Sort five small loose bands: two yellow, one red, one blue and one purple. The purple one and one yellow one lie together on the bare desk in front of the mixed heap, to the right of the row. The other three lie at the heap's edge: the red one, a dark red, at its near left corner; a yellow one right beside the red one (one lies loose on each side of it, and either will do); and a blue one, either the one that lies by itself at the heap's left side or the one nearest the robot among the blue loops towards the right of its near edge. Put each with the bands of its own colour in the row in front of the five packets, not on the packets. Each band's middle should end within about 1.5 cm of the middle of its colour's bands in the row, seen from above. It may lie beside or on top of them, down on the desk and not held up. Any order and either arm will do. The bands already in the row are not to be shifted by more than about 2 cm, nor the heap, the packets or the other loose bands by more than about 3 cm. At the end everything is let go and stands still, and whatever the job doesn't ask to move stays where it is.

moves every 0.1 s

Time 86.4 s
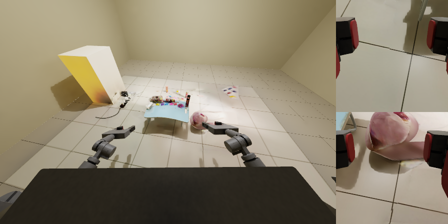C547 R602692390503567574600497498106e606634242 L389710392498568574600502501106e385635241 E500547

R500500500500515517500 B500500498
R497502499501530534500
R494502499501535539500
R494502498501535539500e467501500
R494501499501534539500e474499500
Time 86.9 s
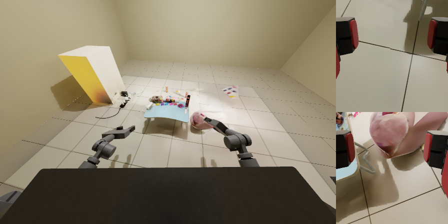C547 R602692390503568573568552449106e591635242 L389710392498568574600503501106e385635241 E500547

R495501499501534538500
R494501500501534538500
R494501500502534539500e474496503
R494501500502535539500e480496502
R496501500501534538500
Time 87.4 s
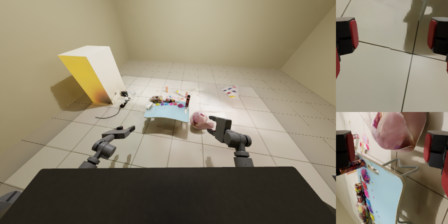C547 R603693390503568574478572435106e577633244 L389710392498568574600503501106e385635241 E500547

R495501499501534538500
R494500500501534539500
R496500500501534538500e503501499
R496501500501534538500e504502497
R497501499501534538500
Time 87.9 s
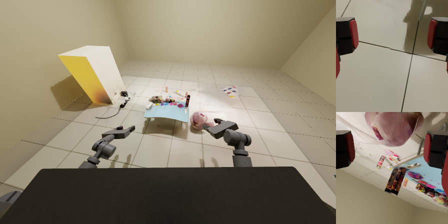C547 R602692390503568574407528478106e574632245 L389710392498568574600503501106e385635241 E500547

R497501499501535538500
R496501500501535538500e502501498
R496501500501534538500e504502497
R496501499502534538500
R496501499502534538500
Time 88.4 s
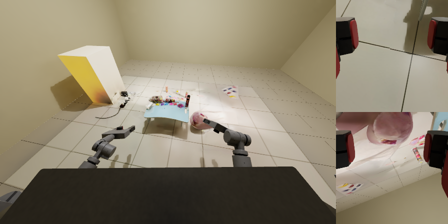C547 R602692390503567574419459541106e573632246 L389710392498568574600503501106e385635241 E500547

R495501499501534538500e502501499
R496501500501534538500e504501499
R497501499501519522500
R496501499500504505500
R496501499
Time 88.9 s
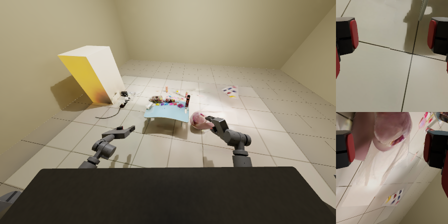C547 R602692390503567574460433563106e574632245 L389710392498568574600503501106e385635241 E500547

R496501500
R496501500
R496501500
R498501500
hold
R502502498e503501497
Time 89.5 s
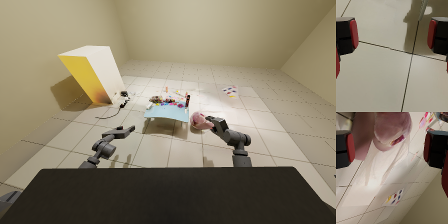C547 R602692390503567574460433563106e575632244 L389710392498568574600503501106e385635241 E500547

R511506493501501501500e508504491
R523511486501503501500e515506483
R535515479501505501500e523507475
R543516472502506501500e530507466
R548516465502506501500e536505457
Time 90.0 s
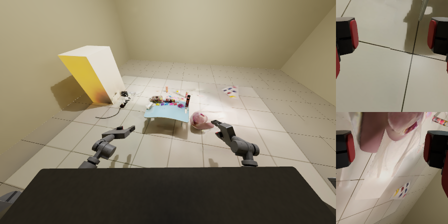C547 R617699379507565575467430564106e586634232 L389710392498568574600503501106e385635241 E500547

R550514459502505502500e541500451
R549509455503504502500e546493445
R545504451503503503500e549485440
R539499449503502504500e552475440
R528494450502501505500e554465441
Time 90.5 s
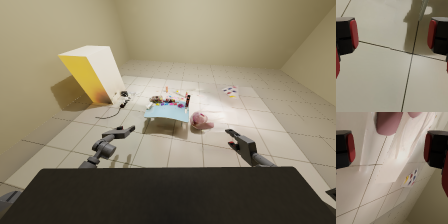C547 R641700354509561578475425561106e611626203 L389710392498568574600503501106e385635241 E500547

R517491450501499506500e555455446
R506488452500498508500e553447453
R496488453499497511500e552440462
R486488455497497512500e549436472
R479489457496498513500e546435482
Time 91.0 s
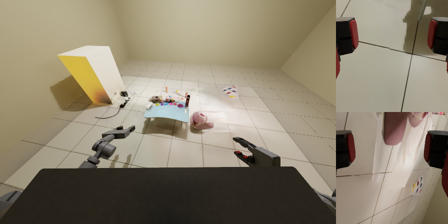C547 R640693330494563578487422562106e638597182 L389710392498568574600503501106e385635241 E500547

R474490460495498514500e542436493
R471492462493498514500e538440502
R471494465493499514500e532447509
R472496468493500513500e526454513
R474496473493500511500e521463514
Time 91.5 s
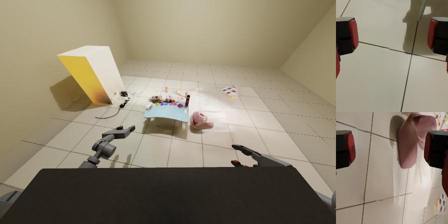C547 R624689312476567570505429570106e655569184 L389710392498568574600503501106e385635241 E500547

R479498478494501510500e517471515
R486499484495502507500e513479513
R492499491497501504500e507488507
R497501496e503495503
R499500499
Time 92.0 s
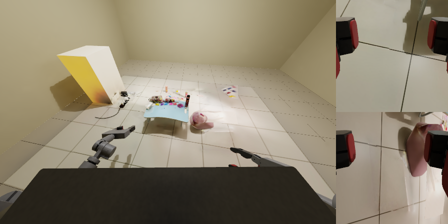C547 R618688307470569567514434574106e660561188 L389710392498568574600503501106e385635241 E500547

hold
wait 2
B504503502
B508506504
B512508505
B515510507
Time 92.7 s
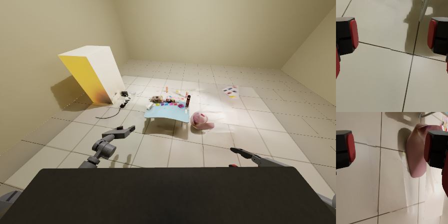C547 R618688307470569566513434574106e659561189 L389710392498568574600503501106e384635242 E500547

B517511507
B517511507
B517512507
B517512507
B517512507
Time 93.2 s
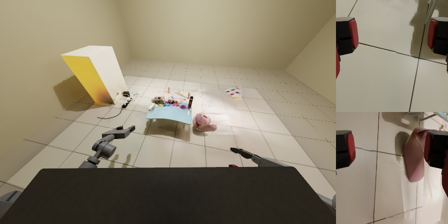C547 R622690309470569566512434574106e665562190 L392711391497568574600503502106e390636241 E500547

B517511507
B517511507
B516511507
B516511508
B516512508
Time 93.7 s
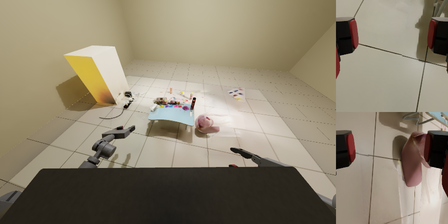C547 R622690310470569566512434574106e664562192 L391711392497568574600503502106e389636242 E500547

B517512508
B517512507
B517512507
B517511507
B517511507
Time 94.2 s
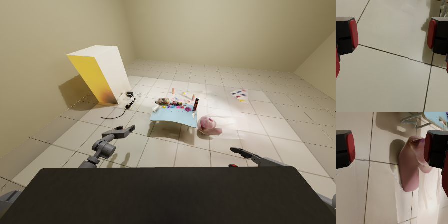C547 R620689311469569566512434574106e663561193 L389710392497568574600503502106e387635242 E500547

B517511507
B516511507
B516511507
B516512507
B517512508
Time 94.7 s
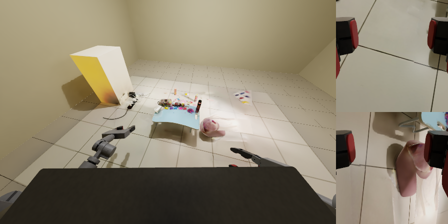C547 R621690307470569566513434574106e663562189 L391711391497568574600503501106e387637240 E500547

B517512508
B517511508
B517511507
B517511507
B517511507
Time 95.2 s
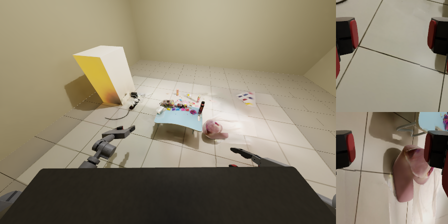C547 R621689309470569567513434574106e662561190 L392710394498568574600503501106e387636244 E500547

B517512507
B516512507
B516512507
B516511508
B517511508
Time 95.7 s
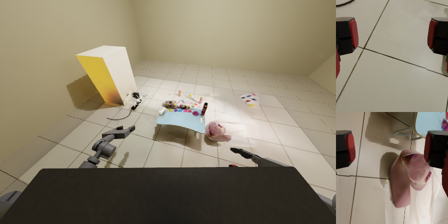C546 R621683311469569566511434574106e664555193 L389705391496568574600503503106e388630241 E500547

B517511507
B517511507
B517511507
B517511507
B517512507
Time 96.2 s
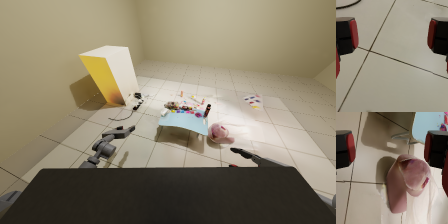C547 R622688307471569567513434574106e663560189 L393709393498568574600503500106e388634242 E500547

B517512507
B517512507
B517511507
B517511508
B516511508
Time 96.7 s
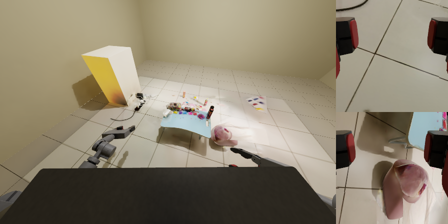C546 R621687308470569566513434574106e662559190 L391708392498568574600503501106e387634242 E500547

B516511507
B516512507
B517511507
B517512507
B517511508
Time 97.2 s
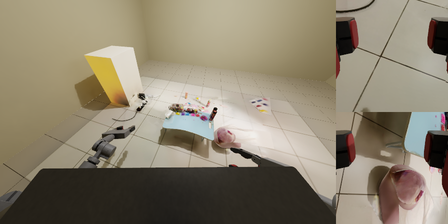C547 R622687308469569566512434574106e665559190 L391708389497568574600503502106e389633239 E500547

B517511507
B517511507
B517511508
B517512507
B517512507
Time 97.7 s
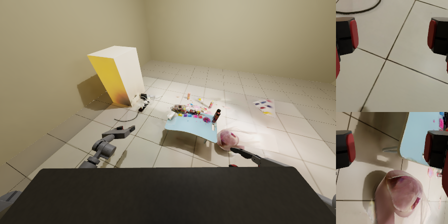C546 R623689306470569566513434574106e664561187 L394710391498568574600503501106e389636241 E500547

B517512507
B517511507
B517511508
B517511508
B517511507
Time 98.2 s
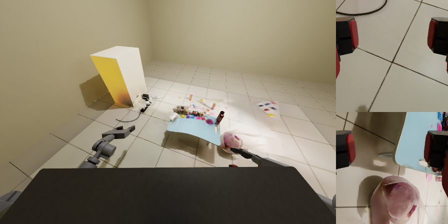C547 R623688308470569566512434574106e666560190 L393709391497568574600503502106e391635240 E500547

B517511507
B516511507
B516511507
B516512507
B517512508
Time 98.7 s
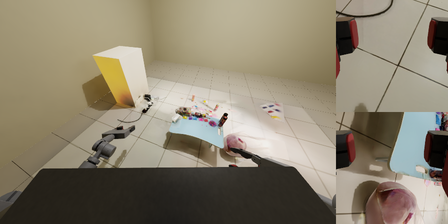C547 R624690307470569566513434574106e666563188 L395712391498568574600503501106e391637241 E500547

B517512507
B517511507
B517511507
B517511508
B517511507
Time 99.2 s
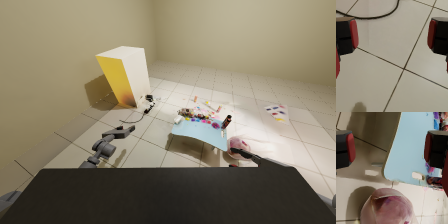C547 R620688311470569566512434574106e662561192 L390710394497568574600503502106e387635243 E500547

B517511507
B517511507
B517511507
B517511508
B517512508
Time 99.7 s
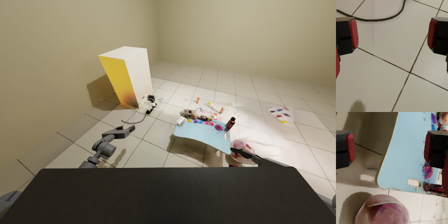C547 R622690311469569566511434574106e665562193 L391711390496568574600503503106e390637240 E500547

B517512508
B517512507
B517511507
B517511507
B517511507
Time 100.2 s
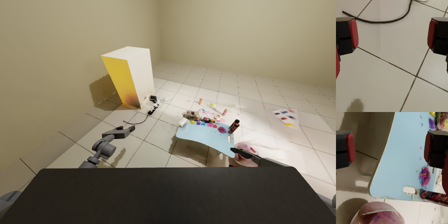C546 R625686310470569566513434574106e667559192 L396708394497568574600503501106e392633244 E500547

B517511507
B517511507
B517511507
B517511508
B517511508
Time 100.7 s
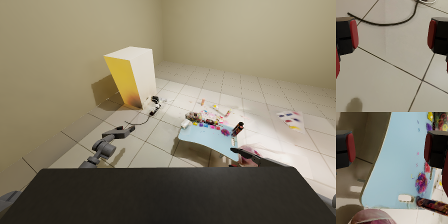C547 R625692306469569566512434574106e668565188 L394714387497568574600503502106e392639237 E500547

B517511507
B517511507
B517511507
B517511507
B517512507
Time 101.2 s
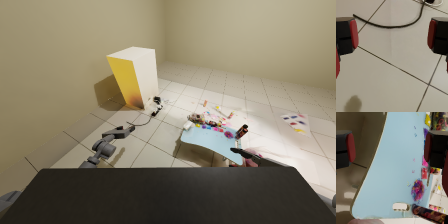C546 R624688310470569566513434574106e666560192 L394709394497568574600503501106e391634243 E500547

B517512508
B517512508
B517511508
B517511507
B517511507
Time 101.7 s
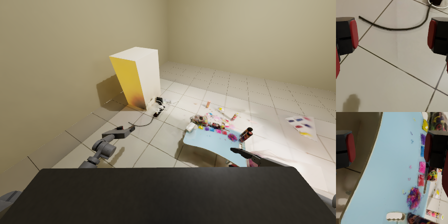C547 R619689307470569566513434574106e660561189 L390710392498568574600503501106e385635242 E500547

B516511507
B516511507
B517511507
B517511507
B517511507
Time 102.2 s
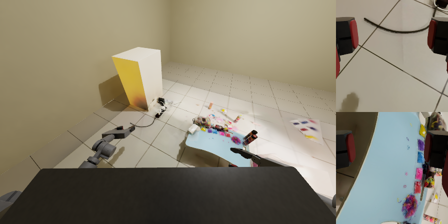C547 R622689309470569566513434574106e664561190 L392710393497568574600503501106e389636242 E500547

B517511507
B517511507
B517511508
B517511508
B517511507
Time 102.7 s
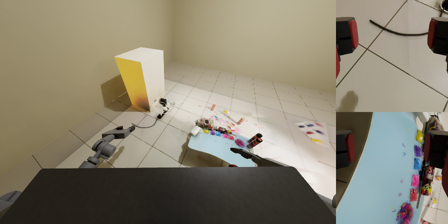C546 R619687309470569566512434574106e661559191 L389708392497568574600503502106e386633241 E500547

B517511507
B517511507
B517511507
B517511507
B517511507
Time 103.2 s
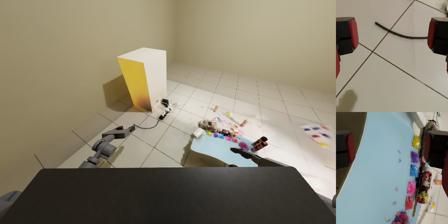C547 R624689311470569566512434574106e666561192 L393710393497568574600503502106e391636242 E500547

B517511508
B517511507
B517511507
B513509506
B509506504
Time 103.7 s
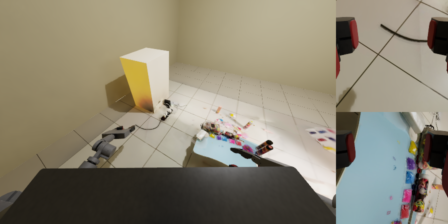C547 R623687308470569566512434574106e666559190 L393708390497568574600503502106e391634240 E500547

B505503502
hold
hold
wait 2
R514503503501503499500e496505495
R547508509502511496500e484518481
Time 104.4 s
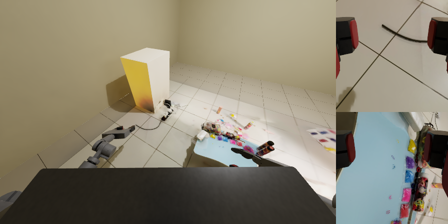C547 R625691310473568568514433573106e660565189 L390711391497568574600503502106e388637240 E500547

R578515509503521495500e468533469
R589522500504527497500e456544466
R577529488503527501500e453546473
R552529482502523503500e457540482
R526520487501514502500e469528490
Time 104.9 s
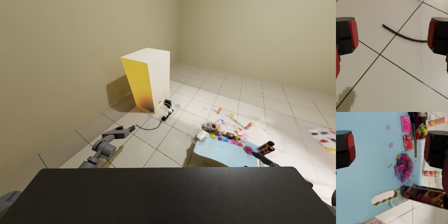C547 R663704306506566575542430558106e641584175 L390711391497568574600503502106e388637240 E500547

R508508495501505501500e488512497
R500502499
hold
hold
hold
R504500503501500499500e499504501
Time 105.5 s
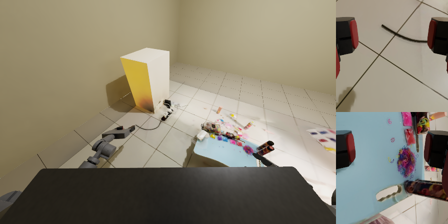C547 R664705306507565576544430556106e637588174 L390711391497568574600503502106e388637240 E500547

R515502510503498493500e497513504
R527503518507496486500e494525509
R534502524509495482500e491534514
R533501527510494479500e489538519
R528501529510494478500e488540523
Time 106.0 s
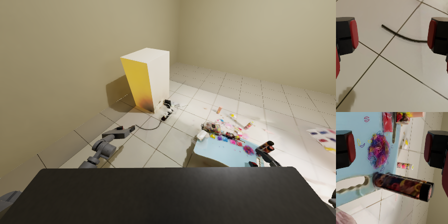C547 R679706317518550585515413548106e634602181 L390711391497568574600503502106e388637240 E500547

R521500528509495479500e488538525
R513499526507495481500e490532525
R507499520505496485500e492524521
R502498513504498491500e495515514
R500499505502499497500e498506505
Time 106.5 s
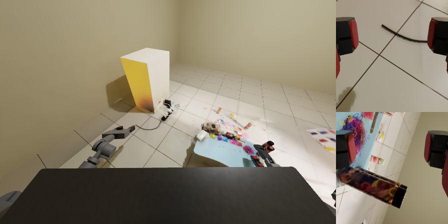C547 R684706327523535591488408538106e629615191 L390711391497568574600503502106e388637240 E500547

hold
hold
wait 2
R499501501
R499502502
R500502503
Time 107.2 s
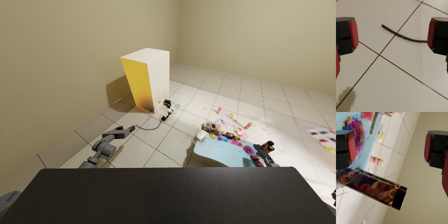C547 R684707327523535591488408538106e629616191 L390711391497568574600503502106e388637240 E500547

R500502503
R500501503
R499502502
R499502502
R500502503
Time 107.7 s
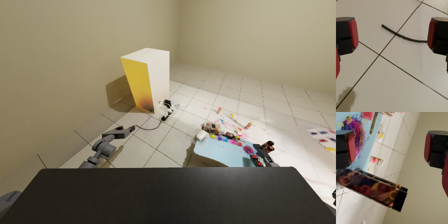C547 R684707328523534591488408538106e629617193 L390711391497568574600503502106e388637240 E500547

R500502503
R499502503
R499501502
R500501502
R500502503
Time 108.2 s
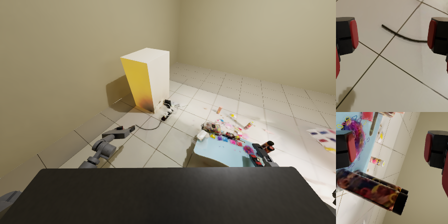C547 R684708330523534591488408538106e629618194 L390711391497568574600503502106e388637240 E500547

R500502503
R499502503
R499502503
R499502502
R500502502
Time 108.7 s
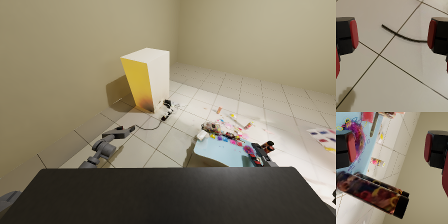C547 R684709331523535591488408538106e629619195 L390711391497568574600503502106e388637240 E500547

R500502503
R499502503
R499502503
R500502503
R500502502
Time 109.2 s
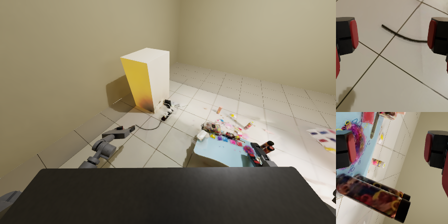C547 R683710333523535591488408538106e629620197 L390711391497568574600503502106e388637240 E500547

R500501502
R500501503
R499502503
R499502503
R500502501
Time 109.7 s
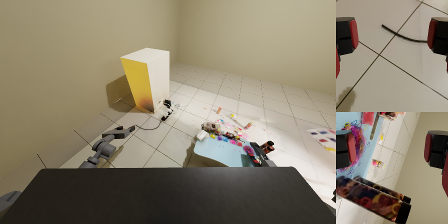C547 R683711334523534591488408538106e628620198 L390711391497568574600503502106e388637240 E500547

R500503500
R500503500
R500502500
R500503500
R500503500
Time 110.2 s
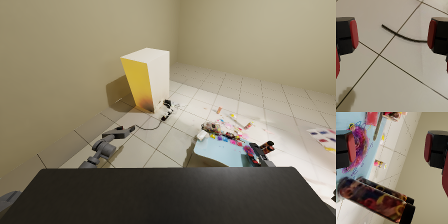C547 R683713334524535591488408538106e628621199 L390711391497568574600503502106e388637240 E500547

R500503501
R500503501
R500503500
R500503500
R500503500
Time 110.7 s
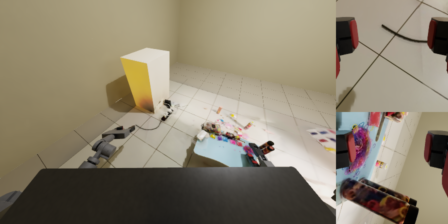C547 R683715334524535591488408538106e628622200 L390711391497568574600503502106e388637240 E500547

R500503500
R500503500
R500500500
R500500500
hold
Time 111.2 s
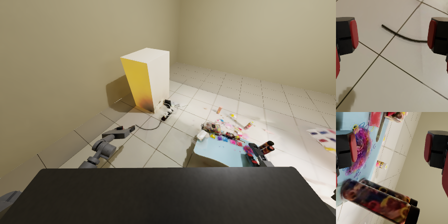C547 R683715334524534591488408538106e628622201 L390711391497568574600503502106e388637240 E500547

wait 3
R499502499
R497504498
R497503493
R497502488
R497501486
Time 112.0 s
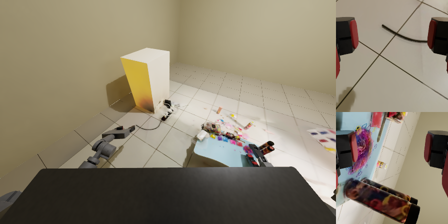C547 R682715331523534591488408537106e628622200 L390711391497568574600503502106e388637240 E500547

R497501487
R498501489
R499501492
R500493495
R501486498
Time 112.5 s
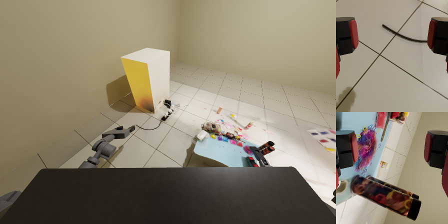C547 R681715326523535591488408538106e627620197 L390711391497568574600503502106e388637240 E500547

R503491498500502501500
R505498497500503502500
R504500497500503502500
R504499498501503502500
R503499499501503502500
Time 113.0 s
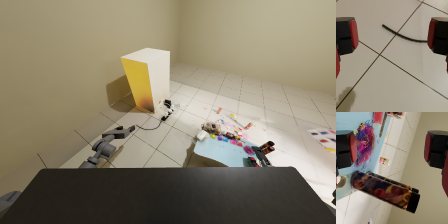C547 R683713325526535590493408538106e626619194 L390711391497568574600503502106e388637240 E500547

R503499499
R502500499500502501500
R503500499
R503499498500502501500
R503499499501502502500
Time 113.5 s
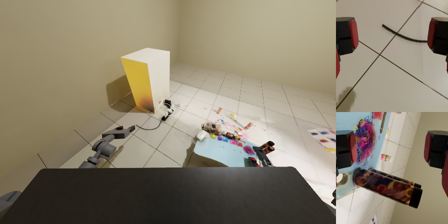C547 R684712325529535589496407538106e624619193 L390711391497568574600503502106e388637240 E500547

R502500499501502502500
R503499499500502501500
R503500498500503501500
R503499499501503502500
R503500498
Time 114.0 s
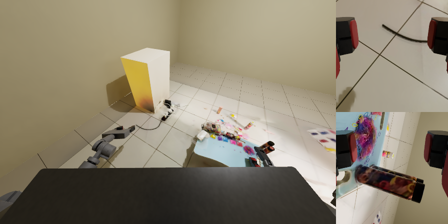C547 R685712324531535588501407537106e622620192 L390711391497568574600503502106e388637240 E500547

R502500498500501501500
hold
hold
hold
hold
R503502497500504500500
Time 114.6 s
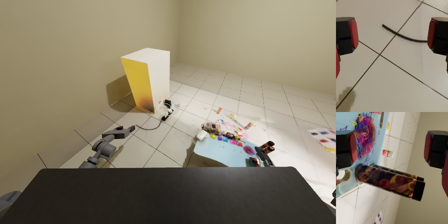C547 R686712323533535588502407537106e622620192 L390711391497568574600503502106e388637240 E500547

R505504494500507500500
R502506496500504500500
R500506499
R500505500
R500505501
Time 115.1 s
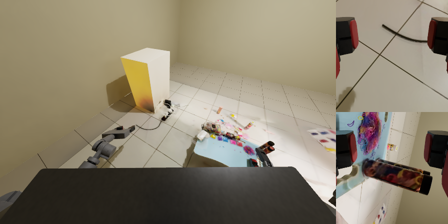C547 R687715322537535586504407537106e617622193 L390711391497568574600503502106e388637240 E500547

R500505501
R500505501
R495503503
R489501505
R487501505500501500500
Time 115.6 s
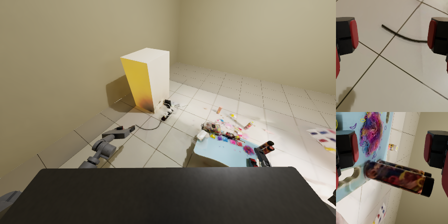C547 R686716323538535586503407536106e615623195 L390711391497568574600503502106e388637240 E500547

R487501505
R486501505
R487501505
R487501505
R487501505500501501500
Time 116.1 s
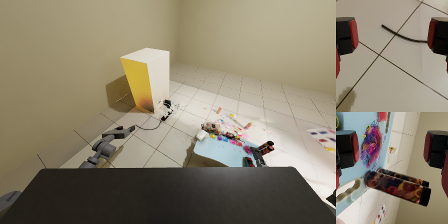C547 R680716325539535585504407536106e610625195 L390711391497568574600503502106e388637240 E500547

R487501505
R487502505
R487501506
R487501506
R487501505
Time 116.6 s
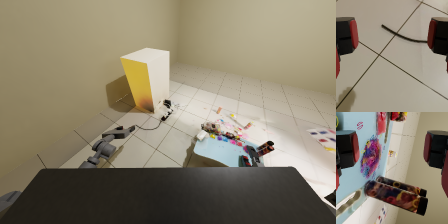C547 R672716329539535585504407536106e603626196 L390711391497568574600503502106e388637240 E500547

R489500505
R490501504
R491501504
R492500503
R492501503
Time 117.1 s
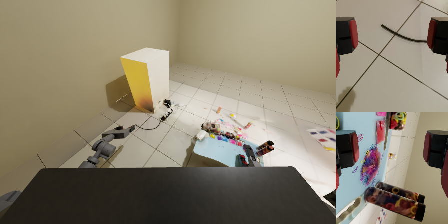C547 R668716330539535585504407536106e599627196 L390711391497568574600503502106e388637240 E500547

R493501503
R494501503
R494501503
R494501502
R495501502
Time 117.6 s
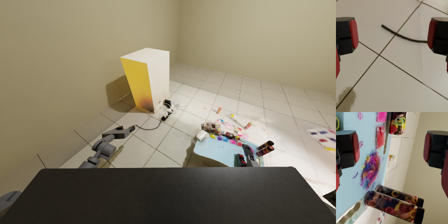C547 R665716332539535585504407536106e597627197 L390711391497568574600503502106e388637240 E500547

R496501501
R496501501
R496500502
R496501502
R496501501e503499499
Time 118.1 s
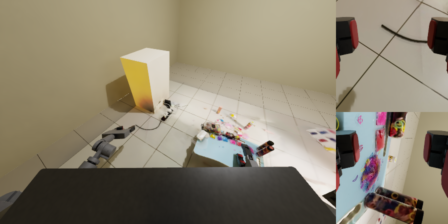C547 R663716333539535585504407536106e595627197 L390711391497568574600503502106e388637240 E500547

R497500501e504499498
R497501501
R497501501
R497500502
R497500501
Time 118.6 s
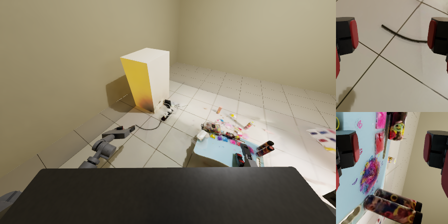C547 R662716333539535585504407536106e596627197 L390711391497568574600503502106e388637240 E500547

R496501501
R496501501
R497501501
R498501501
Re505499498
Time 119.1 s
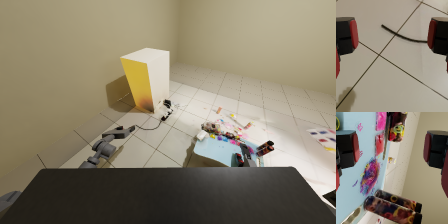C547 R660716334539535585504407536106e595627198 L390711391497568574600503502106e388637240 E500547

Re505499498
hold
hold
hold
hold
R495500502
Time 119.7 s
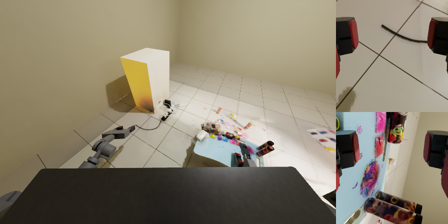C547 R660716334539535585504407536106e596627197 L390711391497568574600503502106e388637240 E500547

R490499505500498500500
R488500506
R488499506500498500500
R488500505
R488500505
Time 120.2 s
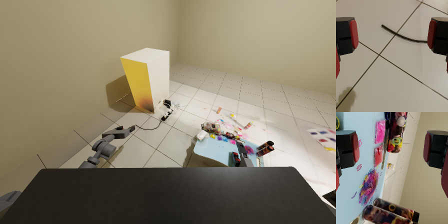C547 R654716337537535586503407537106e594627198 L390711391497568574600503502106e388637240 E500547

R488500505e500500500
R487500505500499500500e501500500
R489500505
R490500505
R488500505
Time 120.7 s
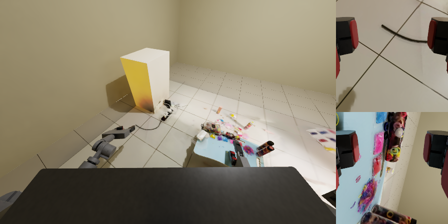C547 R649716339536535587502407537106e592627198 L390711391497568574600503502106e388637240 E500547

R488500504
R494500502
R494500503500501501500
R492500504
R491500504500502500500e497501502
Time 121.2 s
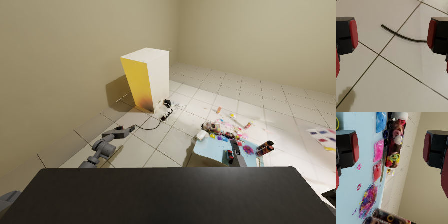C547 R643716341537535586503407537106e587627200 L390711391497568574600503502106e388637240 E500547

R492500503e499501502
R495500501
R496500501500502500500
R495500502500504500500
R495499503500504500500
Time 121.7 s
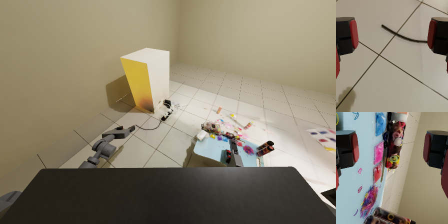C547 R641716342541535584504407537106e583627202 L390711391497568574600503502106e388637240 E500547

R495500502501504501500e498501504
R495500502501503501500e502501503
R497501501500503500500
R497500501
R498500501e505501500
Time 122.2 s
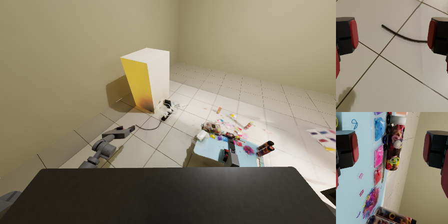C547 R638716343544535583507407536106e580628204 L390711391497568574600503502106e388637240 E500547

R498500501500503500500e505502501
R498500500500505500500
R498500500500505500500
R497500501500504500500
R498500501500504500500e504503505
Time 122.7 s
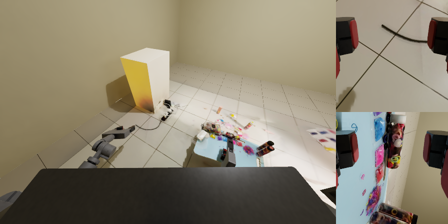C547 R636716344550535579509407535106e578629207 L390711391497568574600503502106e388637240 E500547

R498500501500504500500e507504505
R498501500499504500500
R498501500499505500500
R497501501500505500500e503504510
R497500502501504500500e509505508
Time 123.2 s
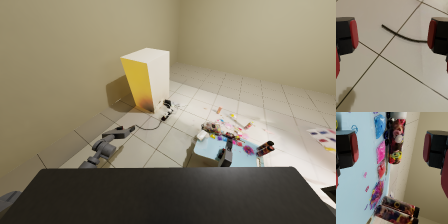C547 R635716344557535575512407534106e579630211 L390711391497568574600503502106e388637240 E500547

hold
hold
hold
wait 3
R495500503499495500500
R491501507499491500500
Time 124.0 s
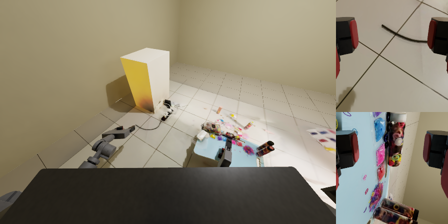C547 R634716346554535577511407535106e580631212 L390711391497568574600503502106e388637240 E500547

R491502506500491500500
R494501504500502500500e509504508
R495501501500512500500e492507527
R494500501500515500500
R494499502500515501500
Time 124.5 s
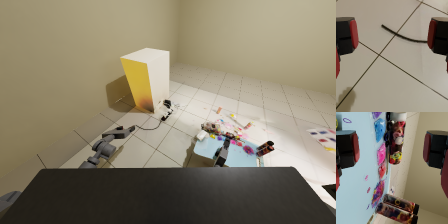C547 R632716347561534571513407534106e580632219 L390711391497568574600503502106e388637240 E500547

R491499506500512501500
R491499507501509500500e499503540
R493500506501506500500
R496498506
R495499506
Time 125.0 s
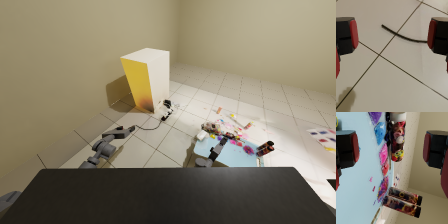C547 R627716350570535562519407531106e576633236 L390711391497568574600503502106e388637240 E500547

R495500505
R496500504
R495500504e507501510
R496500504e507501510
R497500503
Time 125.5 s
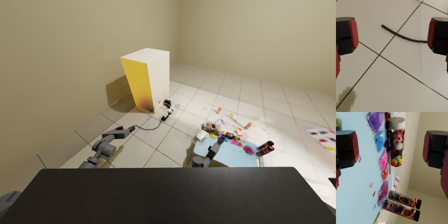C547 R623716353570535563519407531106e577633241 L390711391497568574600503502106e388637240 E500547

R498499503
R498500502
R498500502
R498500502e507501508
R498500501e509501508
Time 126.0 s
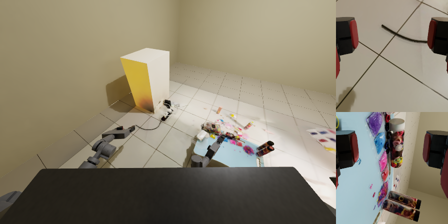C547 R622716354570535562519407531106e577633245 L390711391497568574600503502106e388637240 E500547

R500501500
R499500502
R498500502
R498500502
R498500502e506500506
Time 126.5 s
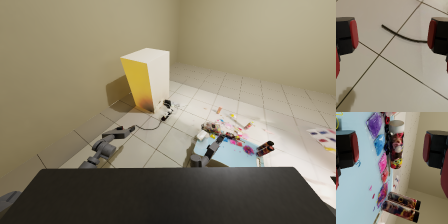C547 R622716355570535562519407531106e577632247 L390711391497568574600503502106e388637240 E500547

R498499502e507500506
R499500501e505501503
R499500501
R499500501e504501501
Re505501500
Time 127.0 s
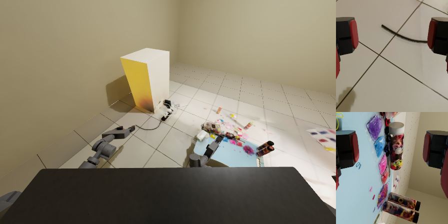C547 R621716356570535562519407531106e578632250 L390711391497568574600503502106e388637240 E500547

Re505502497
Re504502496
Re505502496
Re505502497
Re505502496
Re504502496
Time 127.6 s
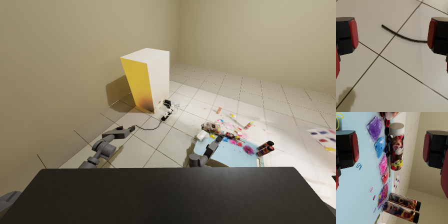C547 R620716356570535562519407531106e578632251 L390711391497568574600503502106e388637240 E500547

Re504502496
Re504502497
R500501501e504501499
R499501501e504501501
Re505501501
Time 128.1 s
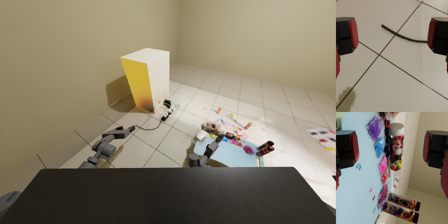C547 R620716356570535562519407531106e578631252 L390711391497568574600503502106e388637240 E500547

R499501501e505501501
Re505501501
Re505501499
Re505502497
Re504502497
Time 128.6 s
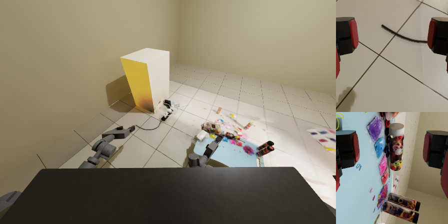C547 R620716356570535562519407531106e578631253 L390711391497568574600503502106e388637240 E500547

Re505502497
R501501499e506503495
R503501498e509504493
R502500498e510504494
R503499497e511504494
R503491497e517506488
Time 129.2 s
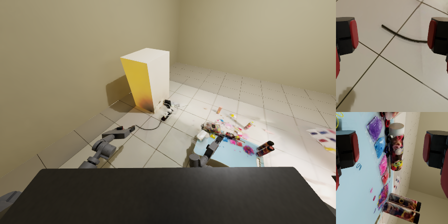C547 R620716356570535562519407530106e580632252 L390711391497568574600503502106e388637240 E500547

R503482497e521507483
R504472496e524508478
R504463496
R505461495
R505461495
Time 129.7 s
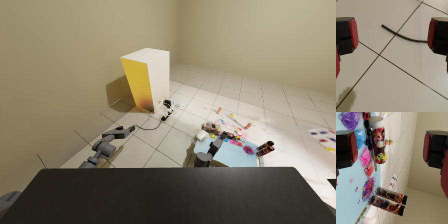C547 R622698354570535562520407531106e590635242 L390711391497568574600503502106e388637240 E500547

R504461496
R504461496e517501491
R502478497e512501497
R501495499
hold
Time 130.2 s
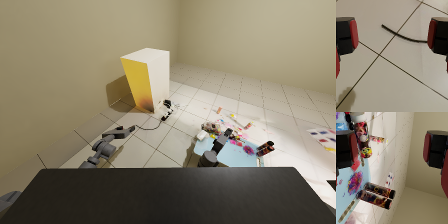C547 R624685353571535562519407530106e596635239 L390711391497568574600503502106e388637240 E500547

hold
hold
R502501500500499500500e504500498
R508500501502498499500e510500496
R517500501504498497500e515500495
R524500502506498495500e520500494
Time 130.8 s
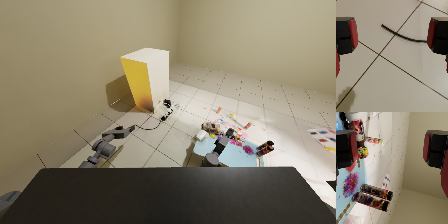C547 R629685353570530565516405527106e601635237 L390711391497568574600503502106e388637240 E500547

R529499502508496494500e526499492
R533499502509494494500e533497488
R535501501508492494500e537494487
R535503500507490495500e541491486
R535506498506488495500e543488486
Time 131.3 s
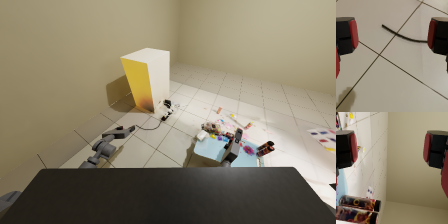C547 R646686354562513578504401513106e620632231 L390711391497568574600503502106e388637240 E500547

R535508495505487496500e543485486
R533512492502485497500e544481486
R533516489500484498500e543477487
R534519485497485499500e541475488
R534521481494486500500e539472490
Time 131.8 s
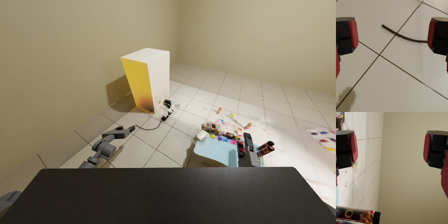C547 R664694349538511592498401512106e642621224 L390711391497568574600503502106e388637240 E500547

R535523477492486501500e537470492
R536522474491488501500e533470494
R536519473490491501500e528472496
R535517474490493501500e524473497
R533514475490494501500e519476498
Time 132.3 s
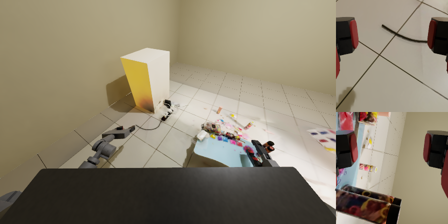C547 R682704335520528594497404529106e657606221 L390711391497568574600503502106e388637240 E500547

R528511479492495500500e516480499
R521507484494497500500e510487501
R512503491496499500500e506491500
R504501497e502497500
hold
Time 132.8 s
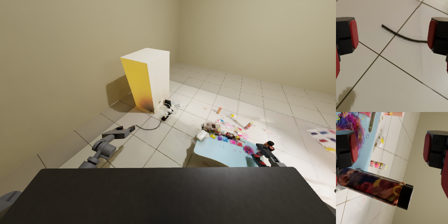C547 R690707330517535592496407536106e662601221 L390711391497568574600503502106e388637240 E500547

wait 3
R500505502500498500500
R500511504
R499513506500497500500
R498512506500497500500
R498509503
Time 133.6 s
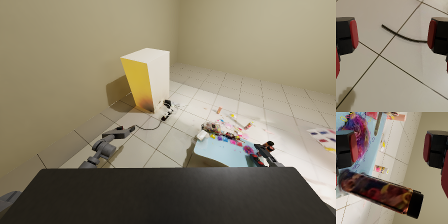C547 R690713331513536592494407537106e657607224 L390711391497568574600503502106e388637240 E500547

R499506501
R500505500
R500505500
R499506501
R499506501
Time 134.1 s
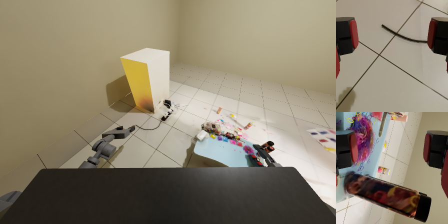C547 R690716331513535593494407537106e654611225 L390711391497568574600503502106e388637240 E500547

R494503501501499501500
R488501502
R486500502500499500500
R487500501
R487500501500502500500
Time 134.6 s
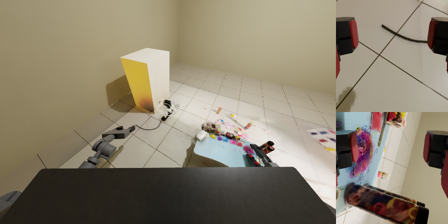C547 R685716332512535593493407536106e654611224 L390711391497568574600503502106e388637240 E500547

R489500501
R489500500500504500500
R487501501500506500500
R489501501499505501500
R489500501500506501500
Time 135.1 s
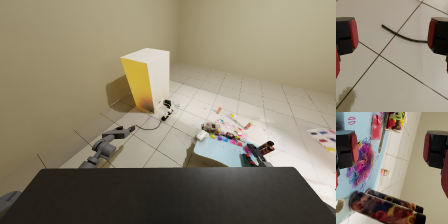C547 R678716333519535592496407536106e655609222 L390711391497568574600503502106e388637240 E500547

R488500501500508500500
R489501501500507500500
R490501502500504501500
R488501503500503500500
R489501502500503500500
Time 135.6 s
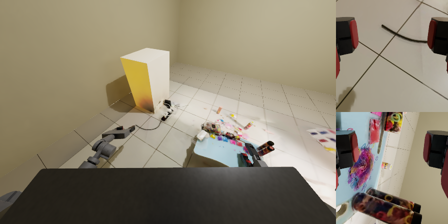C547 R672715334529534590499407536106e653611220 L390711391497568574600503502106e388637240 E500547

R487501503500503501500
R487501504500503500500
R489501503
R488500503500502501500
R487500504500503501500
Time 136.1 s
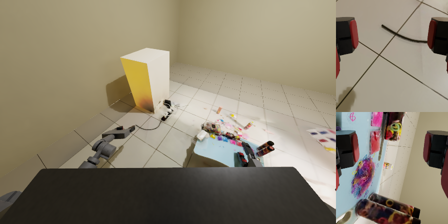C547 R666715336532534588501407536106e649614220 L390711391497568574600503502106e388637240 E500547

R488501504
R488501504500502500500
R487501504
R488501504500502501500
R490500504
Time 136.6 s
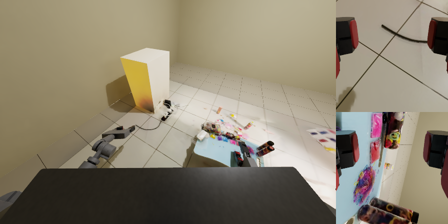C547 R660716338535534587502407536106e646617221 L390711391497568574600503502106e388637240 E500547

R490500504
R490501503
R492501503500501500500
R493500503
R493500503
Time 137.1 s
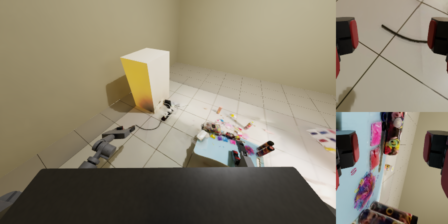C547 R655716340536534587503407536106e644619221 L390711391497568574600503502106e388637240 E500547

R493501502
R494500502500501500500
R495500502
R495501502
R496501501
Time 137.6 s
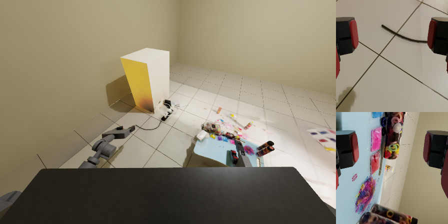C547 R652716341537534586504407536106e642621222 L390711391497568574600503502106e388637240 E500547

R496500501
R497500502
R497500502
R497500501
R497500501
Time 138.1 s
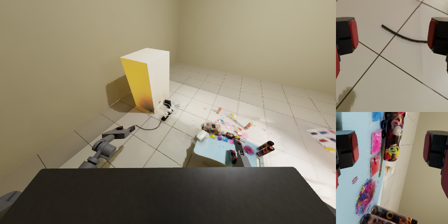C547 R651716341537534586504407536106e641621222 L390711391497568574600503502106e388637240 E500547

R497500501
R497500501500501500500
R497500501
R497500502
R497501502
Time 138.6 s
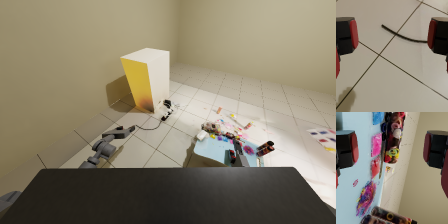C547 R649716342538535586504407536106e640622222 L390711391497568574600503502106e388637240 E500547

R497501501
R497500501
hold
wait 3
R502500499
R504500499
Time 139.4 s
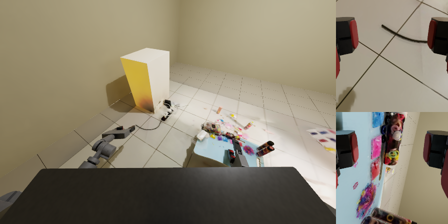C547 R648716343537535586504407536106e639623223 L390711391497568574600503502106e388637240 E500547

R503499498
R503499498
R503492499
R503485499
R510484497500499500500
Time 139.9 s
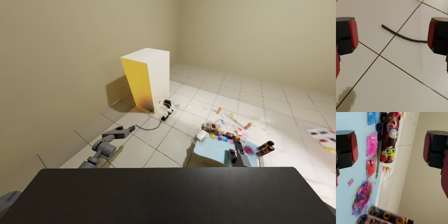C547 R649713342537535586504407536106e642621221 L390711391497568574600503502106e388637240 E500547

R517484496500498500500
R511491497
R503498499
hold
hold
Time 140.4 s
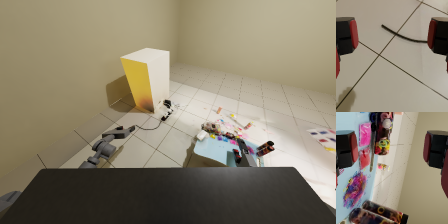C547 R654709341536535587503407536106e647616220 L390711391497568574600503502106e388637240 E500547

hold
R502505498
R504510496500501500500
R505512496500502500500
R503509498
R501506499
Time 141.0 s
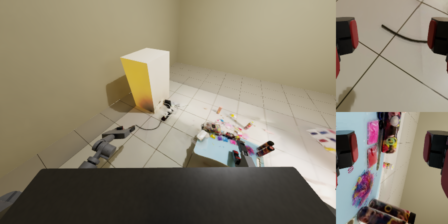C547 R655713339538535586504407536106e645618220 L390711391497568574600503502106e388637240 E500547

R500505500
R500505500
R499506500
R500506501
R500505501
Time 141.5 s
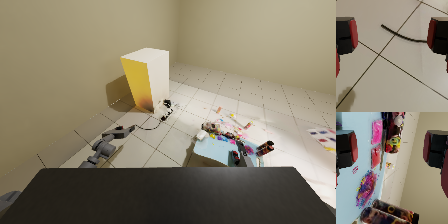C547 R656716339538535586504407536106e643620221 L390711391497568574600503502106e388637240 E500547

R494502502500501500500
R488501504500503500500
R490501504
R489501504
R490500505
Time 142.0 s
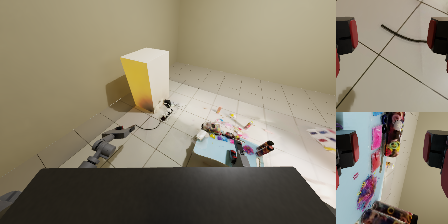C547 R651716341540534585504407536106e639623222 L390711391497568574600503502106e388637240 E500547

R489500505500501501500
R491501504
R491501504
R491500503
R493500503
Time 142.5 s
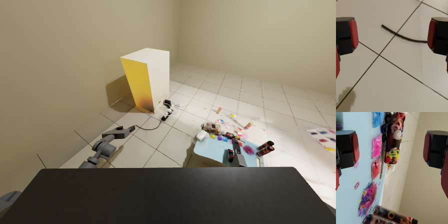C547 R647716343541534585505407536106e636625224 L390711391497568574600503502106e388637240 E500547

R496501502
R495501502
R494500502500501500500
R495500502
R495501502500502500500
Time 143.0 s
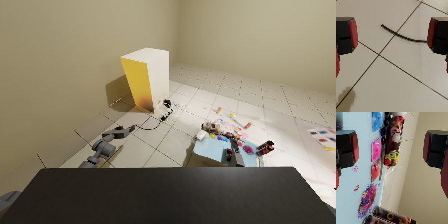C547 R645716344542534584505407536106e634626224 L390711391497568574600503502106e388637240 E500547

R495501501
R495500501
R496500501500501501500
R497501501
R497501501500504500500
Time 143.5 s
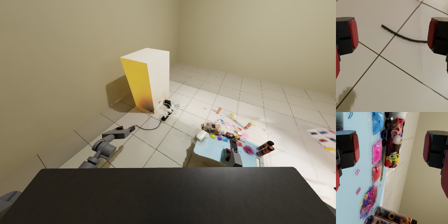C547 R643716345544534583506407535106e631628226 L390711391497568574600503502106e388637240 E500547

R497500501500507500500
R496500501500507501500
R496501501500507500500
R497501501500504500500
R497500501500504501500
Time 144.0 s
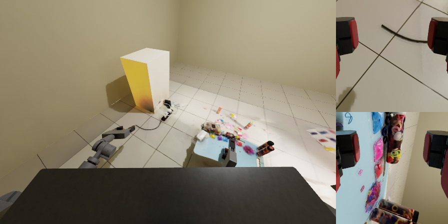C547 R641716345553535577511407534106e622632229 L390711391497568574600503502106e388637240 E500547

R497500501500506501500
R496500501500506500500
R496500501500506500500
R497500501500504500500
R498501501
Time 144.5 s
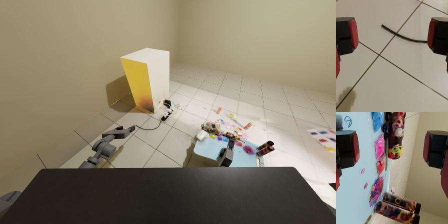C547 R640716346560535572514407533106e615634233 L390711391497568574600503502106e388637240 E500547

hold
hold
hold
R498500502500495500500
R497500503500490500500
R498500502500491500500
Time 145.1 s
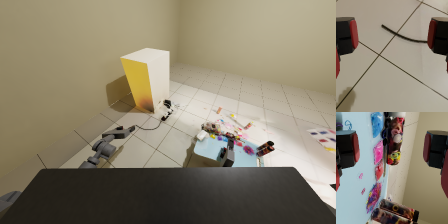C547 R639716347553534577511407534106e618633231 L390711391497568574600503502106e388637240 E500547

R498500502500499500500
R497500502500505500500
R495500502500506501500
R496500501500505500500
R497500501500505500500
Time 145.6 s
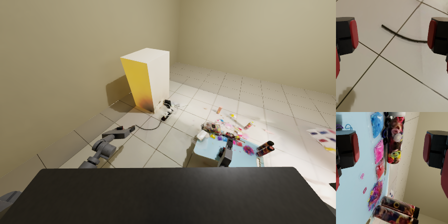C547 R637716347559534573513407534106e614634234 L390711391497568574600503502106e388637240 E500547

R496500501500505500500
R497500501500504500500
R497500502500504501500
R497501502500505501500
R496501502500505500500
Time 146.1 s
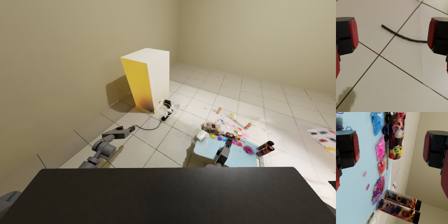C547 R637716347564535568516407533106e607635238 L390711391497568574600503502106e388637240 E500547

R497500502501504500500
R497500502501504501500
R496500502500505501500
R496501502500505501500
R496500502500504500500
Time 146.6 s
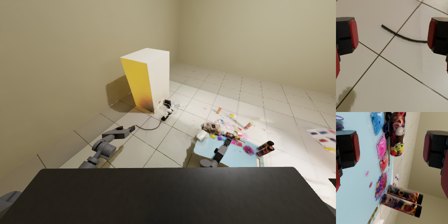C547 R635716348570535562518407531106e598635244 L390711391497568574600503502106e388637240 E500547

R498500501
hold
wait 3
R501501499
R502501497
R502500497
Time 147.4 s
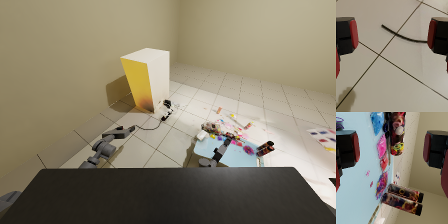C547 R635716348571535562519407530106e596635246 L390711391497568574600503502106e388637240 E500547

R503499497
R503491497
R502482498
R503470497
R504461496
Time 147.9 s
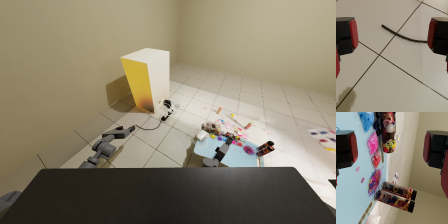C547 R635707347570535562519407531106e603635241 L390711391497568574600503502106e388637240 E500547

R506459495
R506459495
R504477497
R501495498
hold
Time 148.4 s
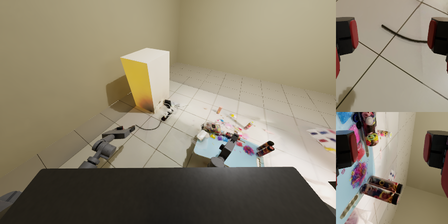C547 R637693346571535562519407530106e610635237 L390711391497568574600503502106e388637240 E500547

hold
hold
R504500501501499500500e505499498
R513501502503498499500e513498495
R525501503505496497500e522496491
R535502504506494496500e532492487
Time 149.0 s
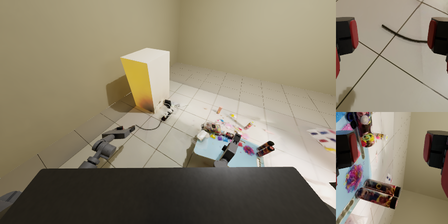C547 R644694347568530567516405526106e617633234 L390711391497568574600503502106e388637240 E500547

R541503504506492496500e539488485
R545505502506489496500e545483483
R546508499504487497500e549477483
R545512495501486498500e549472483
R545514490498486499500e547469485
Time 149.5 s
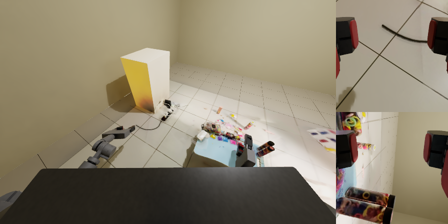C547 R668698346553522582507403521106e640622226 L390711391497568574600503502106e388637240 E500547

R543516485495487501500e544466487
R541517482494488501500e539465490
R538516480493490501500e531468494
R533513480492493501500e526471496
R526509483494495501500e519477498
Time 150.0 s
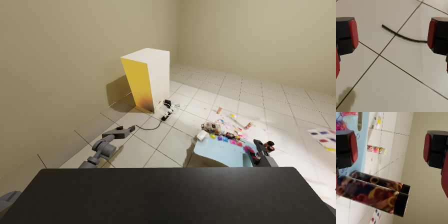C547 R688706337538532587504406534106e658606222 L390711391497568574600503502106e388637240 E500547

R516505490496497500500e510487499
R505502497e504495499
hold
hold
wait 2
R501505502
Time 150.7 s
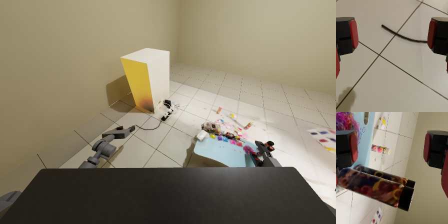C547 R690708336536535587503407537106e660603222 L390711391497568574600503502106e388637240 E500547

R501509503
R501509504
R501508504
R501507504
R501506503
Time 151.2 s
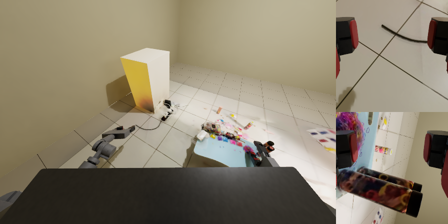C547 R692712337536535586503407536106e657607223 L390711391497568574600503502106e388637240 E500547

R500503502
R500503501
R500505500
R499506500
R499505501
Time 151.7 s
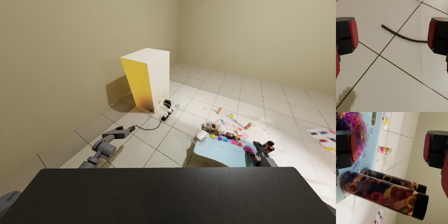C547 R692714337536535586503407536106e656609224 L390711391497568574600503502106e388637240 E500547

R500503500
R500503500
R500503500
R500503500
R499502500
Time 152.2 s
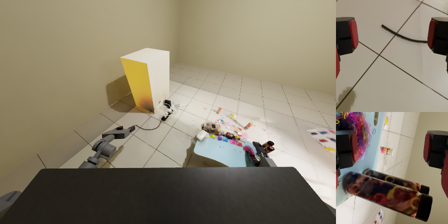C547 R692716337536535587503407536106e655611225 L390711391497568574600503502106e388637240 E500547

R500501502
R501501503
R501501503
R500501503
R500500502
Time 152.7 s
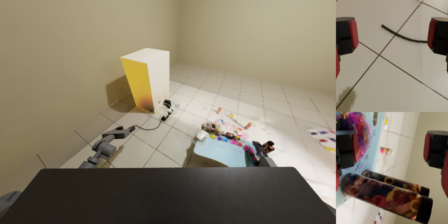C547 R692716339536535587503407536106e654611225 L390711391497568574600503502106e388637240 E500547

R500500502
R501500503
R501501503
R501501503
R500500503
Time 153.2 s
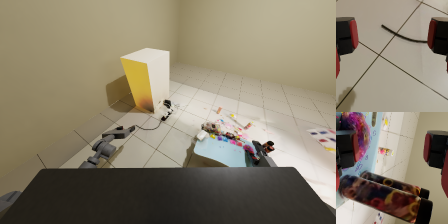C547 R692716340536535587503407536106e655611226 L390711391497568574600503502106e388637240 E500547

hold
hold
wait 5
R500493499
R500486498
R496491501500500498500
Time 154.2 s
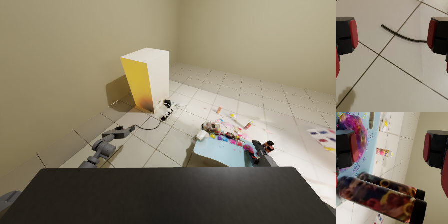C547 R691714340535535587503407537106e656609225 L390711391497568574600503502106e388637240 E500547

R491497505499500496500
R489499507498500495500
R494502504
R499504501
R500505500
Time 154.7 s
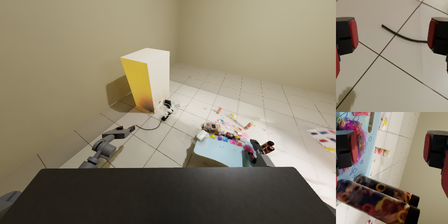C547 R689714342538535586498408538106e655610226 L390711391497568574600503502106e388637240 E500547

R500505500
R500506500
R500505500
R499503499
R498503497
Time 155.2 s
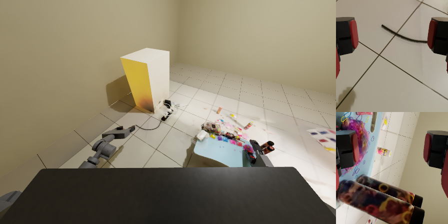C547 R689716342538534586497407538106e653612226 L390711391497568574600503502106e388637240 E500547

R496502492
R495500488
R495500486
R495501487
R496501489
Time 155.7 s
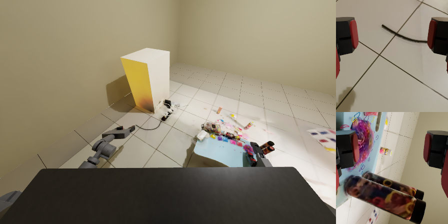C547 R687716336538534586497407538106e653612223 L390711391497568574600503502106e388637240 E500547

R496501490
R496500491
R496500491
R497501492
R499494496
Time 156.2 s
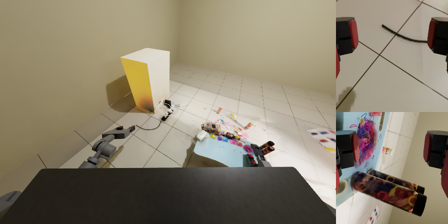C547 R685716332538534586498407538106e653611221 L390711391497568574600503502106e388637240 E500547

R501486498
R503490498500500501500
R504496498
R503499498501500501500
R502499498501500502500
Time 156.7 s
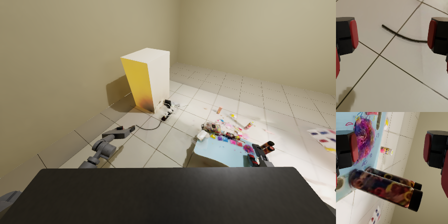C547 R686713331537535586500407537106e656608220 L390711391497568574600503502106e388637240 E500547

R502499498
R503498498501500501500
R502499499501500502500
R502499499
R503498498501500502500
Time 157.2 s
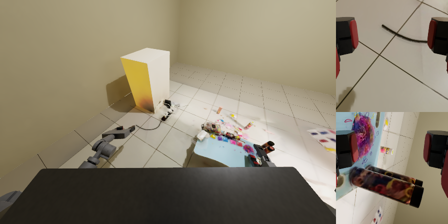C547 R687712330536535587503407536106e656607220 L390711391497568574600503502106e388637240 E500547

R503499498
hold
hold
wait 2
R500502497500502500500
R500504494500503500500
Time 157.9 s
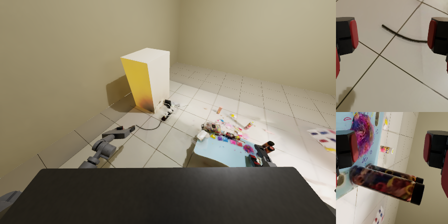C547 R688712329537534586504407535106e656607219 L390711391497568574600503502106e388637240 E500547

R500505496
R500505499
R500506500
R500506500
R499505500
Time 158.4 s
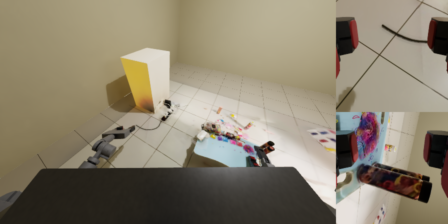C547 R688715328538535586504407536106e654610220 L390711391497568574600503502106e388637240 E500547

R500505500
R495503503
R488501505
R488500505
R488500505
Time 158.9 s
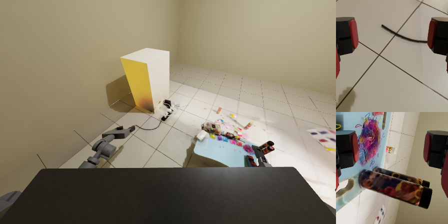C547 R684716329538534586504407536106e652611220 L390711391497568574600503502106e388637240 E500547

R487501505
R488501505
R489500505
R487500505500501501500
R488501505
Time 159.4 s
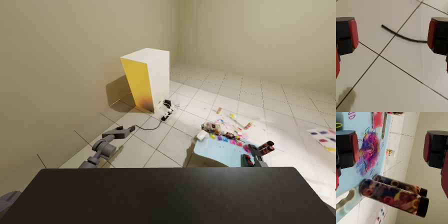C547 R678716332539535586504407536106e651613220 L390711391497568574600503502106e388637240 E500547

R488501505500501500500
R487500505500502500500
R488500505
R488501505500503501500
R488500505500504500500
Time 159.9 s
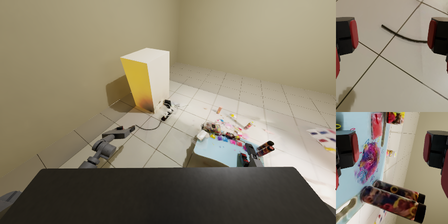C547 R672716334542535584505407536106e647616221 L390711391497568574600503502106e388637240 E500547

R489501504500504500500
R491501503500506501500
R492501503500510501500
R491500503500511500500
R491500503500511500500
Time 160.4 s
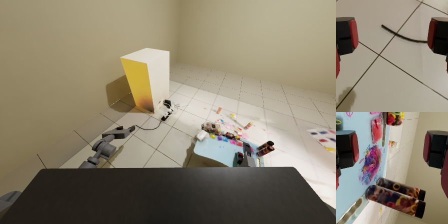C547 R667716336554535577510407535106e638624225 L390711391497568574600503502106e388637240 E500547

R492501503500513501500
R493501503500515501500
R492501503501517501500
R491500504501517500500
R490500508500510500500
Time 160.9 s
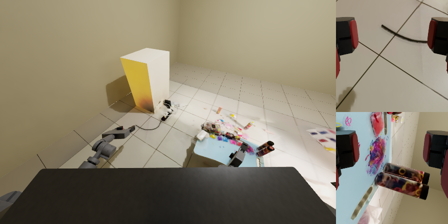C547 R664716337572534560519407530106e620633235 L390711391497568574600503502106e388637240 E500547

R489500511500504501500
R491500510
R491501509501502500500
R491500510
R491500511
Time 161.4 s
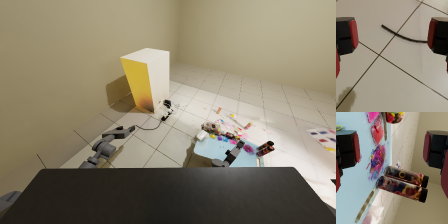C547 R659716342575534556521407529106e612634243 L390711391497568574600503502106e388637240 E500547

R492500510
R493500509500501501500
R493501508
R494500507
R494500506
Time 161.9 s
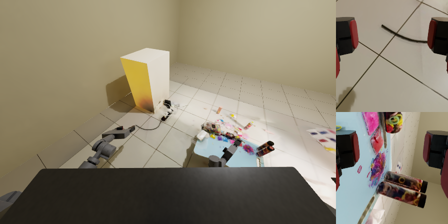C547 R656716347576535556522407529106e608634247 L390711391497568574600503502106e388637240 E500547

R494501507
R495501506
R495500505
R496500505
R497501505
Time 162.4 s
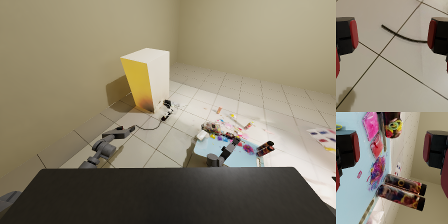C547 R654716349576535555521407529106e606634249 L390711391497568574600503502106e388637240 E500547

R497501503
R497500503
R497500503500499500500
R497501503
R498501503
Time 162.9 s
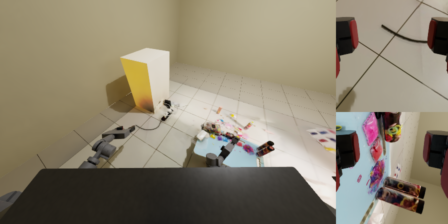C547 R653716351575534556521407529106e605634250 L390711391497568574600503502106e388637240 E500547

R497500503
R496500503
R497501503
R497501504
R497500504
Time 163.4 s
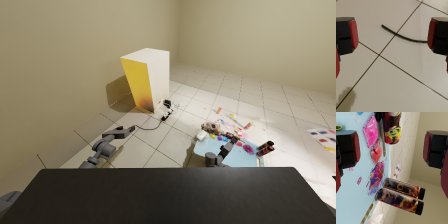C547 R652716352575534556521407530106e604634251 L390711391497568574600503502106e388637240 E500547

R497500503500499501500
R497501502
R497500503
R498500502
hold
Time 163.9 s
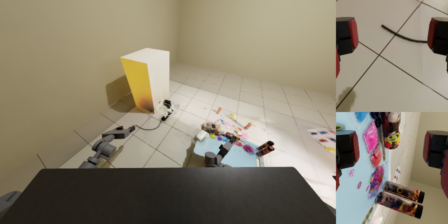C547 R650716353574535557521407530106e605634250 L390711391497568574600503502106e388637240 E500547

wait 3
R498501504501491500500
R495500508501483500500
R496500506500481500500
R496501507499481500500
R494501507499482499500
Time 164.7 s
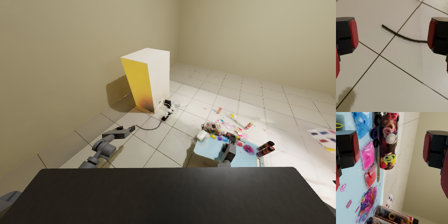C547 R648716357556535575513407534106e622632239 L390711391497568574600503502106e388637240 E500547

R493500507500482499500
R493500506500482500500
R492500506500482500500
R492500505500484500500
R492500504500486500500
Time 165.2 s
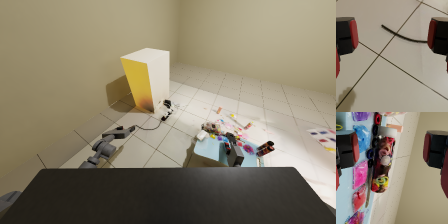C547 R643716361528535590500407536106e641623233 L390711391497568574600503502106e388637240 E500547

R491500505500487500500
R491500505500487499500
R489500503500487499500
R487500502500488500500
R487500502500489500500
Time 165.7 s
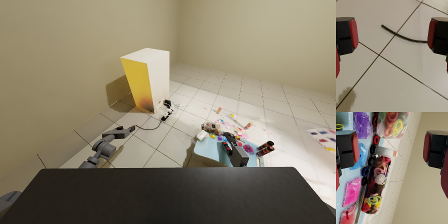C547 R638716363507535594491407535106e649617234 L390711391497568574600503502106e388637240 E500547

R487500502500492500500
R488500501500494500500
R489500500500495500500
R493500500500496500500
R494500500
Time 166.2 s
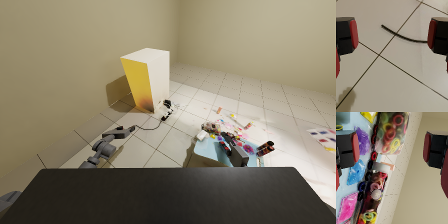C547 R632716363497535594488407534106e651615235 L390711391497568574600503502106e388637240 E500547

R492500500500501500500
R492500499
R493501499
R496500500
R495500499500503500500
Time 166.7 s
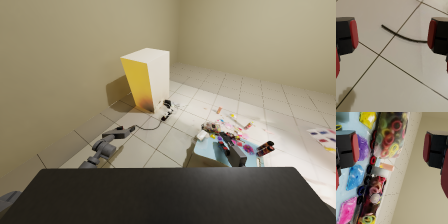C547 R629716363499534594488407534106e649617235 L390711391497568574600503502106e388637240 E500547

R495500499500506500500
R494501499500505500500
R495501499500504501500
R497500500500504501500
R497500500499504500500
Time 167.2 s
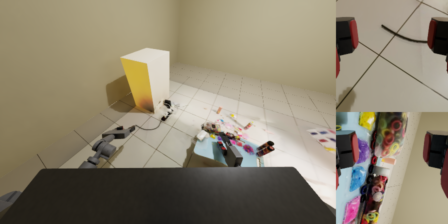C547 R626716363507534594492407535106e645620233 L390711391497568574600503502106e388637240 E500547

R496500499499504500500
R497501499
R498501499500506500500
R498500499500510500500
R497500499500508500500
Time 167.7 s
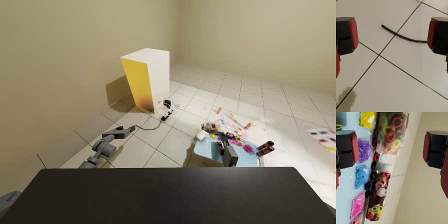C547 R625716362517535592496407536106e639624233 L390711391497568574600503502106e388637240 E500547

R497501499500508500500
R497500500500509500500
R496500500500508500500
R496500499500508500500
R496500499500509500500
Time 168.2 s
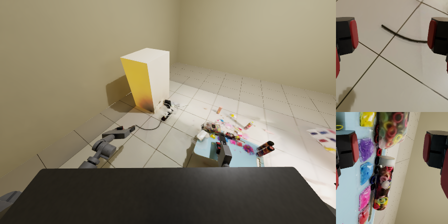C547 R624716362532535588501407536106e628629234 L390711391497568574600503502106e388637240 E500547

R497501499500508500500
R498500500500504501500
hold
hold
hold
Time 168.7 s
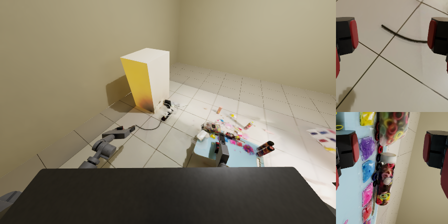C547 R623716362536535586503407536106e625631235 L390711391497568574600503502106e388637240 E500547

hold
R499501501500492500500
R498500503500484500500
R500500502500489499500
R501500501500490499500
R498500502500486500500
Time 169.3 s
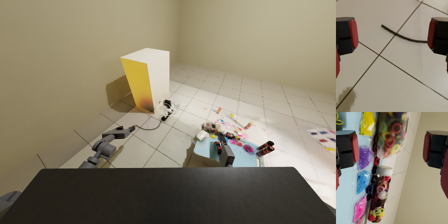C547 R621716363517535592496407536106e636626234 L390711391497568574600503502106e388637240 E500547

R500500502500489500500
R500500501500495499500
R497500500
R496500500
R498500500
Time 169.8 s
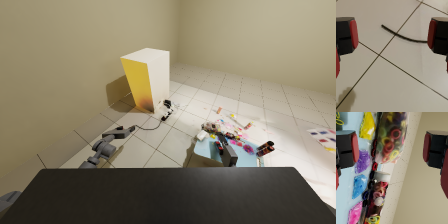C547 R621716363510535593493407535106e641623234 L390711391497568574600503502106e388637240 E500547

R498500500
R496500500
R496499500
R498499500
R499500500500506500500
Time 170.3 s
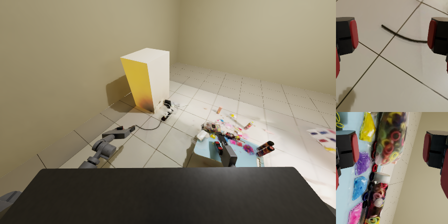C547 R620716363512535593493407536106e639624234 L390711391497568574600503502106e388637240 E500547

R499500499500511500500
R498501498500512500500
R497500499500512500500
R498500499500512500500
R497500498500512501500
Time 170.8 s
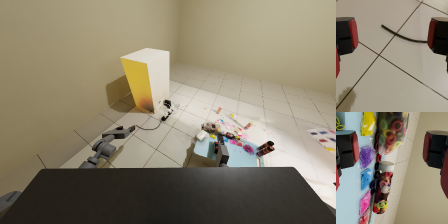C547 R619716363530534589500407536106e626631235 L390711391497568574600503502106e388637240 E500547

R498500499500507501500
hold
hold
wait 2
R502500499
R504500498
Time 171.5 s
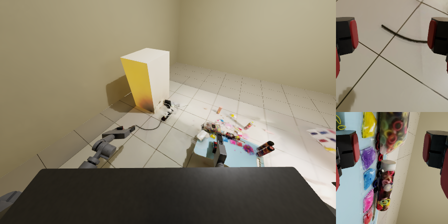C547 R618716362535535587504407536106e621632236 L390711391497568574600503502106e388637240 E500547

R505499498
R504499499
R503490499
R503482499
R498475497
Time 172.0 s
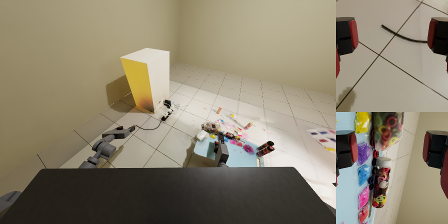C547 R620711362535535587504407536106e625631234 L390711391497568574600503502106e388637240 E500547

R491470495
R495484496
R500497499
hold
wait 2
R504500499e501500500
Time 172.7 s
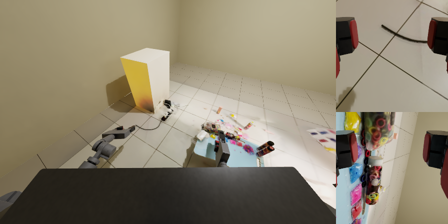C547 R618705361535535587504407536106e628630232 L390711391497568574600503502106e388637240 E500547

R515502496501500499500e507497498
R529505492e515493495
R542506488502500499500e522489493
R553506485503499499500e528485492
R559506483503498499500e532481491
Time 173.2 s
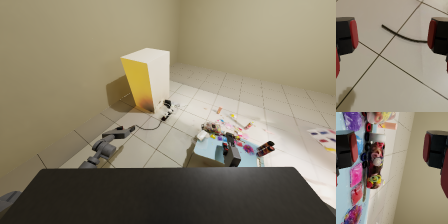C547 R639708355535531588503405532106e638624229 L390711391497568574600503502106e388637240 E500547

R563504481502497499500e533477491
R565502479500497499500e534474491
R566500478499496499500e533471492
R563498478499496500500e530470494
R558496479498497500500e527471496
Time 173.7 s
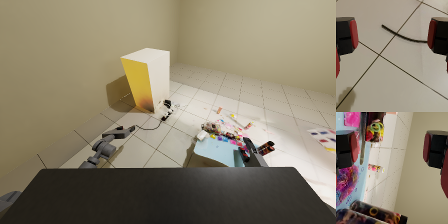C547 R673708344530531590501405532106e655610225 L390711391497568574600503502106e388637240 E500547

R551494481497497500500e523473497
R543494485497497500500e519476498
R532495489498498500500e513482499
R518496493e507490500
R506499497e503495500
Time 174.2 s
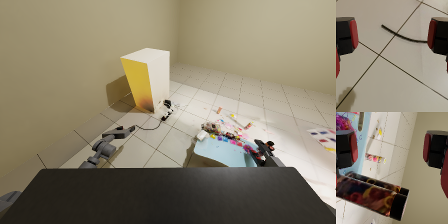C547 R690706338527534590500407536106e662601224 L390711391497568574600503502106e388637240 E500547

hold
hold
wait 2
R500505503499497500500
R499511505499494500500
R498512506500493500500
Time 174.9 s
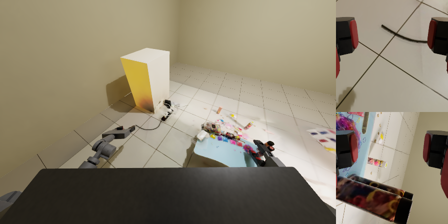C547 R690709339522535591498407536106e661602226 L390711391497568574600503502106e388637240 E500547

R497512507500492500500
R497511506500493500500
R498508503500497499500
R498506501
R499505501
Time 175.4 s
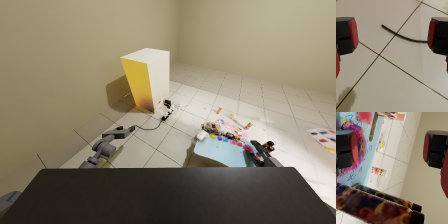C547 R689714340515535592495407537106e657608228 L390711391497568574600503502106e388637240 E500547

R500505501
R500505500
R499506500
R495504501500497500500
R491501502500495500500
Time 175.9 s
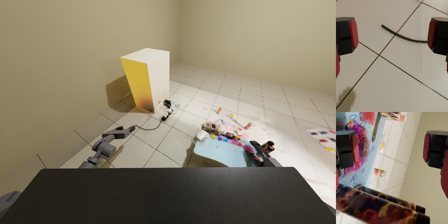C547 R689716341513535593493407536106e654612230 L390711391497568574600503502106e388637240 E500547

R490500502500494501500
R491500502500495501500
R494500501
R495500500500498500500
R494500500
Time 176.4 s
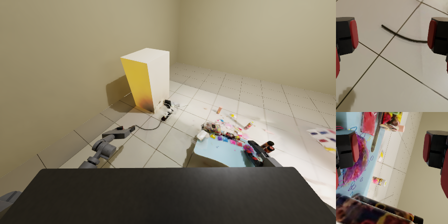C547 R685716341507535593492407536106e653613230 L390711391497568574600503502106e388637240 E500547

R494500501500498500500
R495500501e496504501
R495501500500498500500
R495500501e496504502
R496500501500498500500
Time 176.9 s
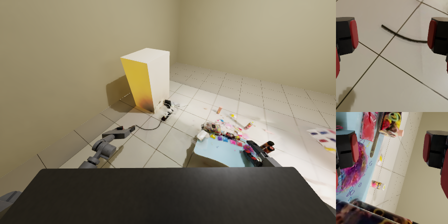C547 R683716342504535594491407535106e652614230 L390711391497568574600503502106e388637240 E500547

R497500500
R496500500
R497500500
R497500500
R497500500
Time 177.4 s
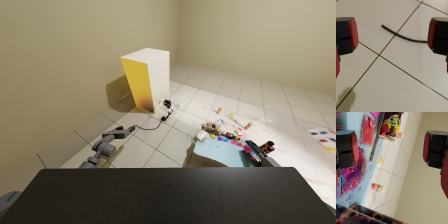C547 R680716342503535594491407535106e652613230 L390711391497568574600503502106e388637240 E500547

R497500500
R497500500
R497500500500499500500
R497500500
R496501500
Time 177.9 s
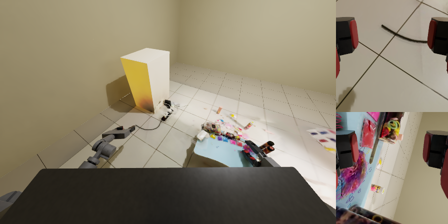C547 R679716342502535594490407535106e653613230 L390711391497568574600503502106e388637240 E500547

R498501500
R499500499
hold
hold
hold
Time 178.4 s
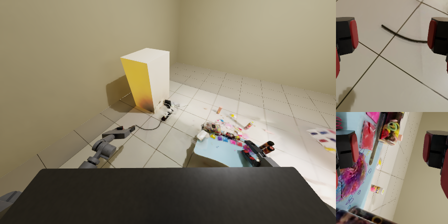C547 R678716342502535594490407535106e653613230 L390711391497568574600503502106e388637240 E500547

hold
R502500500
R504500500
R504500499
R503499498
R503490498
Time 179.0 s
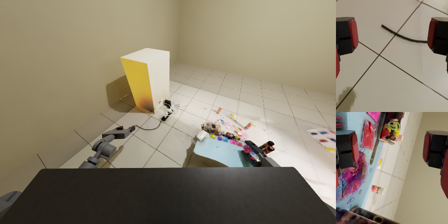C547 R679716341501535594491407535106e654612230 L390711391497568574600503502106e388637240 E500547

R502482497
R506474496
R508468496
R506480498
R503495499
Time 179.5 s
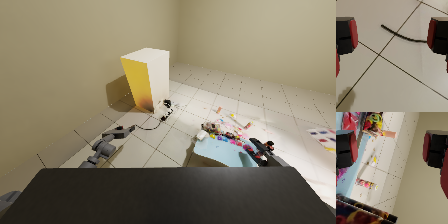C547 R682704340502535594490407535106e664599227 L390711391497568574600503502106e388637240 E500547

hold
hold
hold
R506499500501502499500e499501499
R522499497501509499500e498502497
R536501491501517500500e497502494
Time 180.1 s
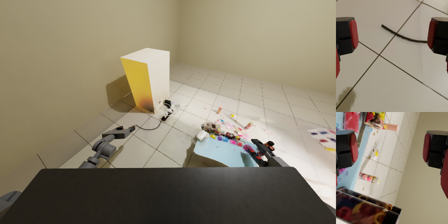C547 R687705339511534593493407535106e663600226 L390711391497568574600503502106e388637240 E500547

R541506482501520500500e496504492
R536510478499518501500e496505493
R523509482498512501500e498501495
R509505491499505500500e499501498
R502501498
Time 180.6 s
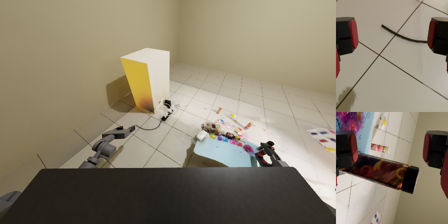C547 R700708331531535588501407537106e662601224 L390711391497568574600503502106e388637240 E500547

hold
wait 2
R499503506
R499506511
R498507512
R498507512
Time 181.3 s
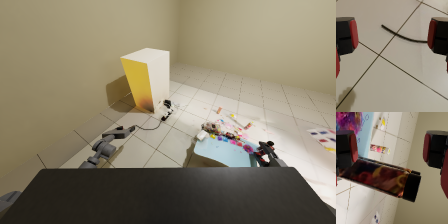C547 R700710336531535588501407536106e660604225 L390711391497568574600503502106e388637240 E500547

R498507512
R499507512
R498507512
R498504508
R499503503
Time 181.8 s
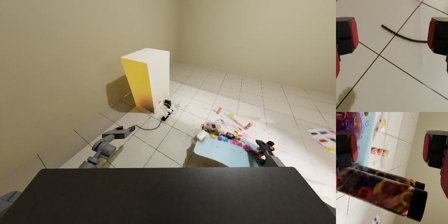C547 R699713341531535588501407536106e658607228 L390711391497568574600503502106e388637240 E500547

R500505500
R500506500
R500505500
R499505500
R499506501
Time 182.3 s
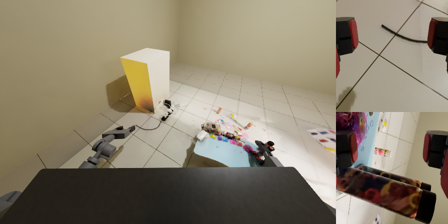C547 R699715340531535588501407536106e656610229 L390711391497568574600503502106e388637240 E500547

R499504499
R498503496
R497502491
R496501488
R496501487
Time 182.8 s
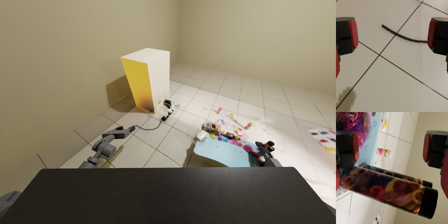C547 R698716337531534589501407536106e655611228 L390711391497568574600503502106e388637240 E500547

R496500488
R496501490
R497501491
R497500491
R497501492
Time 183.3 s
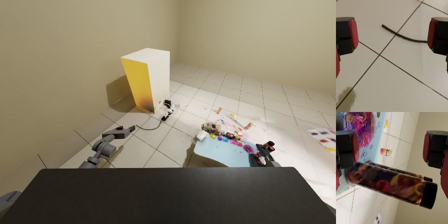C547 R697716333531534589501407536106e655610225 L390711391497568574600503502106e388637240 E500547

R498501493
R498500494
R500494496
R502486498
R505488497500496500500
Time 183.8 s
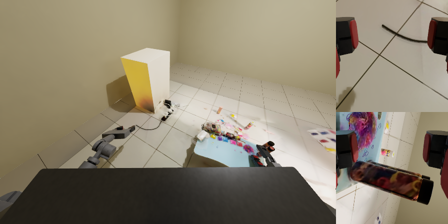C547 R695715330530535589501407537106e657607224 L390711391497568574600503502106e388637240 E500547

R507492496500492500500
R504496497500495500500
R500499500
hold
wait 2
R497502494500502500500
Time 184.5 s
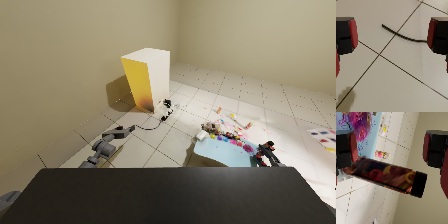C547 R698712329526534590499407536106e658606223 L390711391497568574600503502106e388637240 E500547

R495504489500504500500
R496503492500503500500
R499503497
R500505500
R500506500
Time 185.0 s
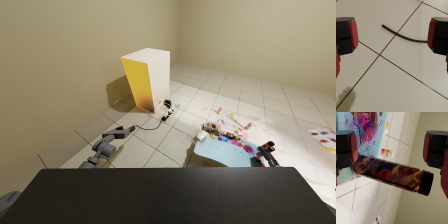C547 R696714326528535589500407536106e657608222 L390711391497568574600503502106e388637240 E500547

R500505500
R500505500
R500505500
R494503502500501500500
R488501504
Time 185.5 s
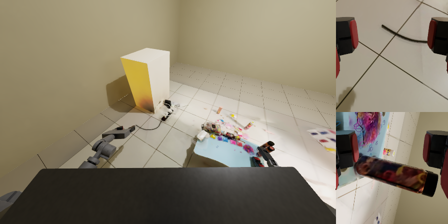C547 R695716327529534589500407536106e655610223 L390711391497568574600503502106e388637240 E500547

R487501504500501500500
R489500503500502500500
R488500504
R488501504
R488501503500501501500
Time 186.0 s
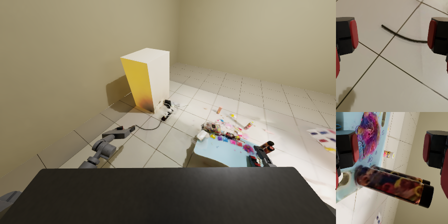C547 R690716329531534589500407536106e655610222 L390711391497568574600503502106e388637240 E500547

R487500504
R488500504
R488500503
R488500504
R488501504500501500500
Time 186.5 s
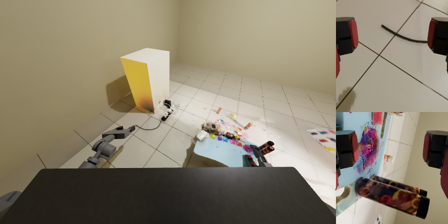C547 R682716331531534588501407536106e654610222 L390711391497568574600503502106e388637240 E500547

R488501504
R487500504
R487500504
R487501504
R487500505
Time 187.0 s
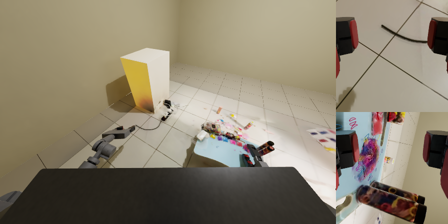C547 R677716332532534588501407536106e653611222 L390711391497568574600503502106e388637240 E500547

R488500504
R488501504
R487501505500499500500
R487500504
R487500504
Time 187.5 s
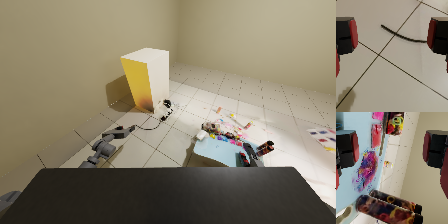C547 R669716335531534588500407536106e651613223 L390711391497568574600503502106e388637240 E500547

R487501504
R488501504
R488500504
R488500503
R490501503500501501500
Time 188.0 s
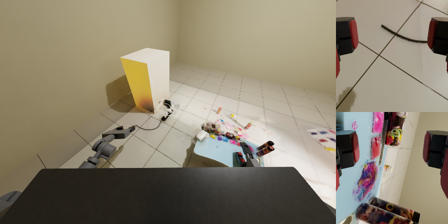C547 R663716337531534588501407536106e650615223 L390711391497568574600503502106e388637240 E500547

R492500503
R492500503
R493500502
R494500502500501500500
R494500502
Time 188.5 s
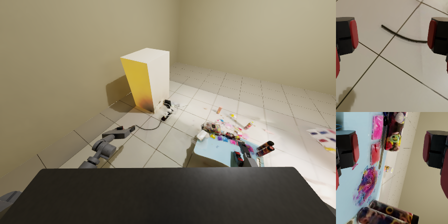C547 R660716338532534588501407536106e648616223 L390711391497568574600503502106e388637240 E500547

R494501502
R495501502
R496500501
R496500501500501501500
R496500501
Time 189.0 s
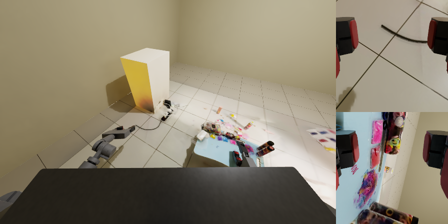C547 R657716339533535588502407536106e647617223 L390711391497568574600503502106e388637240 E500547

R497500501
R497501501
R497501501500501500500
R497500501
R496500501
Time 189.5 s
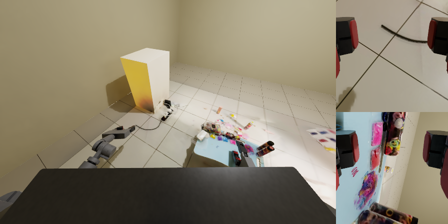C547 R656716339534534588502407536106e646618224 L390711391497568574600503502106e388637240 E500547

R496501501
R497500501
R496500501
R496500501500501500500
R497500501
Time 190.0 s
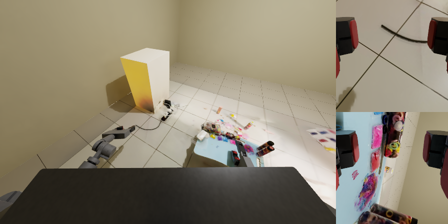C547 R654716340535534587502407536106e645619224 L390711391497568574600503502106e388637240 E500547

R498501501
hold
hold
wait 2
R494500502500497500500
R490500504500493500500
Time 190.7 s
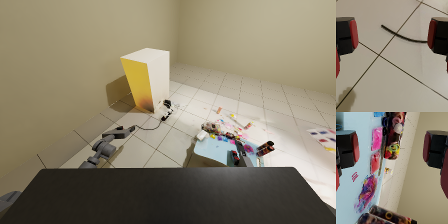C547 R653716340532534588501407536106e644619224 L390711391497568574600503502106e388637240 E500547

R493501503500495501500
R493500502500506500500
R491500501500514500500
R493501500500510501500
R495501500500510501500
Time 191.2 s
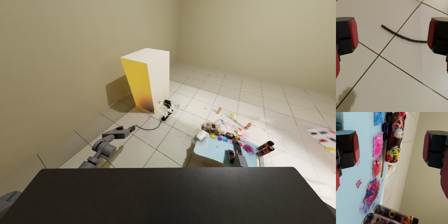C547 R648716341542535584506407535106e637624226 L390711391497568574600503502106e388637240 E500547

R496500500500514500500
R494500500500515500500
R494501500500516501500
R495500501500516500500
R494500502500515500500
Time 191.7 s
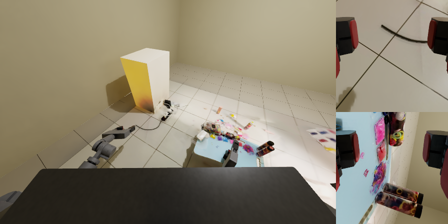C547 R647716341564534568515407532106e617633234 L390711391497568574600503502106e388637240 E500547

R493500502500515501500
R493500502500515501500
R494500503500511500500
R494500504500506500500
R496500504500504501500
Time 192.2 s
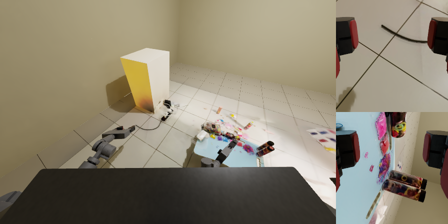C547 R644716342576535555521407529106e599635247 L390711391497568574600503502106e388637240 E500547

R497501503500504501500
R497501503501503500500
R497500503501503500500
R497500503
R497500503
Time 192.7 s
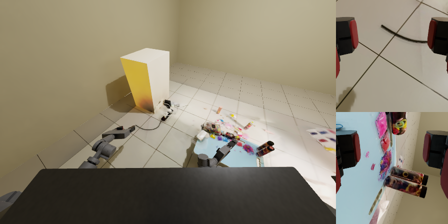C547 R644717343579534551523407528105e594634252 L390711391497568574600503502106e388637240 E500547

R497500503
R497501503
R498501503
R498500504
R497501504
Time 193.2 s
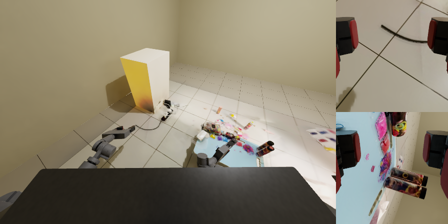C547 R643717344579534550523407528105e593633254 L390711391497568574600503502106e388637240 E500547

R497501503
R498500502e504499504
Re505499503
hold
hold
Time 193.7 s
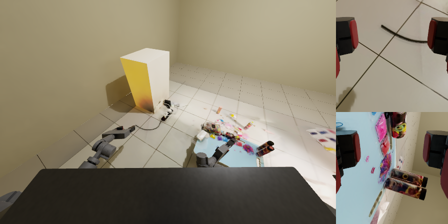C547 R642717345579534551523407528105e592633255 L390711391497568574600503502106e388637240 E500547

hold
R501501499
R502501497
R502500496
R502499497
R502490497
R502482497
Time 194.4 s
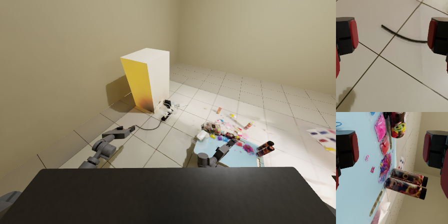C547 R642715344578535551524407527106e595634253 L390711391497568574600503502106e388637240 E500547

R497487496500496500500
R491496495500493500500
R489499494499492499500
R489498495499492499500
R489498495500493500500
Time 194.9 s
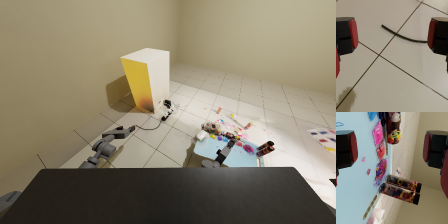C547 R637711342572535560521407530106e604635243 L390711391497568574600503502106e388637240 E500547

R488499495500493500500
R487499495500492500500
R489498495500492499500
R495499497499496499500
R495499497499496500500
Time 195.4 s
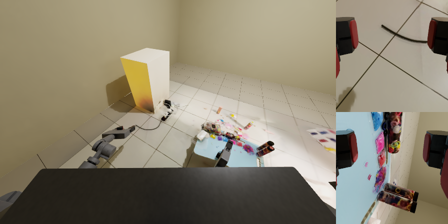C547 R631711340564535568517407532106e610635237 L390711391497568574600503502106e388637240 E500547

R491499497500495500500
R492498497500495499500
R493499497500495500500
R494499497500496500500
R494499497500496499500
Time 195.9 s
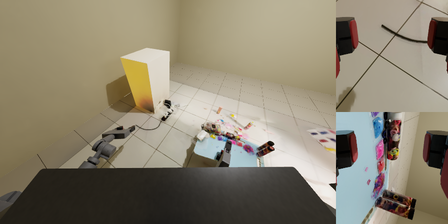C547 R627710338558535574514407534106e614634233 L390711391497568574600503502106e388637240 E500547

R495499498500497499500
R496499498500497500500
R496499498
R497500498500498500500
R496499499500497500500e507498500
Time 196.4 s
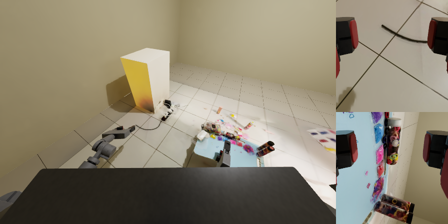C547 R624710338554535577512407534106e616633231 L390711391497568574600503502106e388637240 E500547

R497499498
R498499499500498499500
R498500499
R498500499500498500500
R497499499
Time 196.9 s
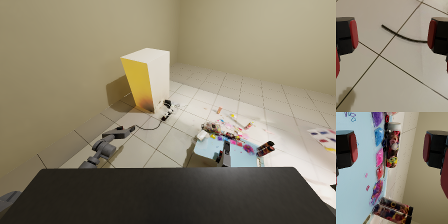C547 R623710337552535578511407534106e618633231 L390711391497568574600503502106e388637240 E500547

R498499498500498500500
R498499499
R498500499499498499500
R497500499
R497499499500498500500
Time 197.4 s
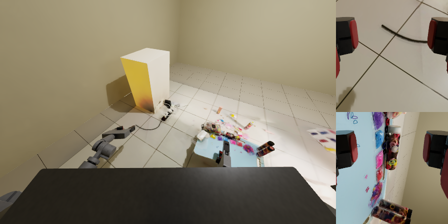C547 R622710336549535580509407535106e620632230 L390711391497568574600503502106e388637240 E500547

R497499499
R499500499
hold
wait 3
R502501505500497500500
R504503510500496500500
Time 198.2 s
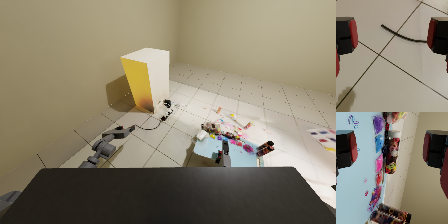C547 R620710337546535581508407535106e622631229 L390711391497568574600503502106e388637240 E500547

R507504512500496499500
R506503512500496500500
R505503510500497500500
R505502508500497500500
R503502508
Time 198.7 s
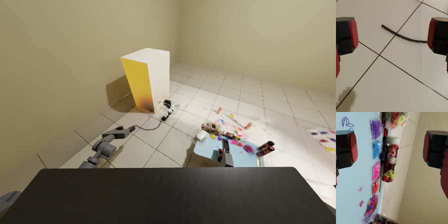C547 R623711343541535584506407536106e627630231 L390711391497568574600503502106e388637240 E500547

R504502507500498500500
R503502507500497500500
R503502506
R502502505500498500500
R502502505
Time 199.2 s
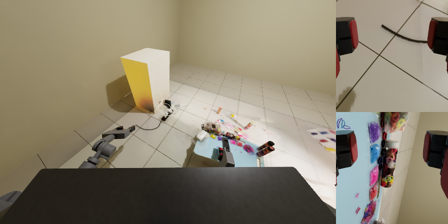C547 R624712346537535586505407536106e630628232 L390711391497568574600503502106e388637240 E500547

R503501505
R502501504500499500500
R501501503
R501501502500499500500
R500502501
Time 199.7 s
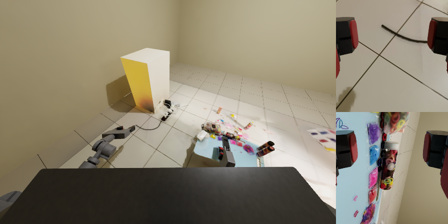C547 R625713348536535586504407536106e632628233 L390711391497568574600503502106e388637240 E500547

R501502500
R500503500
R500502501
R499502500
R499503500
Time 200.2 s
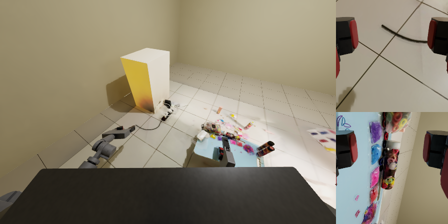C547 R626715348536535586504407536106e631628233 L390711391497568574600503502106e388637240 E500547

R500503500
R500502500
R500503500
R500503501
R500503500
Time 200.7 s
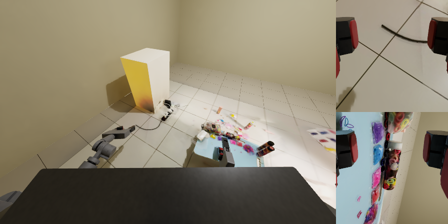C547 R626716348536535587504407536106e630629233 L390711391497568574600503502106e388637240 E500547

R500502500
hold
hold
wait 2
R499501501
R498501502
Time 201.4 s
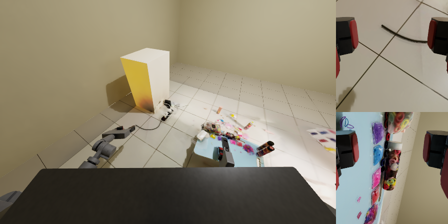C547 R625716348536535587504407536106e630629234 L390711391497568574600503502106e388637240 E500547

R497500502
R496500502
R496500502
R497500501
R497500501
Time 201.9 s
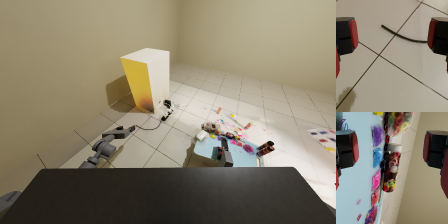C547 R624716349536535587504407536106e629629234 L390711391497568574600503502106e388637240 E500547

R497500501
R497500501
R497500501
R497501501
R497501501
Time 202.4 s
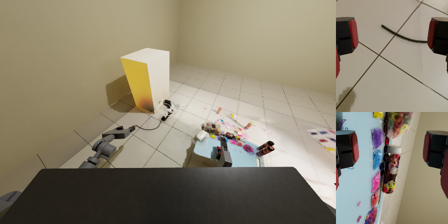C547 R622716350536535587503407536106e628630235 L390711391497568574600503502106e388637240 E500547

R497500501
R497500501
R496501501
R497500501
hold
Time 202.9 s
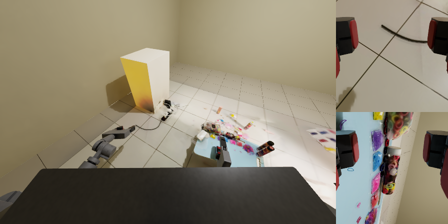C547 R621716350536535587503407536106e627630235 L390711391497568574600503502106e388637240 E500547

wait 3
R501501499
R503501499
R503500499
R503499499
R503492499
R503485499
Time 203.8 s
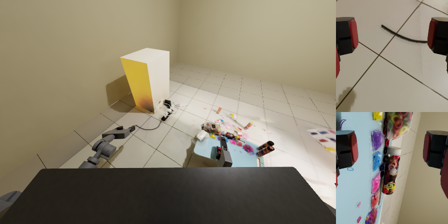C547 R622714350535535587504407536106e629629234 L390711391497568574600503502106e388637240 E500547

R500490504500494497500
R497497510499488495500
R498500509499491497500
R497500509500491497500
R495499512500487495500
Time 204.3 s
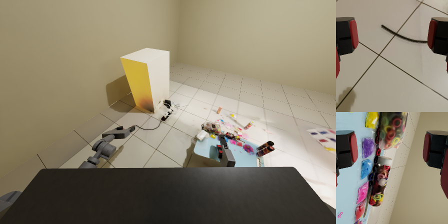C547 R620713354522534591492407537106e638624235 L390711391497568574600503502106e388637240 E500547

R497499509499491496500
R498499509499491497500
R495500511499487496500
R498500508500491497500
R500502503500497499500
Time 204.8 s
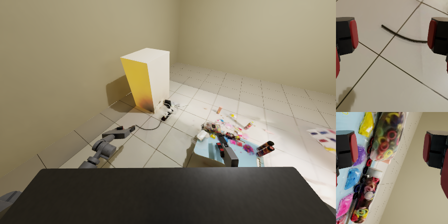C547 R619713358509534594480409535106e646619237 L390711391497568574600503502106e388637240 E500547

R499505500
R499506500
R500506500
R500506500
R500506501
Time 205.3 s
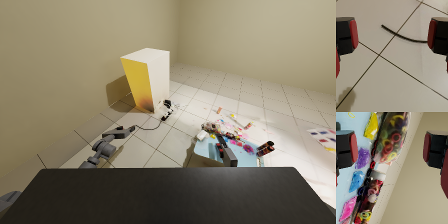C547 R619715359508534594480409535106e644621238 L390711391497568574600503502106e388637240 E500547

R499504499
R499502496
R499501492
R500500490
R500500489
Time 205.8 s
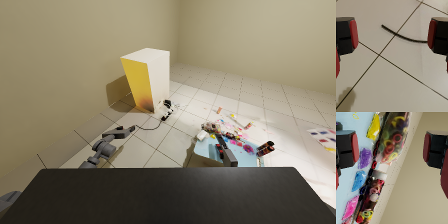C547 R619716356508534594480408535106e644621236 L390711391497568574600503502106e388637240 E500547

R500501489
R500501489
R500501489
R500493494
R501485499
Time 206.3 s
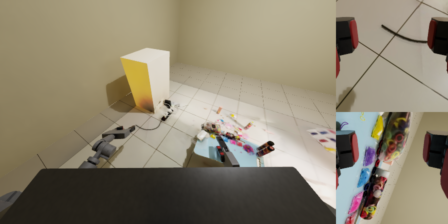C547 R618715351507534594480409535106e645620234 L390711391497568574600503502106e388637240 E500547

R504489499500500501500
R507495498500500502500
R507497498500500502500
R506498498500500502500
R505498498500500502500
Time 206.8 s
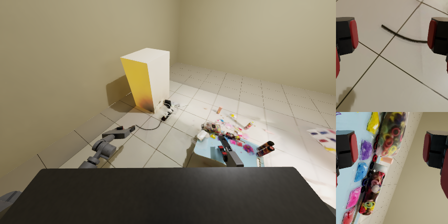C547 R621712350507534594483408535106e649616233 L390711391497568574600503502106e388637240 E500547

R504498498500500502500
R504498499500500502500
R504499499
R503499499500500502500
R503499499
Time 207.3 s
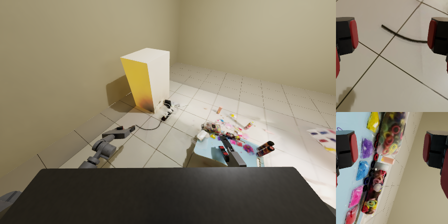C547 R623711349505535594486407535106e651614232 L390711391497568574600503502106e388637240 E500547

R503499499
R503499499500500501500
R503498499
R503498499500500502500
R502499499
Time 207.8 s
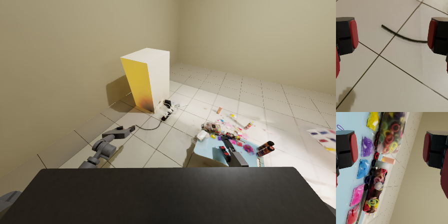C547 R624710349505535594489407535106e653613232 L390711391497568574600503502106e388637240 E500547

R503499499
R503499499500500501500
R503499499
R502499499500500501500
hold
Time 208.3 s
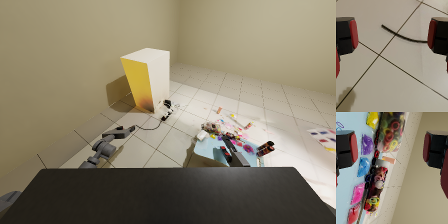C547 R626710348504535594490407535106e654612232 L390711391497568574600503502106e388637240 E500547

hold
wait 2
R500501506
R501503511
R502503513
R502503514
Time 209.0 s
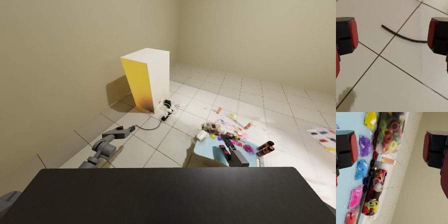C547 R626711352504535594490407535106e653613234 L390711391497568574600503502106e388637240 E500547

R501503514500500499500
R501503514
R500503514
R500503511
R500504505
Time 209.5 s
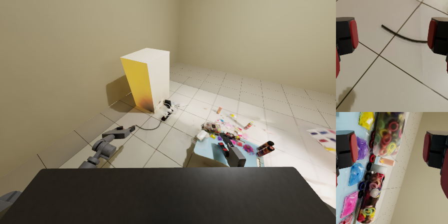C547 R626713359504535594489407535106e652615237 L390711391497568574600503502106e388637240 E500547

R500505501
R500506500
R500506500
R500506500
R500506500
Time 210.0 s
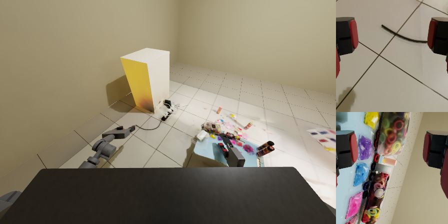C547 R627716359504535594489407535106e650616238 L390711391497568574600503502106e388637240 E500547

R499504499
R499501497
R500500493
R500500490
R499501490
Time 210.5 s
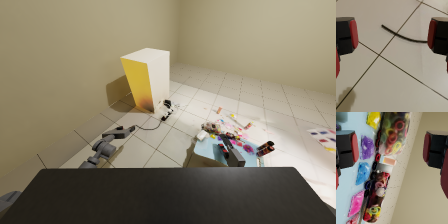C547 R627716357504534594489407535106e649617237 L390711391497568574600503502106e388637240 E500547

R500501490
R500501489
R500500490
R500500494
R500493498
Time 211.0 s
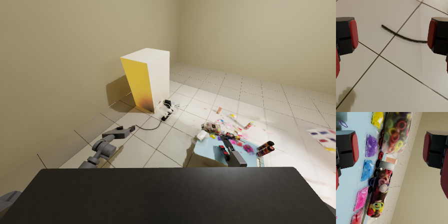C547 R627716352504535594489407535106e650615235 L390711391497568574600503502106e388637240 E500547

R501486501
R502486491500492500500
R503487483500484501500
R503493488500490501500
R502498497
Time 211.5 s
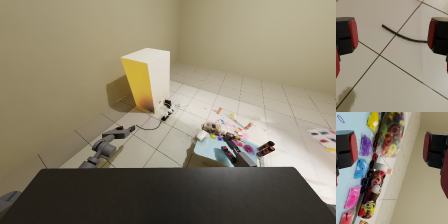C547 R628710348492535593486407533106e659607233 L390711391497568574600503502106e388637240 E500547

hold
hold
hold
R494501499499497502500
R488502499499495504500
R486502499499495505500
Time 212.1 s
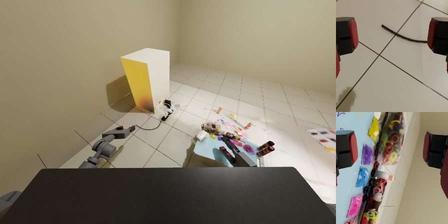C547 R625711347487535593488407534106e659606234 L390711391497568574600503502106e388637240 E500547

R486501499499495505500
R487501499499494505500
R487502499499494505500
R487502499499495505500
R486502499499495505500
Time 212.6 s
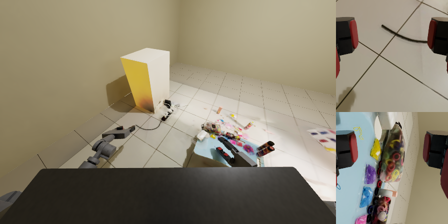C547 R617712347474535590494407535106e660606236 L390711391497568574600503502106e388637240 E500547

R486502500499495505500
R486502500499495505500
R491500500500497502500
R497502500
R500505500
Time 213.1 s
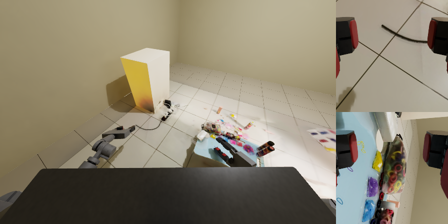C547 R613713346466535587497407536106e659607238 L390711391497568574600503502106e388637240 E500547

R500506500
R499506500
R499506500
R500506500
R506503502
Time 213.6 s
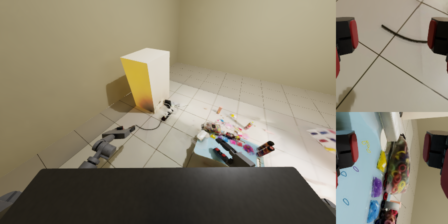C547 R613716346466535587497407536106e656610239 L390711391497568574600503502106e388637240 E500547

R511501504
R513500505
R513500505
R500500500500500500500
R500500500500500500500
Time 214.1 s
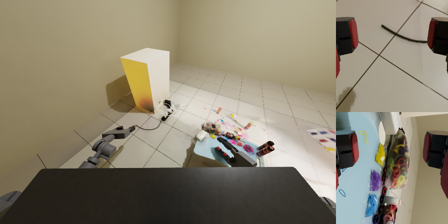C547 R616716348466534587498407536106e656610240 L390711391497568574600503502106e388637240 E500547

R505501502
R504500501
hold
hold
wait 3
R500499501
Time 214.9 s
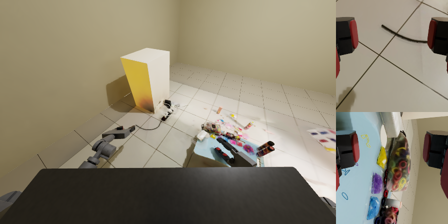C547 R616716347465535587497407536106e656610240 L390711391497568574600503502106e388637240 E500547

R504498502
R507499502
R508500503
R507500503
R507500503
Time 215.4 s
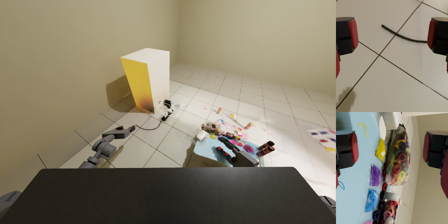C547 R621716349466535587497407536106e657609240 L390711391497568574600503502106e388637240 E500547

R507500502
R508499502
R507499503
R504500502
R503500501
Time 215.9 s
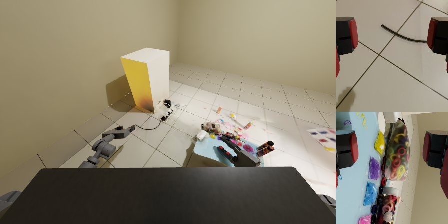C547 R624716350466535587497407536106e656610241 L390711391497568574600503502106e388637240 E500547

R504500502
R504500502
R504499501
R504499501
R504500502
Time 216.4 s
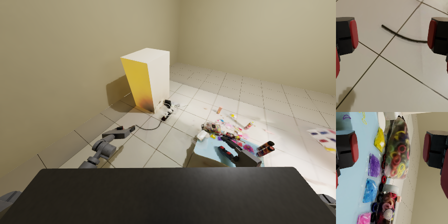C547 R627716351466535587497407536106e656610242 L390711391497568574600503502106e388637240 E500547

R503500502
R502500501
R502500501
R502500501
R503499501
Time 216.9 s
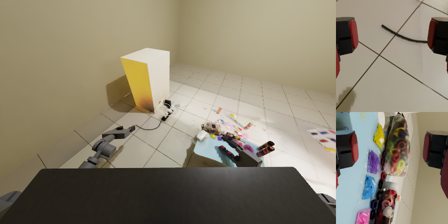C547 R628716352466535587497407536106e655610242 L390711391497568574600503502106e388637240 E500547

R503499501e503497500
hold
R501500501
R502500501
R502500501
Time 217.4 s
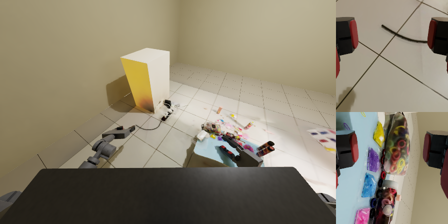C547 R630716352466535587497407536106e655611242 L390711391497568574600503502106e388637240 E500547

R502500501
R502500501
R502499501e503497500
Re503496500
hold
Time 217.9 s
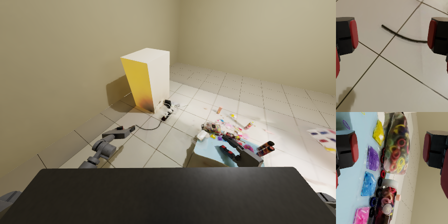C547 R630716353466535587497407536106e655611243 L390711391497568574600503502106e388637240 E500547

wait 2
R498500499
R497499499
R497491499e513486498
R497484499
R493490499499502499500
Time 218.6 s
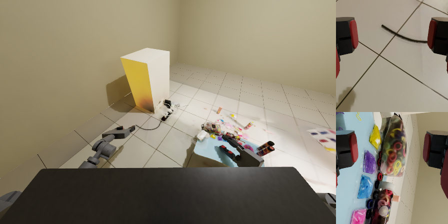C547 R628712352466535587497407536106e659607242 L390711391497568574600503502106e388637240 E500547

R489498501499503499500
R487501501500504500500
R487500501500504500500
R487500501500504501500
R488501500500504500500
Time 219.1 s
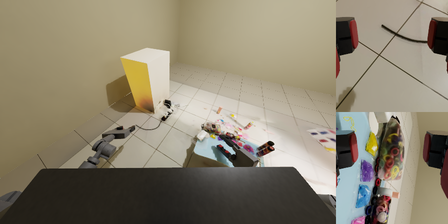C547 R622712353472535589499407536106e660605240 L390711391497568574600503502106e388637240 E500547

R488501500500503500500
R493501500
R494500500500502500500
R492500500500503500500
R492500501
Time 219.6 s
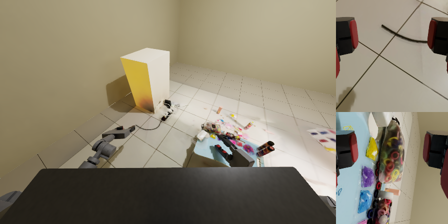C547 R617712353476535591501407536106e658607239 L390711391497568574600503502106e388637240 E500547

R492501500500502500500
R494500500
R494500500500502500500
R494501500
R495500500500502500500
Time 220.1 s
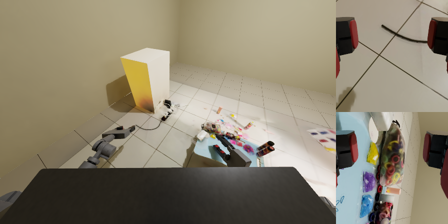C547 R614712353479535591501407536106e657609238 L390711391497568574600503502106e388637240 E500547

R496500501
R496501500
R497500500
R497499500500501500500
R497500500
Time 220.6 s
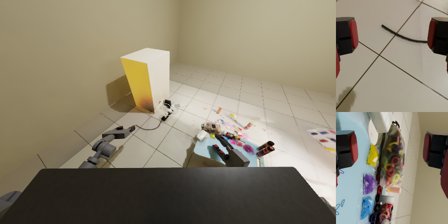C547 R612712353481535592502407536106e656610238 L390711391497568574600503502106e388637240 E500547

R496500500500501500500
R497500501
R497500501500501500500
R497500500
R497500500500501500500
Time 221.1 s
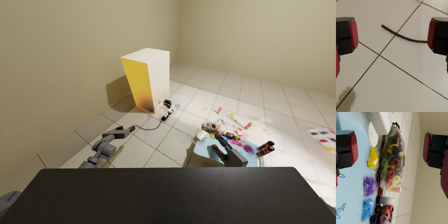C547 R610712353482535592503407536106e655611238 L390711391497568574600503502106e388637240 E500547

R496500500
R496500500500501500500
R498500500
hold
hold
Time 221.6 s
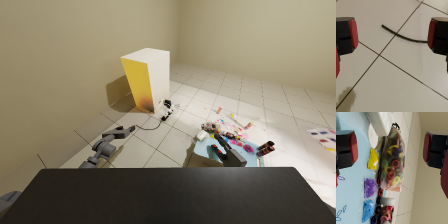C547 R609712353483535592503407536106e655612238 L390711391497568574600503502106e388637240 E500547

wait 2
R500503500
R500506500
R500506500
R499506500
R499506500
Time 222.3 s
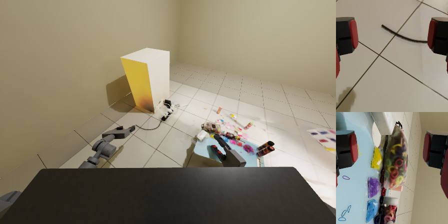C547 R609715353484535592503407536106e653613238 L390711391497568574600503502106e388637240 E500547

R500505500
R503503501
R506501501
R508500501
R508500501
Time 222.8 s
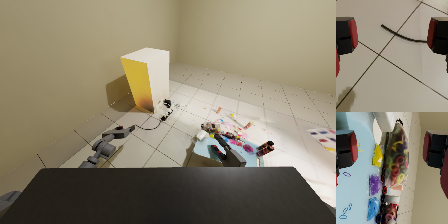C547 R611716354484535592504407536106e652614238 L390711391497568574600503502106e388637240 E500547

R508500501
R507500501
R508500501
R508500502
R508500502
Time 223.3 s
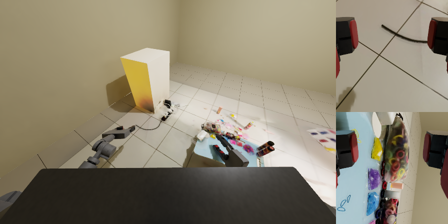C547 R616716354484535592504407536106e653613239 L390711391497568574600503502106e388637240 E500547

R507500501
R507500501
R508500501
R508500501
R508499501
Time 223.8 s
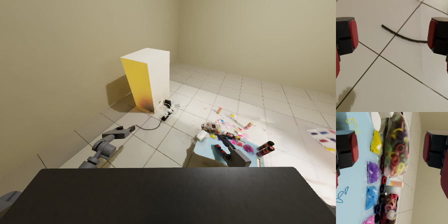C547 R619716355484535592504407536106e654612239 L390711391497568574600503502106e388637240 E500547

R502499501
R497499500
R496491499
R497484500
R505489499500503498500
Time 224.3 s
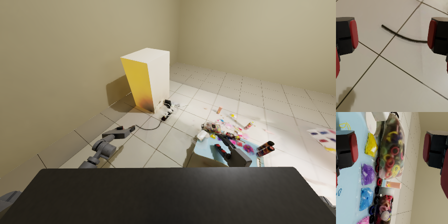C547 R619712355484535592503407536106e657609238 L390711391497568574600503502106e388637240 E500547

R512496498500506496500
R513499498499506496500
R510499499499505496500
R509499499500505496500
R509499499500504497500
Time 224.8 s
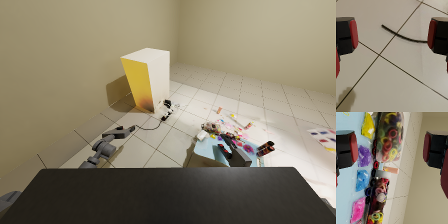C547 R625711354496536593499407536106e656610236 L390711391497568574600503502106e388637240 E500547

R507499499500504498500
R508500499500504497500
R506499499500503497500
R505499499500503498500
R504500499
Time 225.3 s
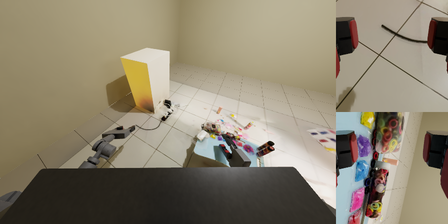C547 R628711354503536593497407536106e655611236 L390711391497568574600503502106e388637240 E500547

R504500499500502499500
R504499500500502498500
R504500500
R504500500500502499500
R503500499500502498500
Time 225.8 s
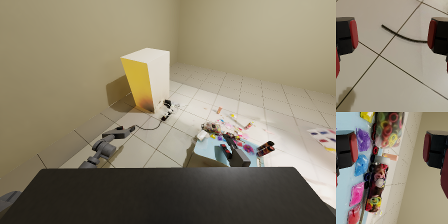C547 R630710354506536593496407536106e654612235 L390711391497568574600503502106e388637240 E500547

R503500499
R503499500500502499500
R503499500
R503500500500502499500
R503500500
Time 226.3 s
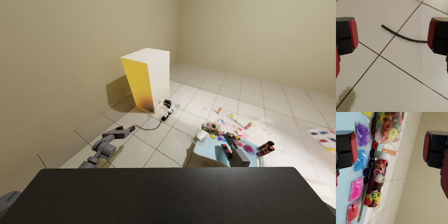C547 R632710354510535593495407536106e653613235 L390711391497568574600503502106e388637240 E500547

R502500499500501498500
R503499499
R503500500500502499500
R503500500
hold
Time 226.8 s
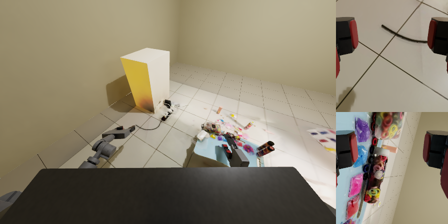C547 R633710353513535593494407536106e652614235 L390711391497568574600503502106e388637240 E500547

hold
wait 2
R505501498500505500500
R510502496500509500500
R509502496500509500500
R508502497500508500500
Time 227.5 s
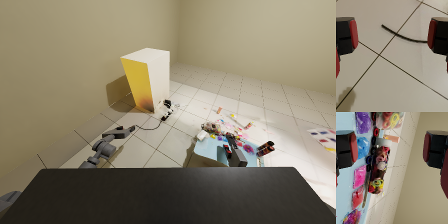C547 R636710352524535591498407536106e648617235 L390711391497568574600503502106e388637240 E500547

R508502497500508500500
R507501496500507500500
R506501496500506500500
R506501497500506500500
R505501498500506501500
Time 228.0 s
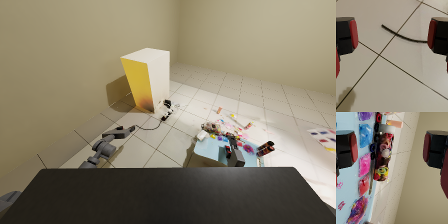C547 R640711350535535587503407536106e643621235 L390711391497568574600503502106e388637240 E500547

R505501499500505500500
R503501499500503500500
R503501498500503500500
R504501498500504500500
R503500499500503500500
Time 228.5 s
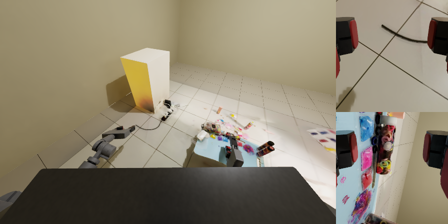C547 R642712350541535584505407536106e640624236 L390711391497568574600503502106e388637240 E500547

R502500499500503500500
R502501499500503500500
R502501499500503500500
R503500499
R503500499500503500500
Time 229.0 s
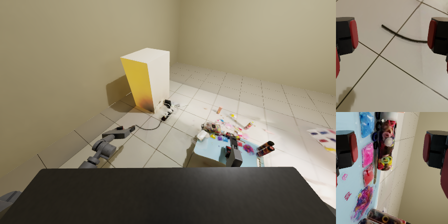C547 R644712349545535582507407536106e637625236 L390711391497568574600503502106e388637240 E500547

R503500498500503500500
R502501499500503501500
R503501499
R502500499500503500500
R503500498500503500500
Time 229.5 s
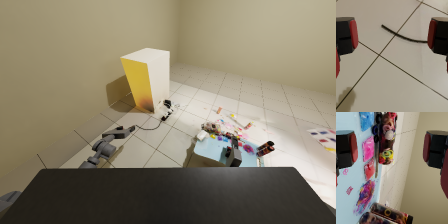C547 R645712348549535580509407535106e635626237 L390711391497568574600503502106e388637240 E500547

hold
hold
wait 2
R503502501
R505505502
R503503501
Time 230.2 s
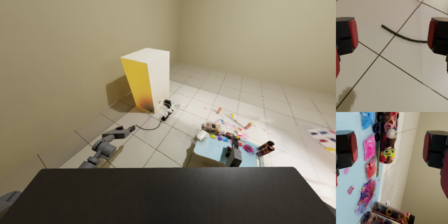C547 R647713349550535579509407536106e635626238 L390711391497568574600503502106e388637240 E500547

R500503500
R500504500
R500505500
R500505500
R499505500
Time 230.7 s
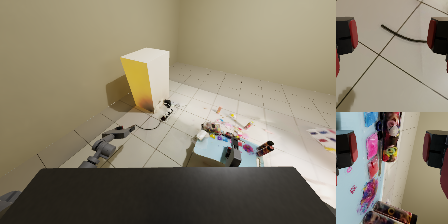C547 R648715348550535579510407535106e634627238 L390711391497568574600503502106e388637240 E500547

R499505501
R499503501
R498501501
R497500502
R496500502
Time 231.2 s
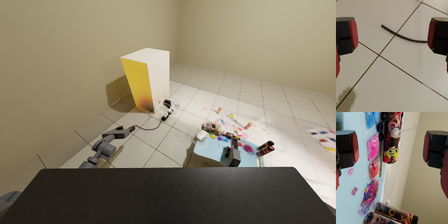C547 R647716349550535579509407535106e632628239 L390711391497568574600503502106e388637240 E500547

R496500502
R497500501
R497501501
R497501501
R497500502
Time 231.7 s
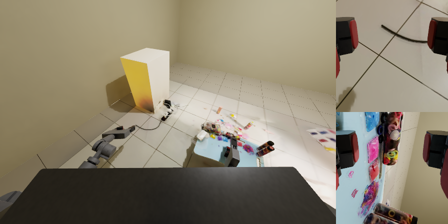C547 R646716350550535579509407535106e632628239 L390711391497568574600503502106e388637240 E500547

R497500502
R497500502
R497500501
R497501501
R497501502
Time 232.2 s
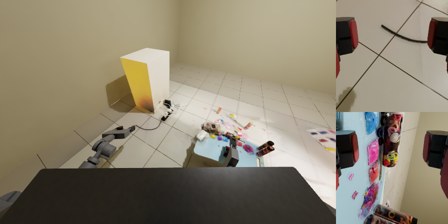C547 R645716350550535579509407535106e631628240 L390711391497568574600503502106e388637240 E500547

R497500502
R497500501
hold
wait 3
R498500501
R498500501
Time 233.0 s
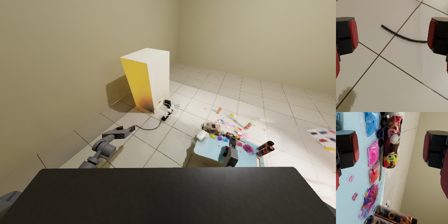C547 R644716351550535579509407535106e630629240 L390711391497568574600503502106e388637240 E500547

R498501501
R498501502
R498500501
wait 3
R502500499
R504499498
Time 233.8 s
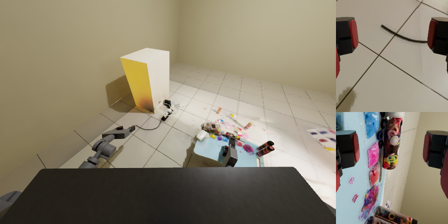C547 R643716351550535579510407535106e630629240 L390711391497568574600503502106e388637240 E500547

R504499498
R503499498
R503490498
R503482498
R493472490
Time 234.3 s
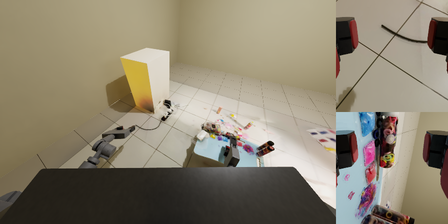C547 R644711350550535579510407535106e634627238 L390711391497568574600503502106e388637240 E500547

R484463481
R481462477
R481462477
R490478487
R499495497
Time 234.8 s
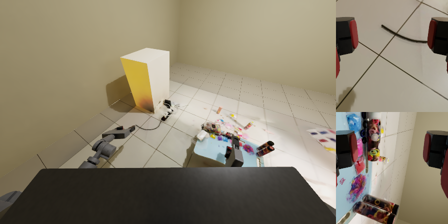C547 R635695341549535579510407535106e637625233 L390711391497568574600503502106e388637240 E500547

hold
hold
hold
hold
hold
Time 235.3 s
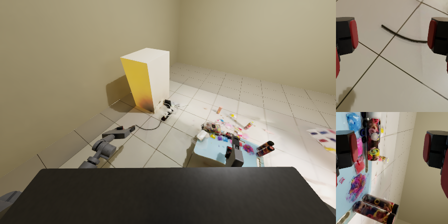C547 R635695341550535579510407535106e637625233 L390711391497568574600503502106e388637240 E500547

hold
hold
hold
hold
hold
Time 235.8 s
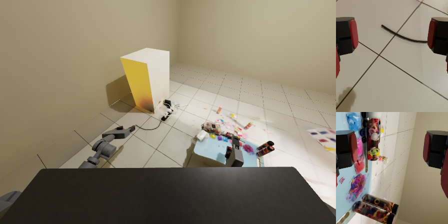C547 R635695341550535579510407535106e637625233 L390711391497568574600503502106e388637240 E500547

hold
hold
hold
hold
hold
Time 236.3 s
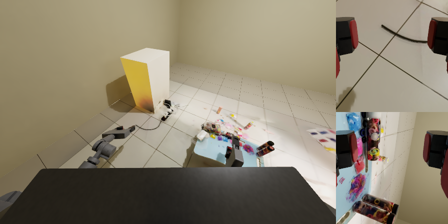C547 R635695341550535579510407535106e637625233 L390711391497568574600503502106e388637240 E500547

done
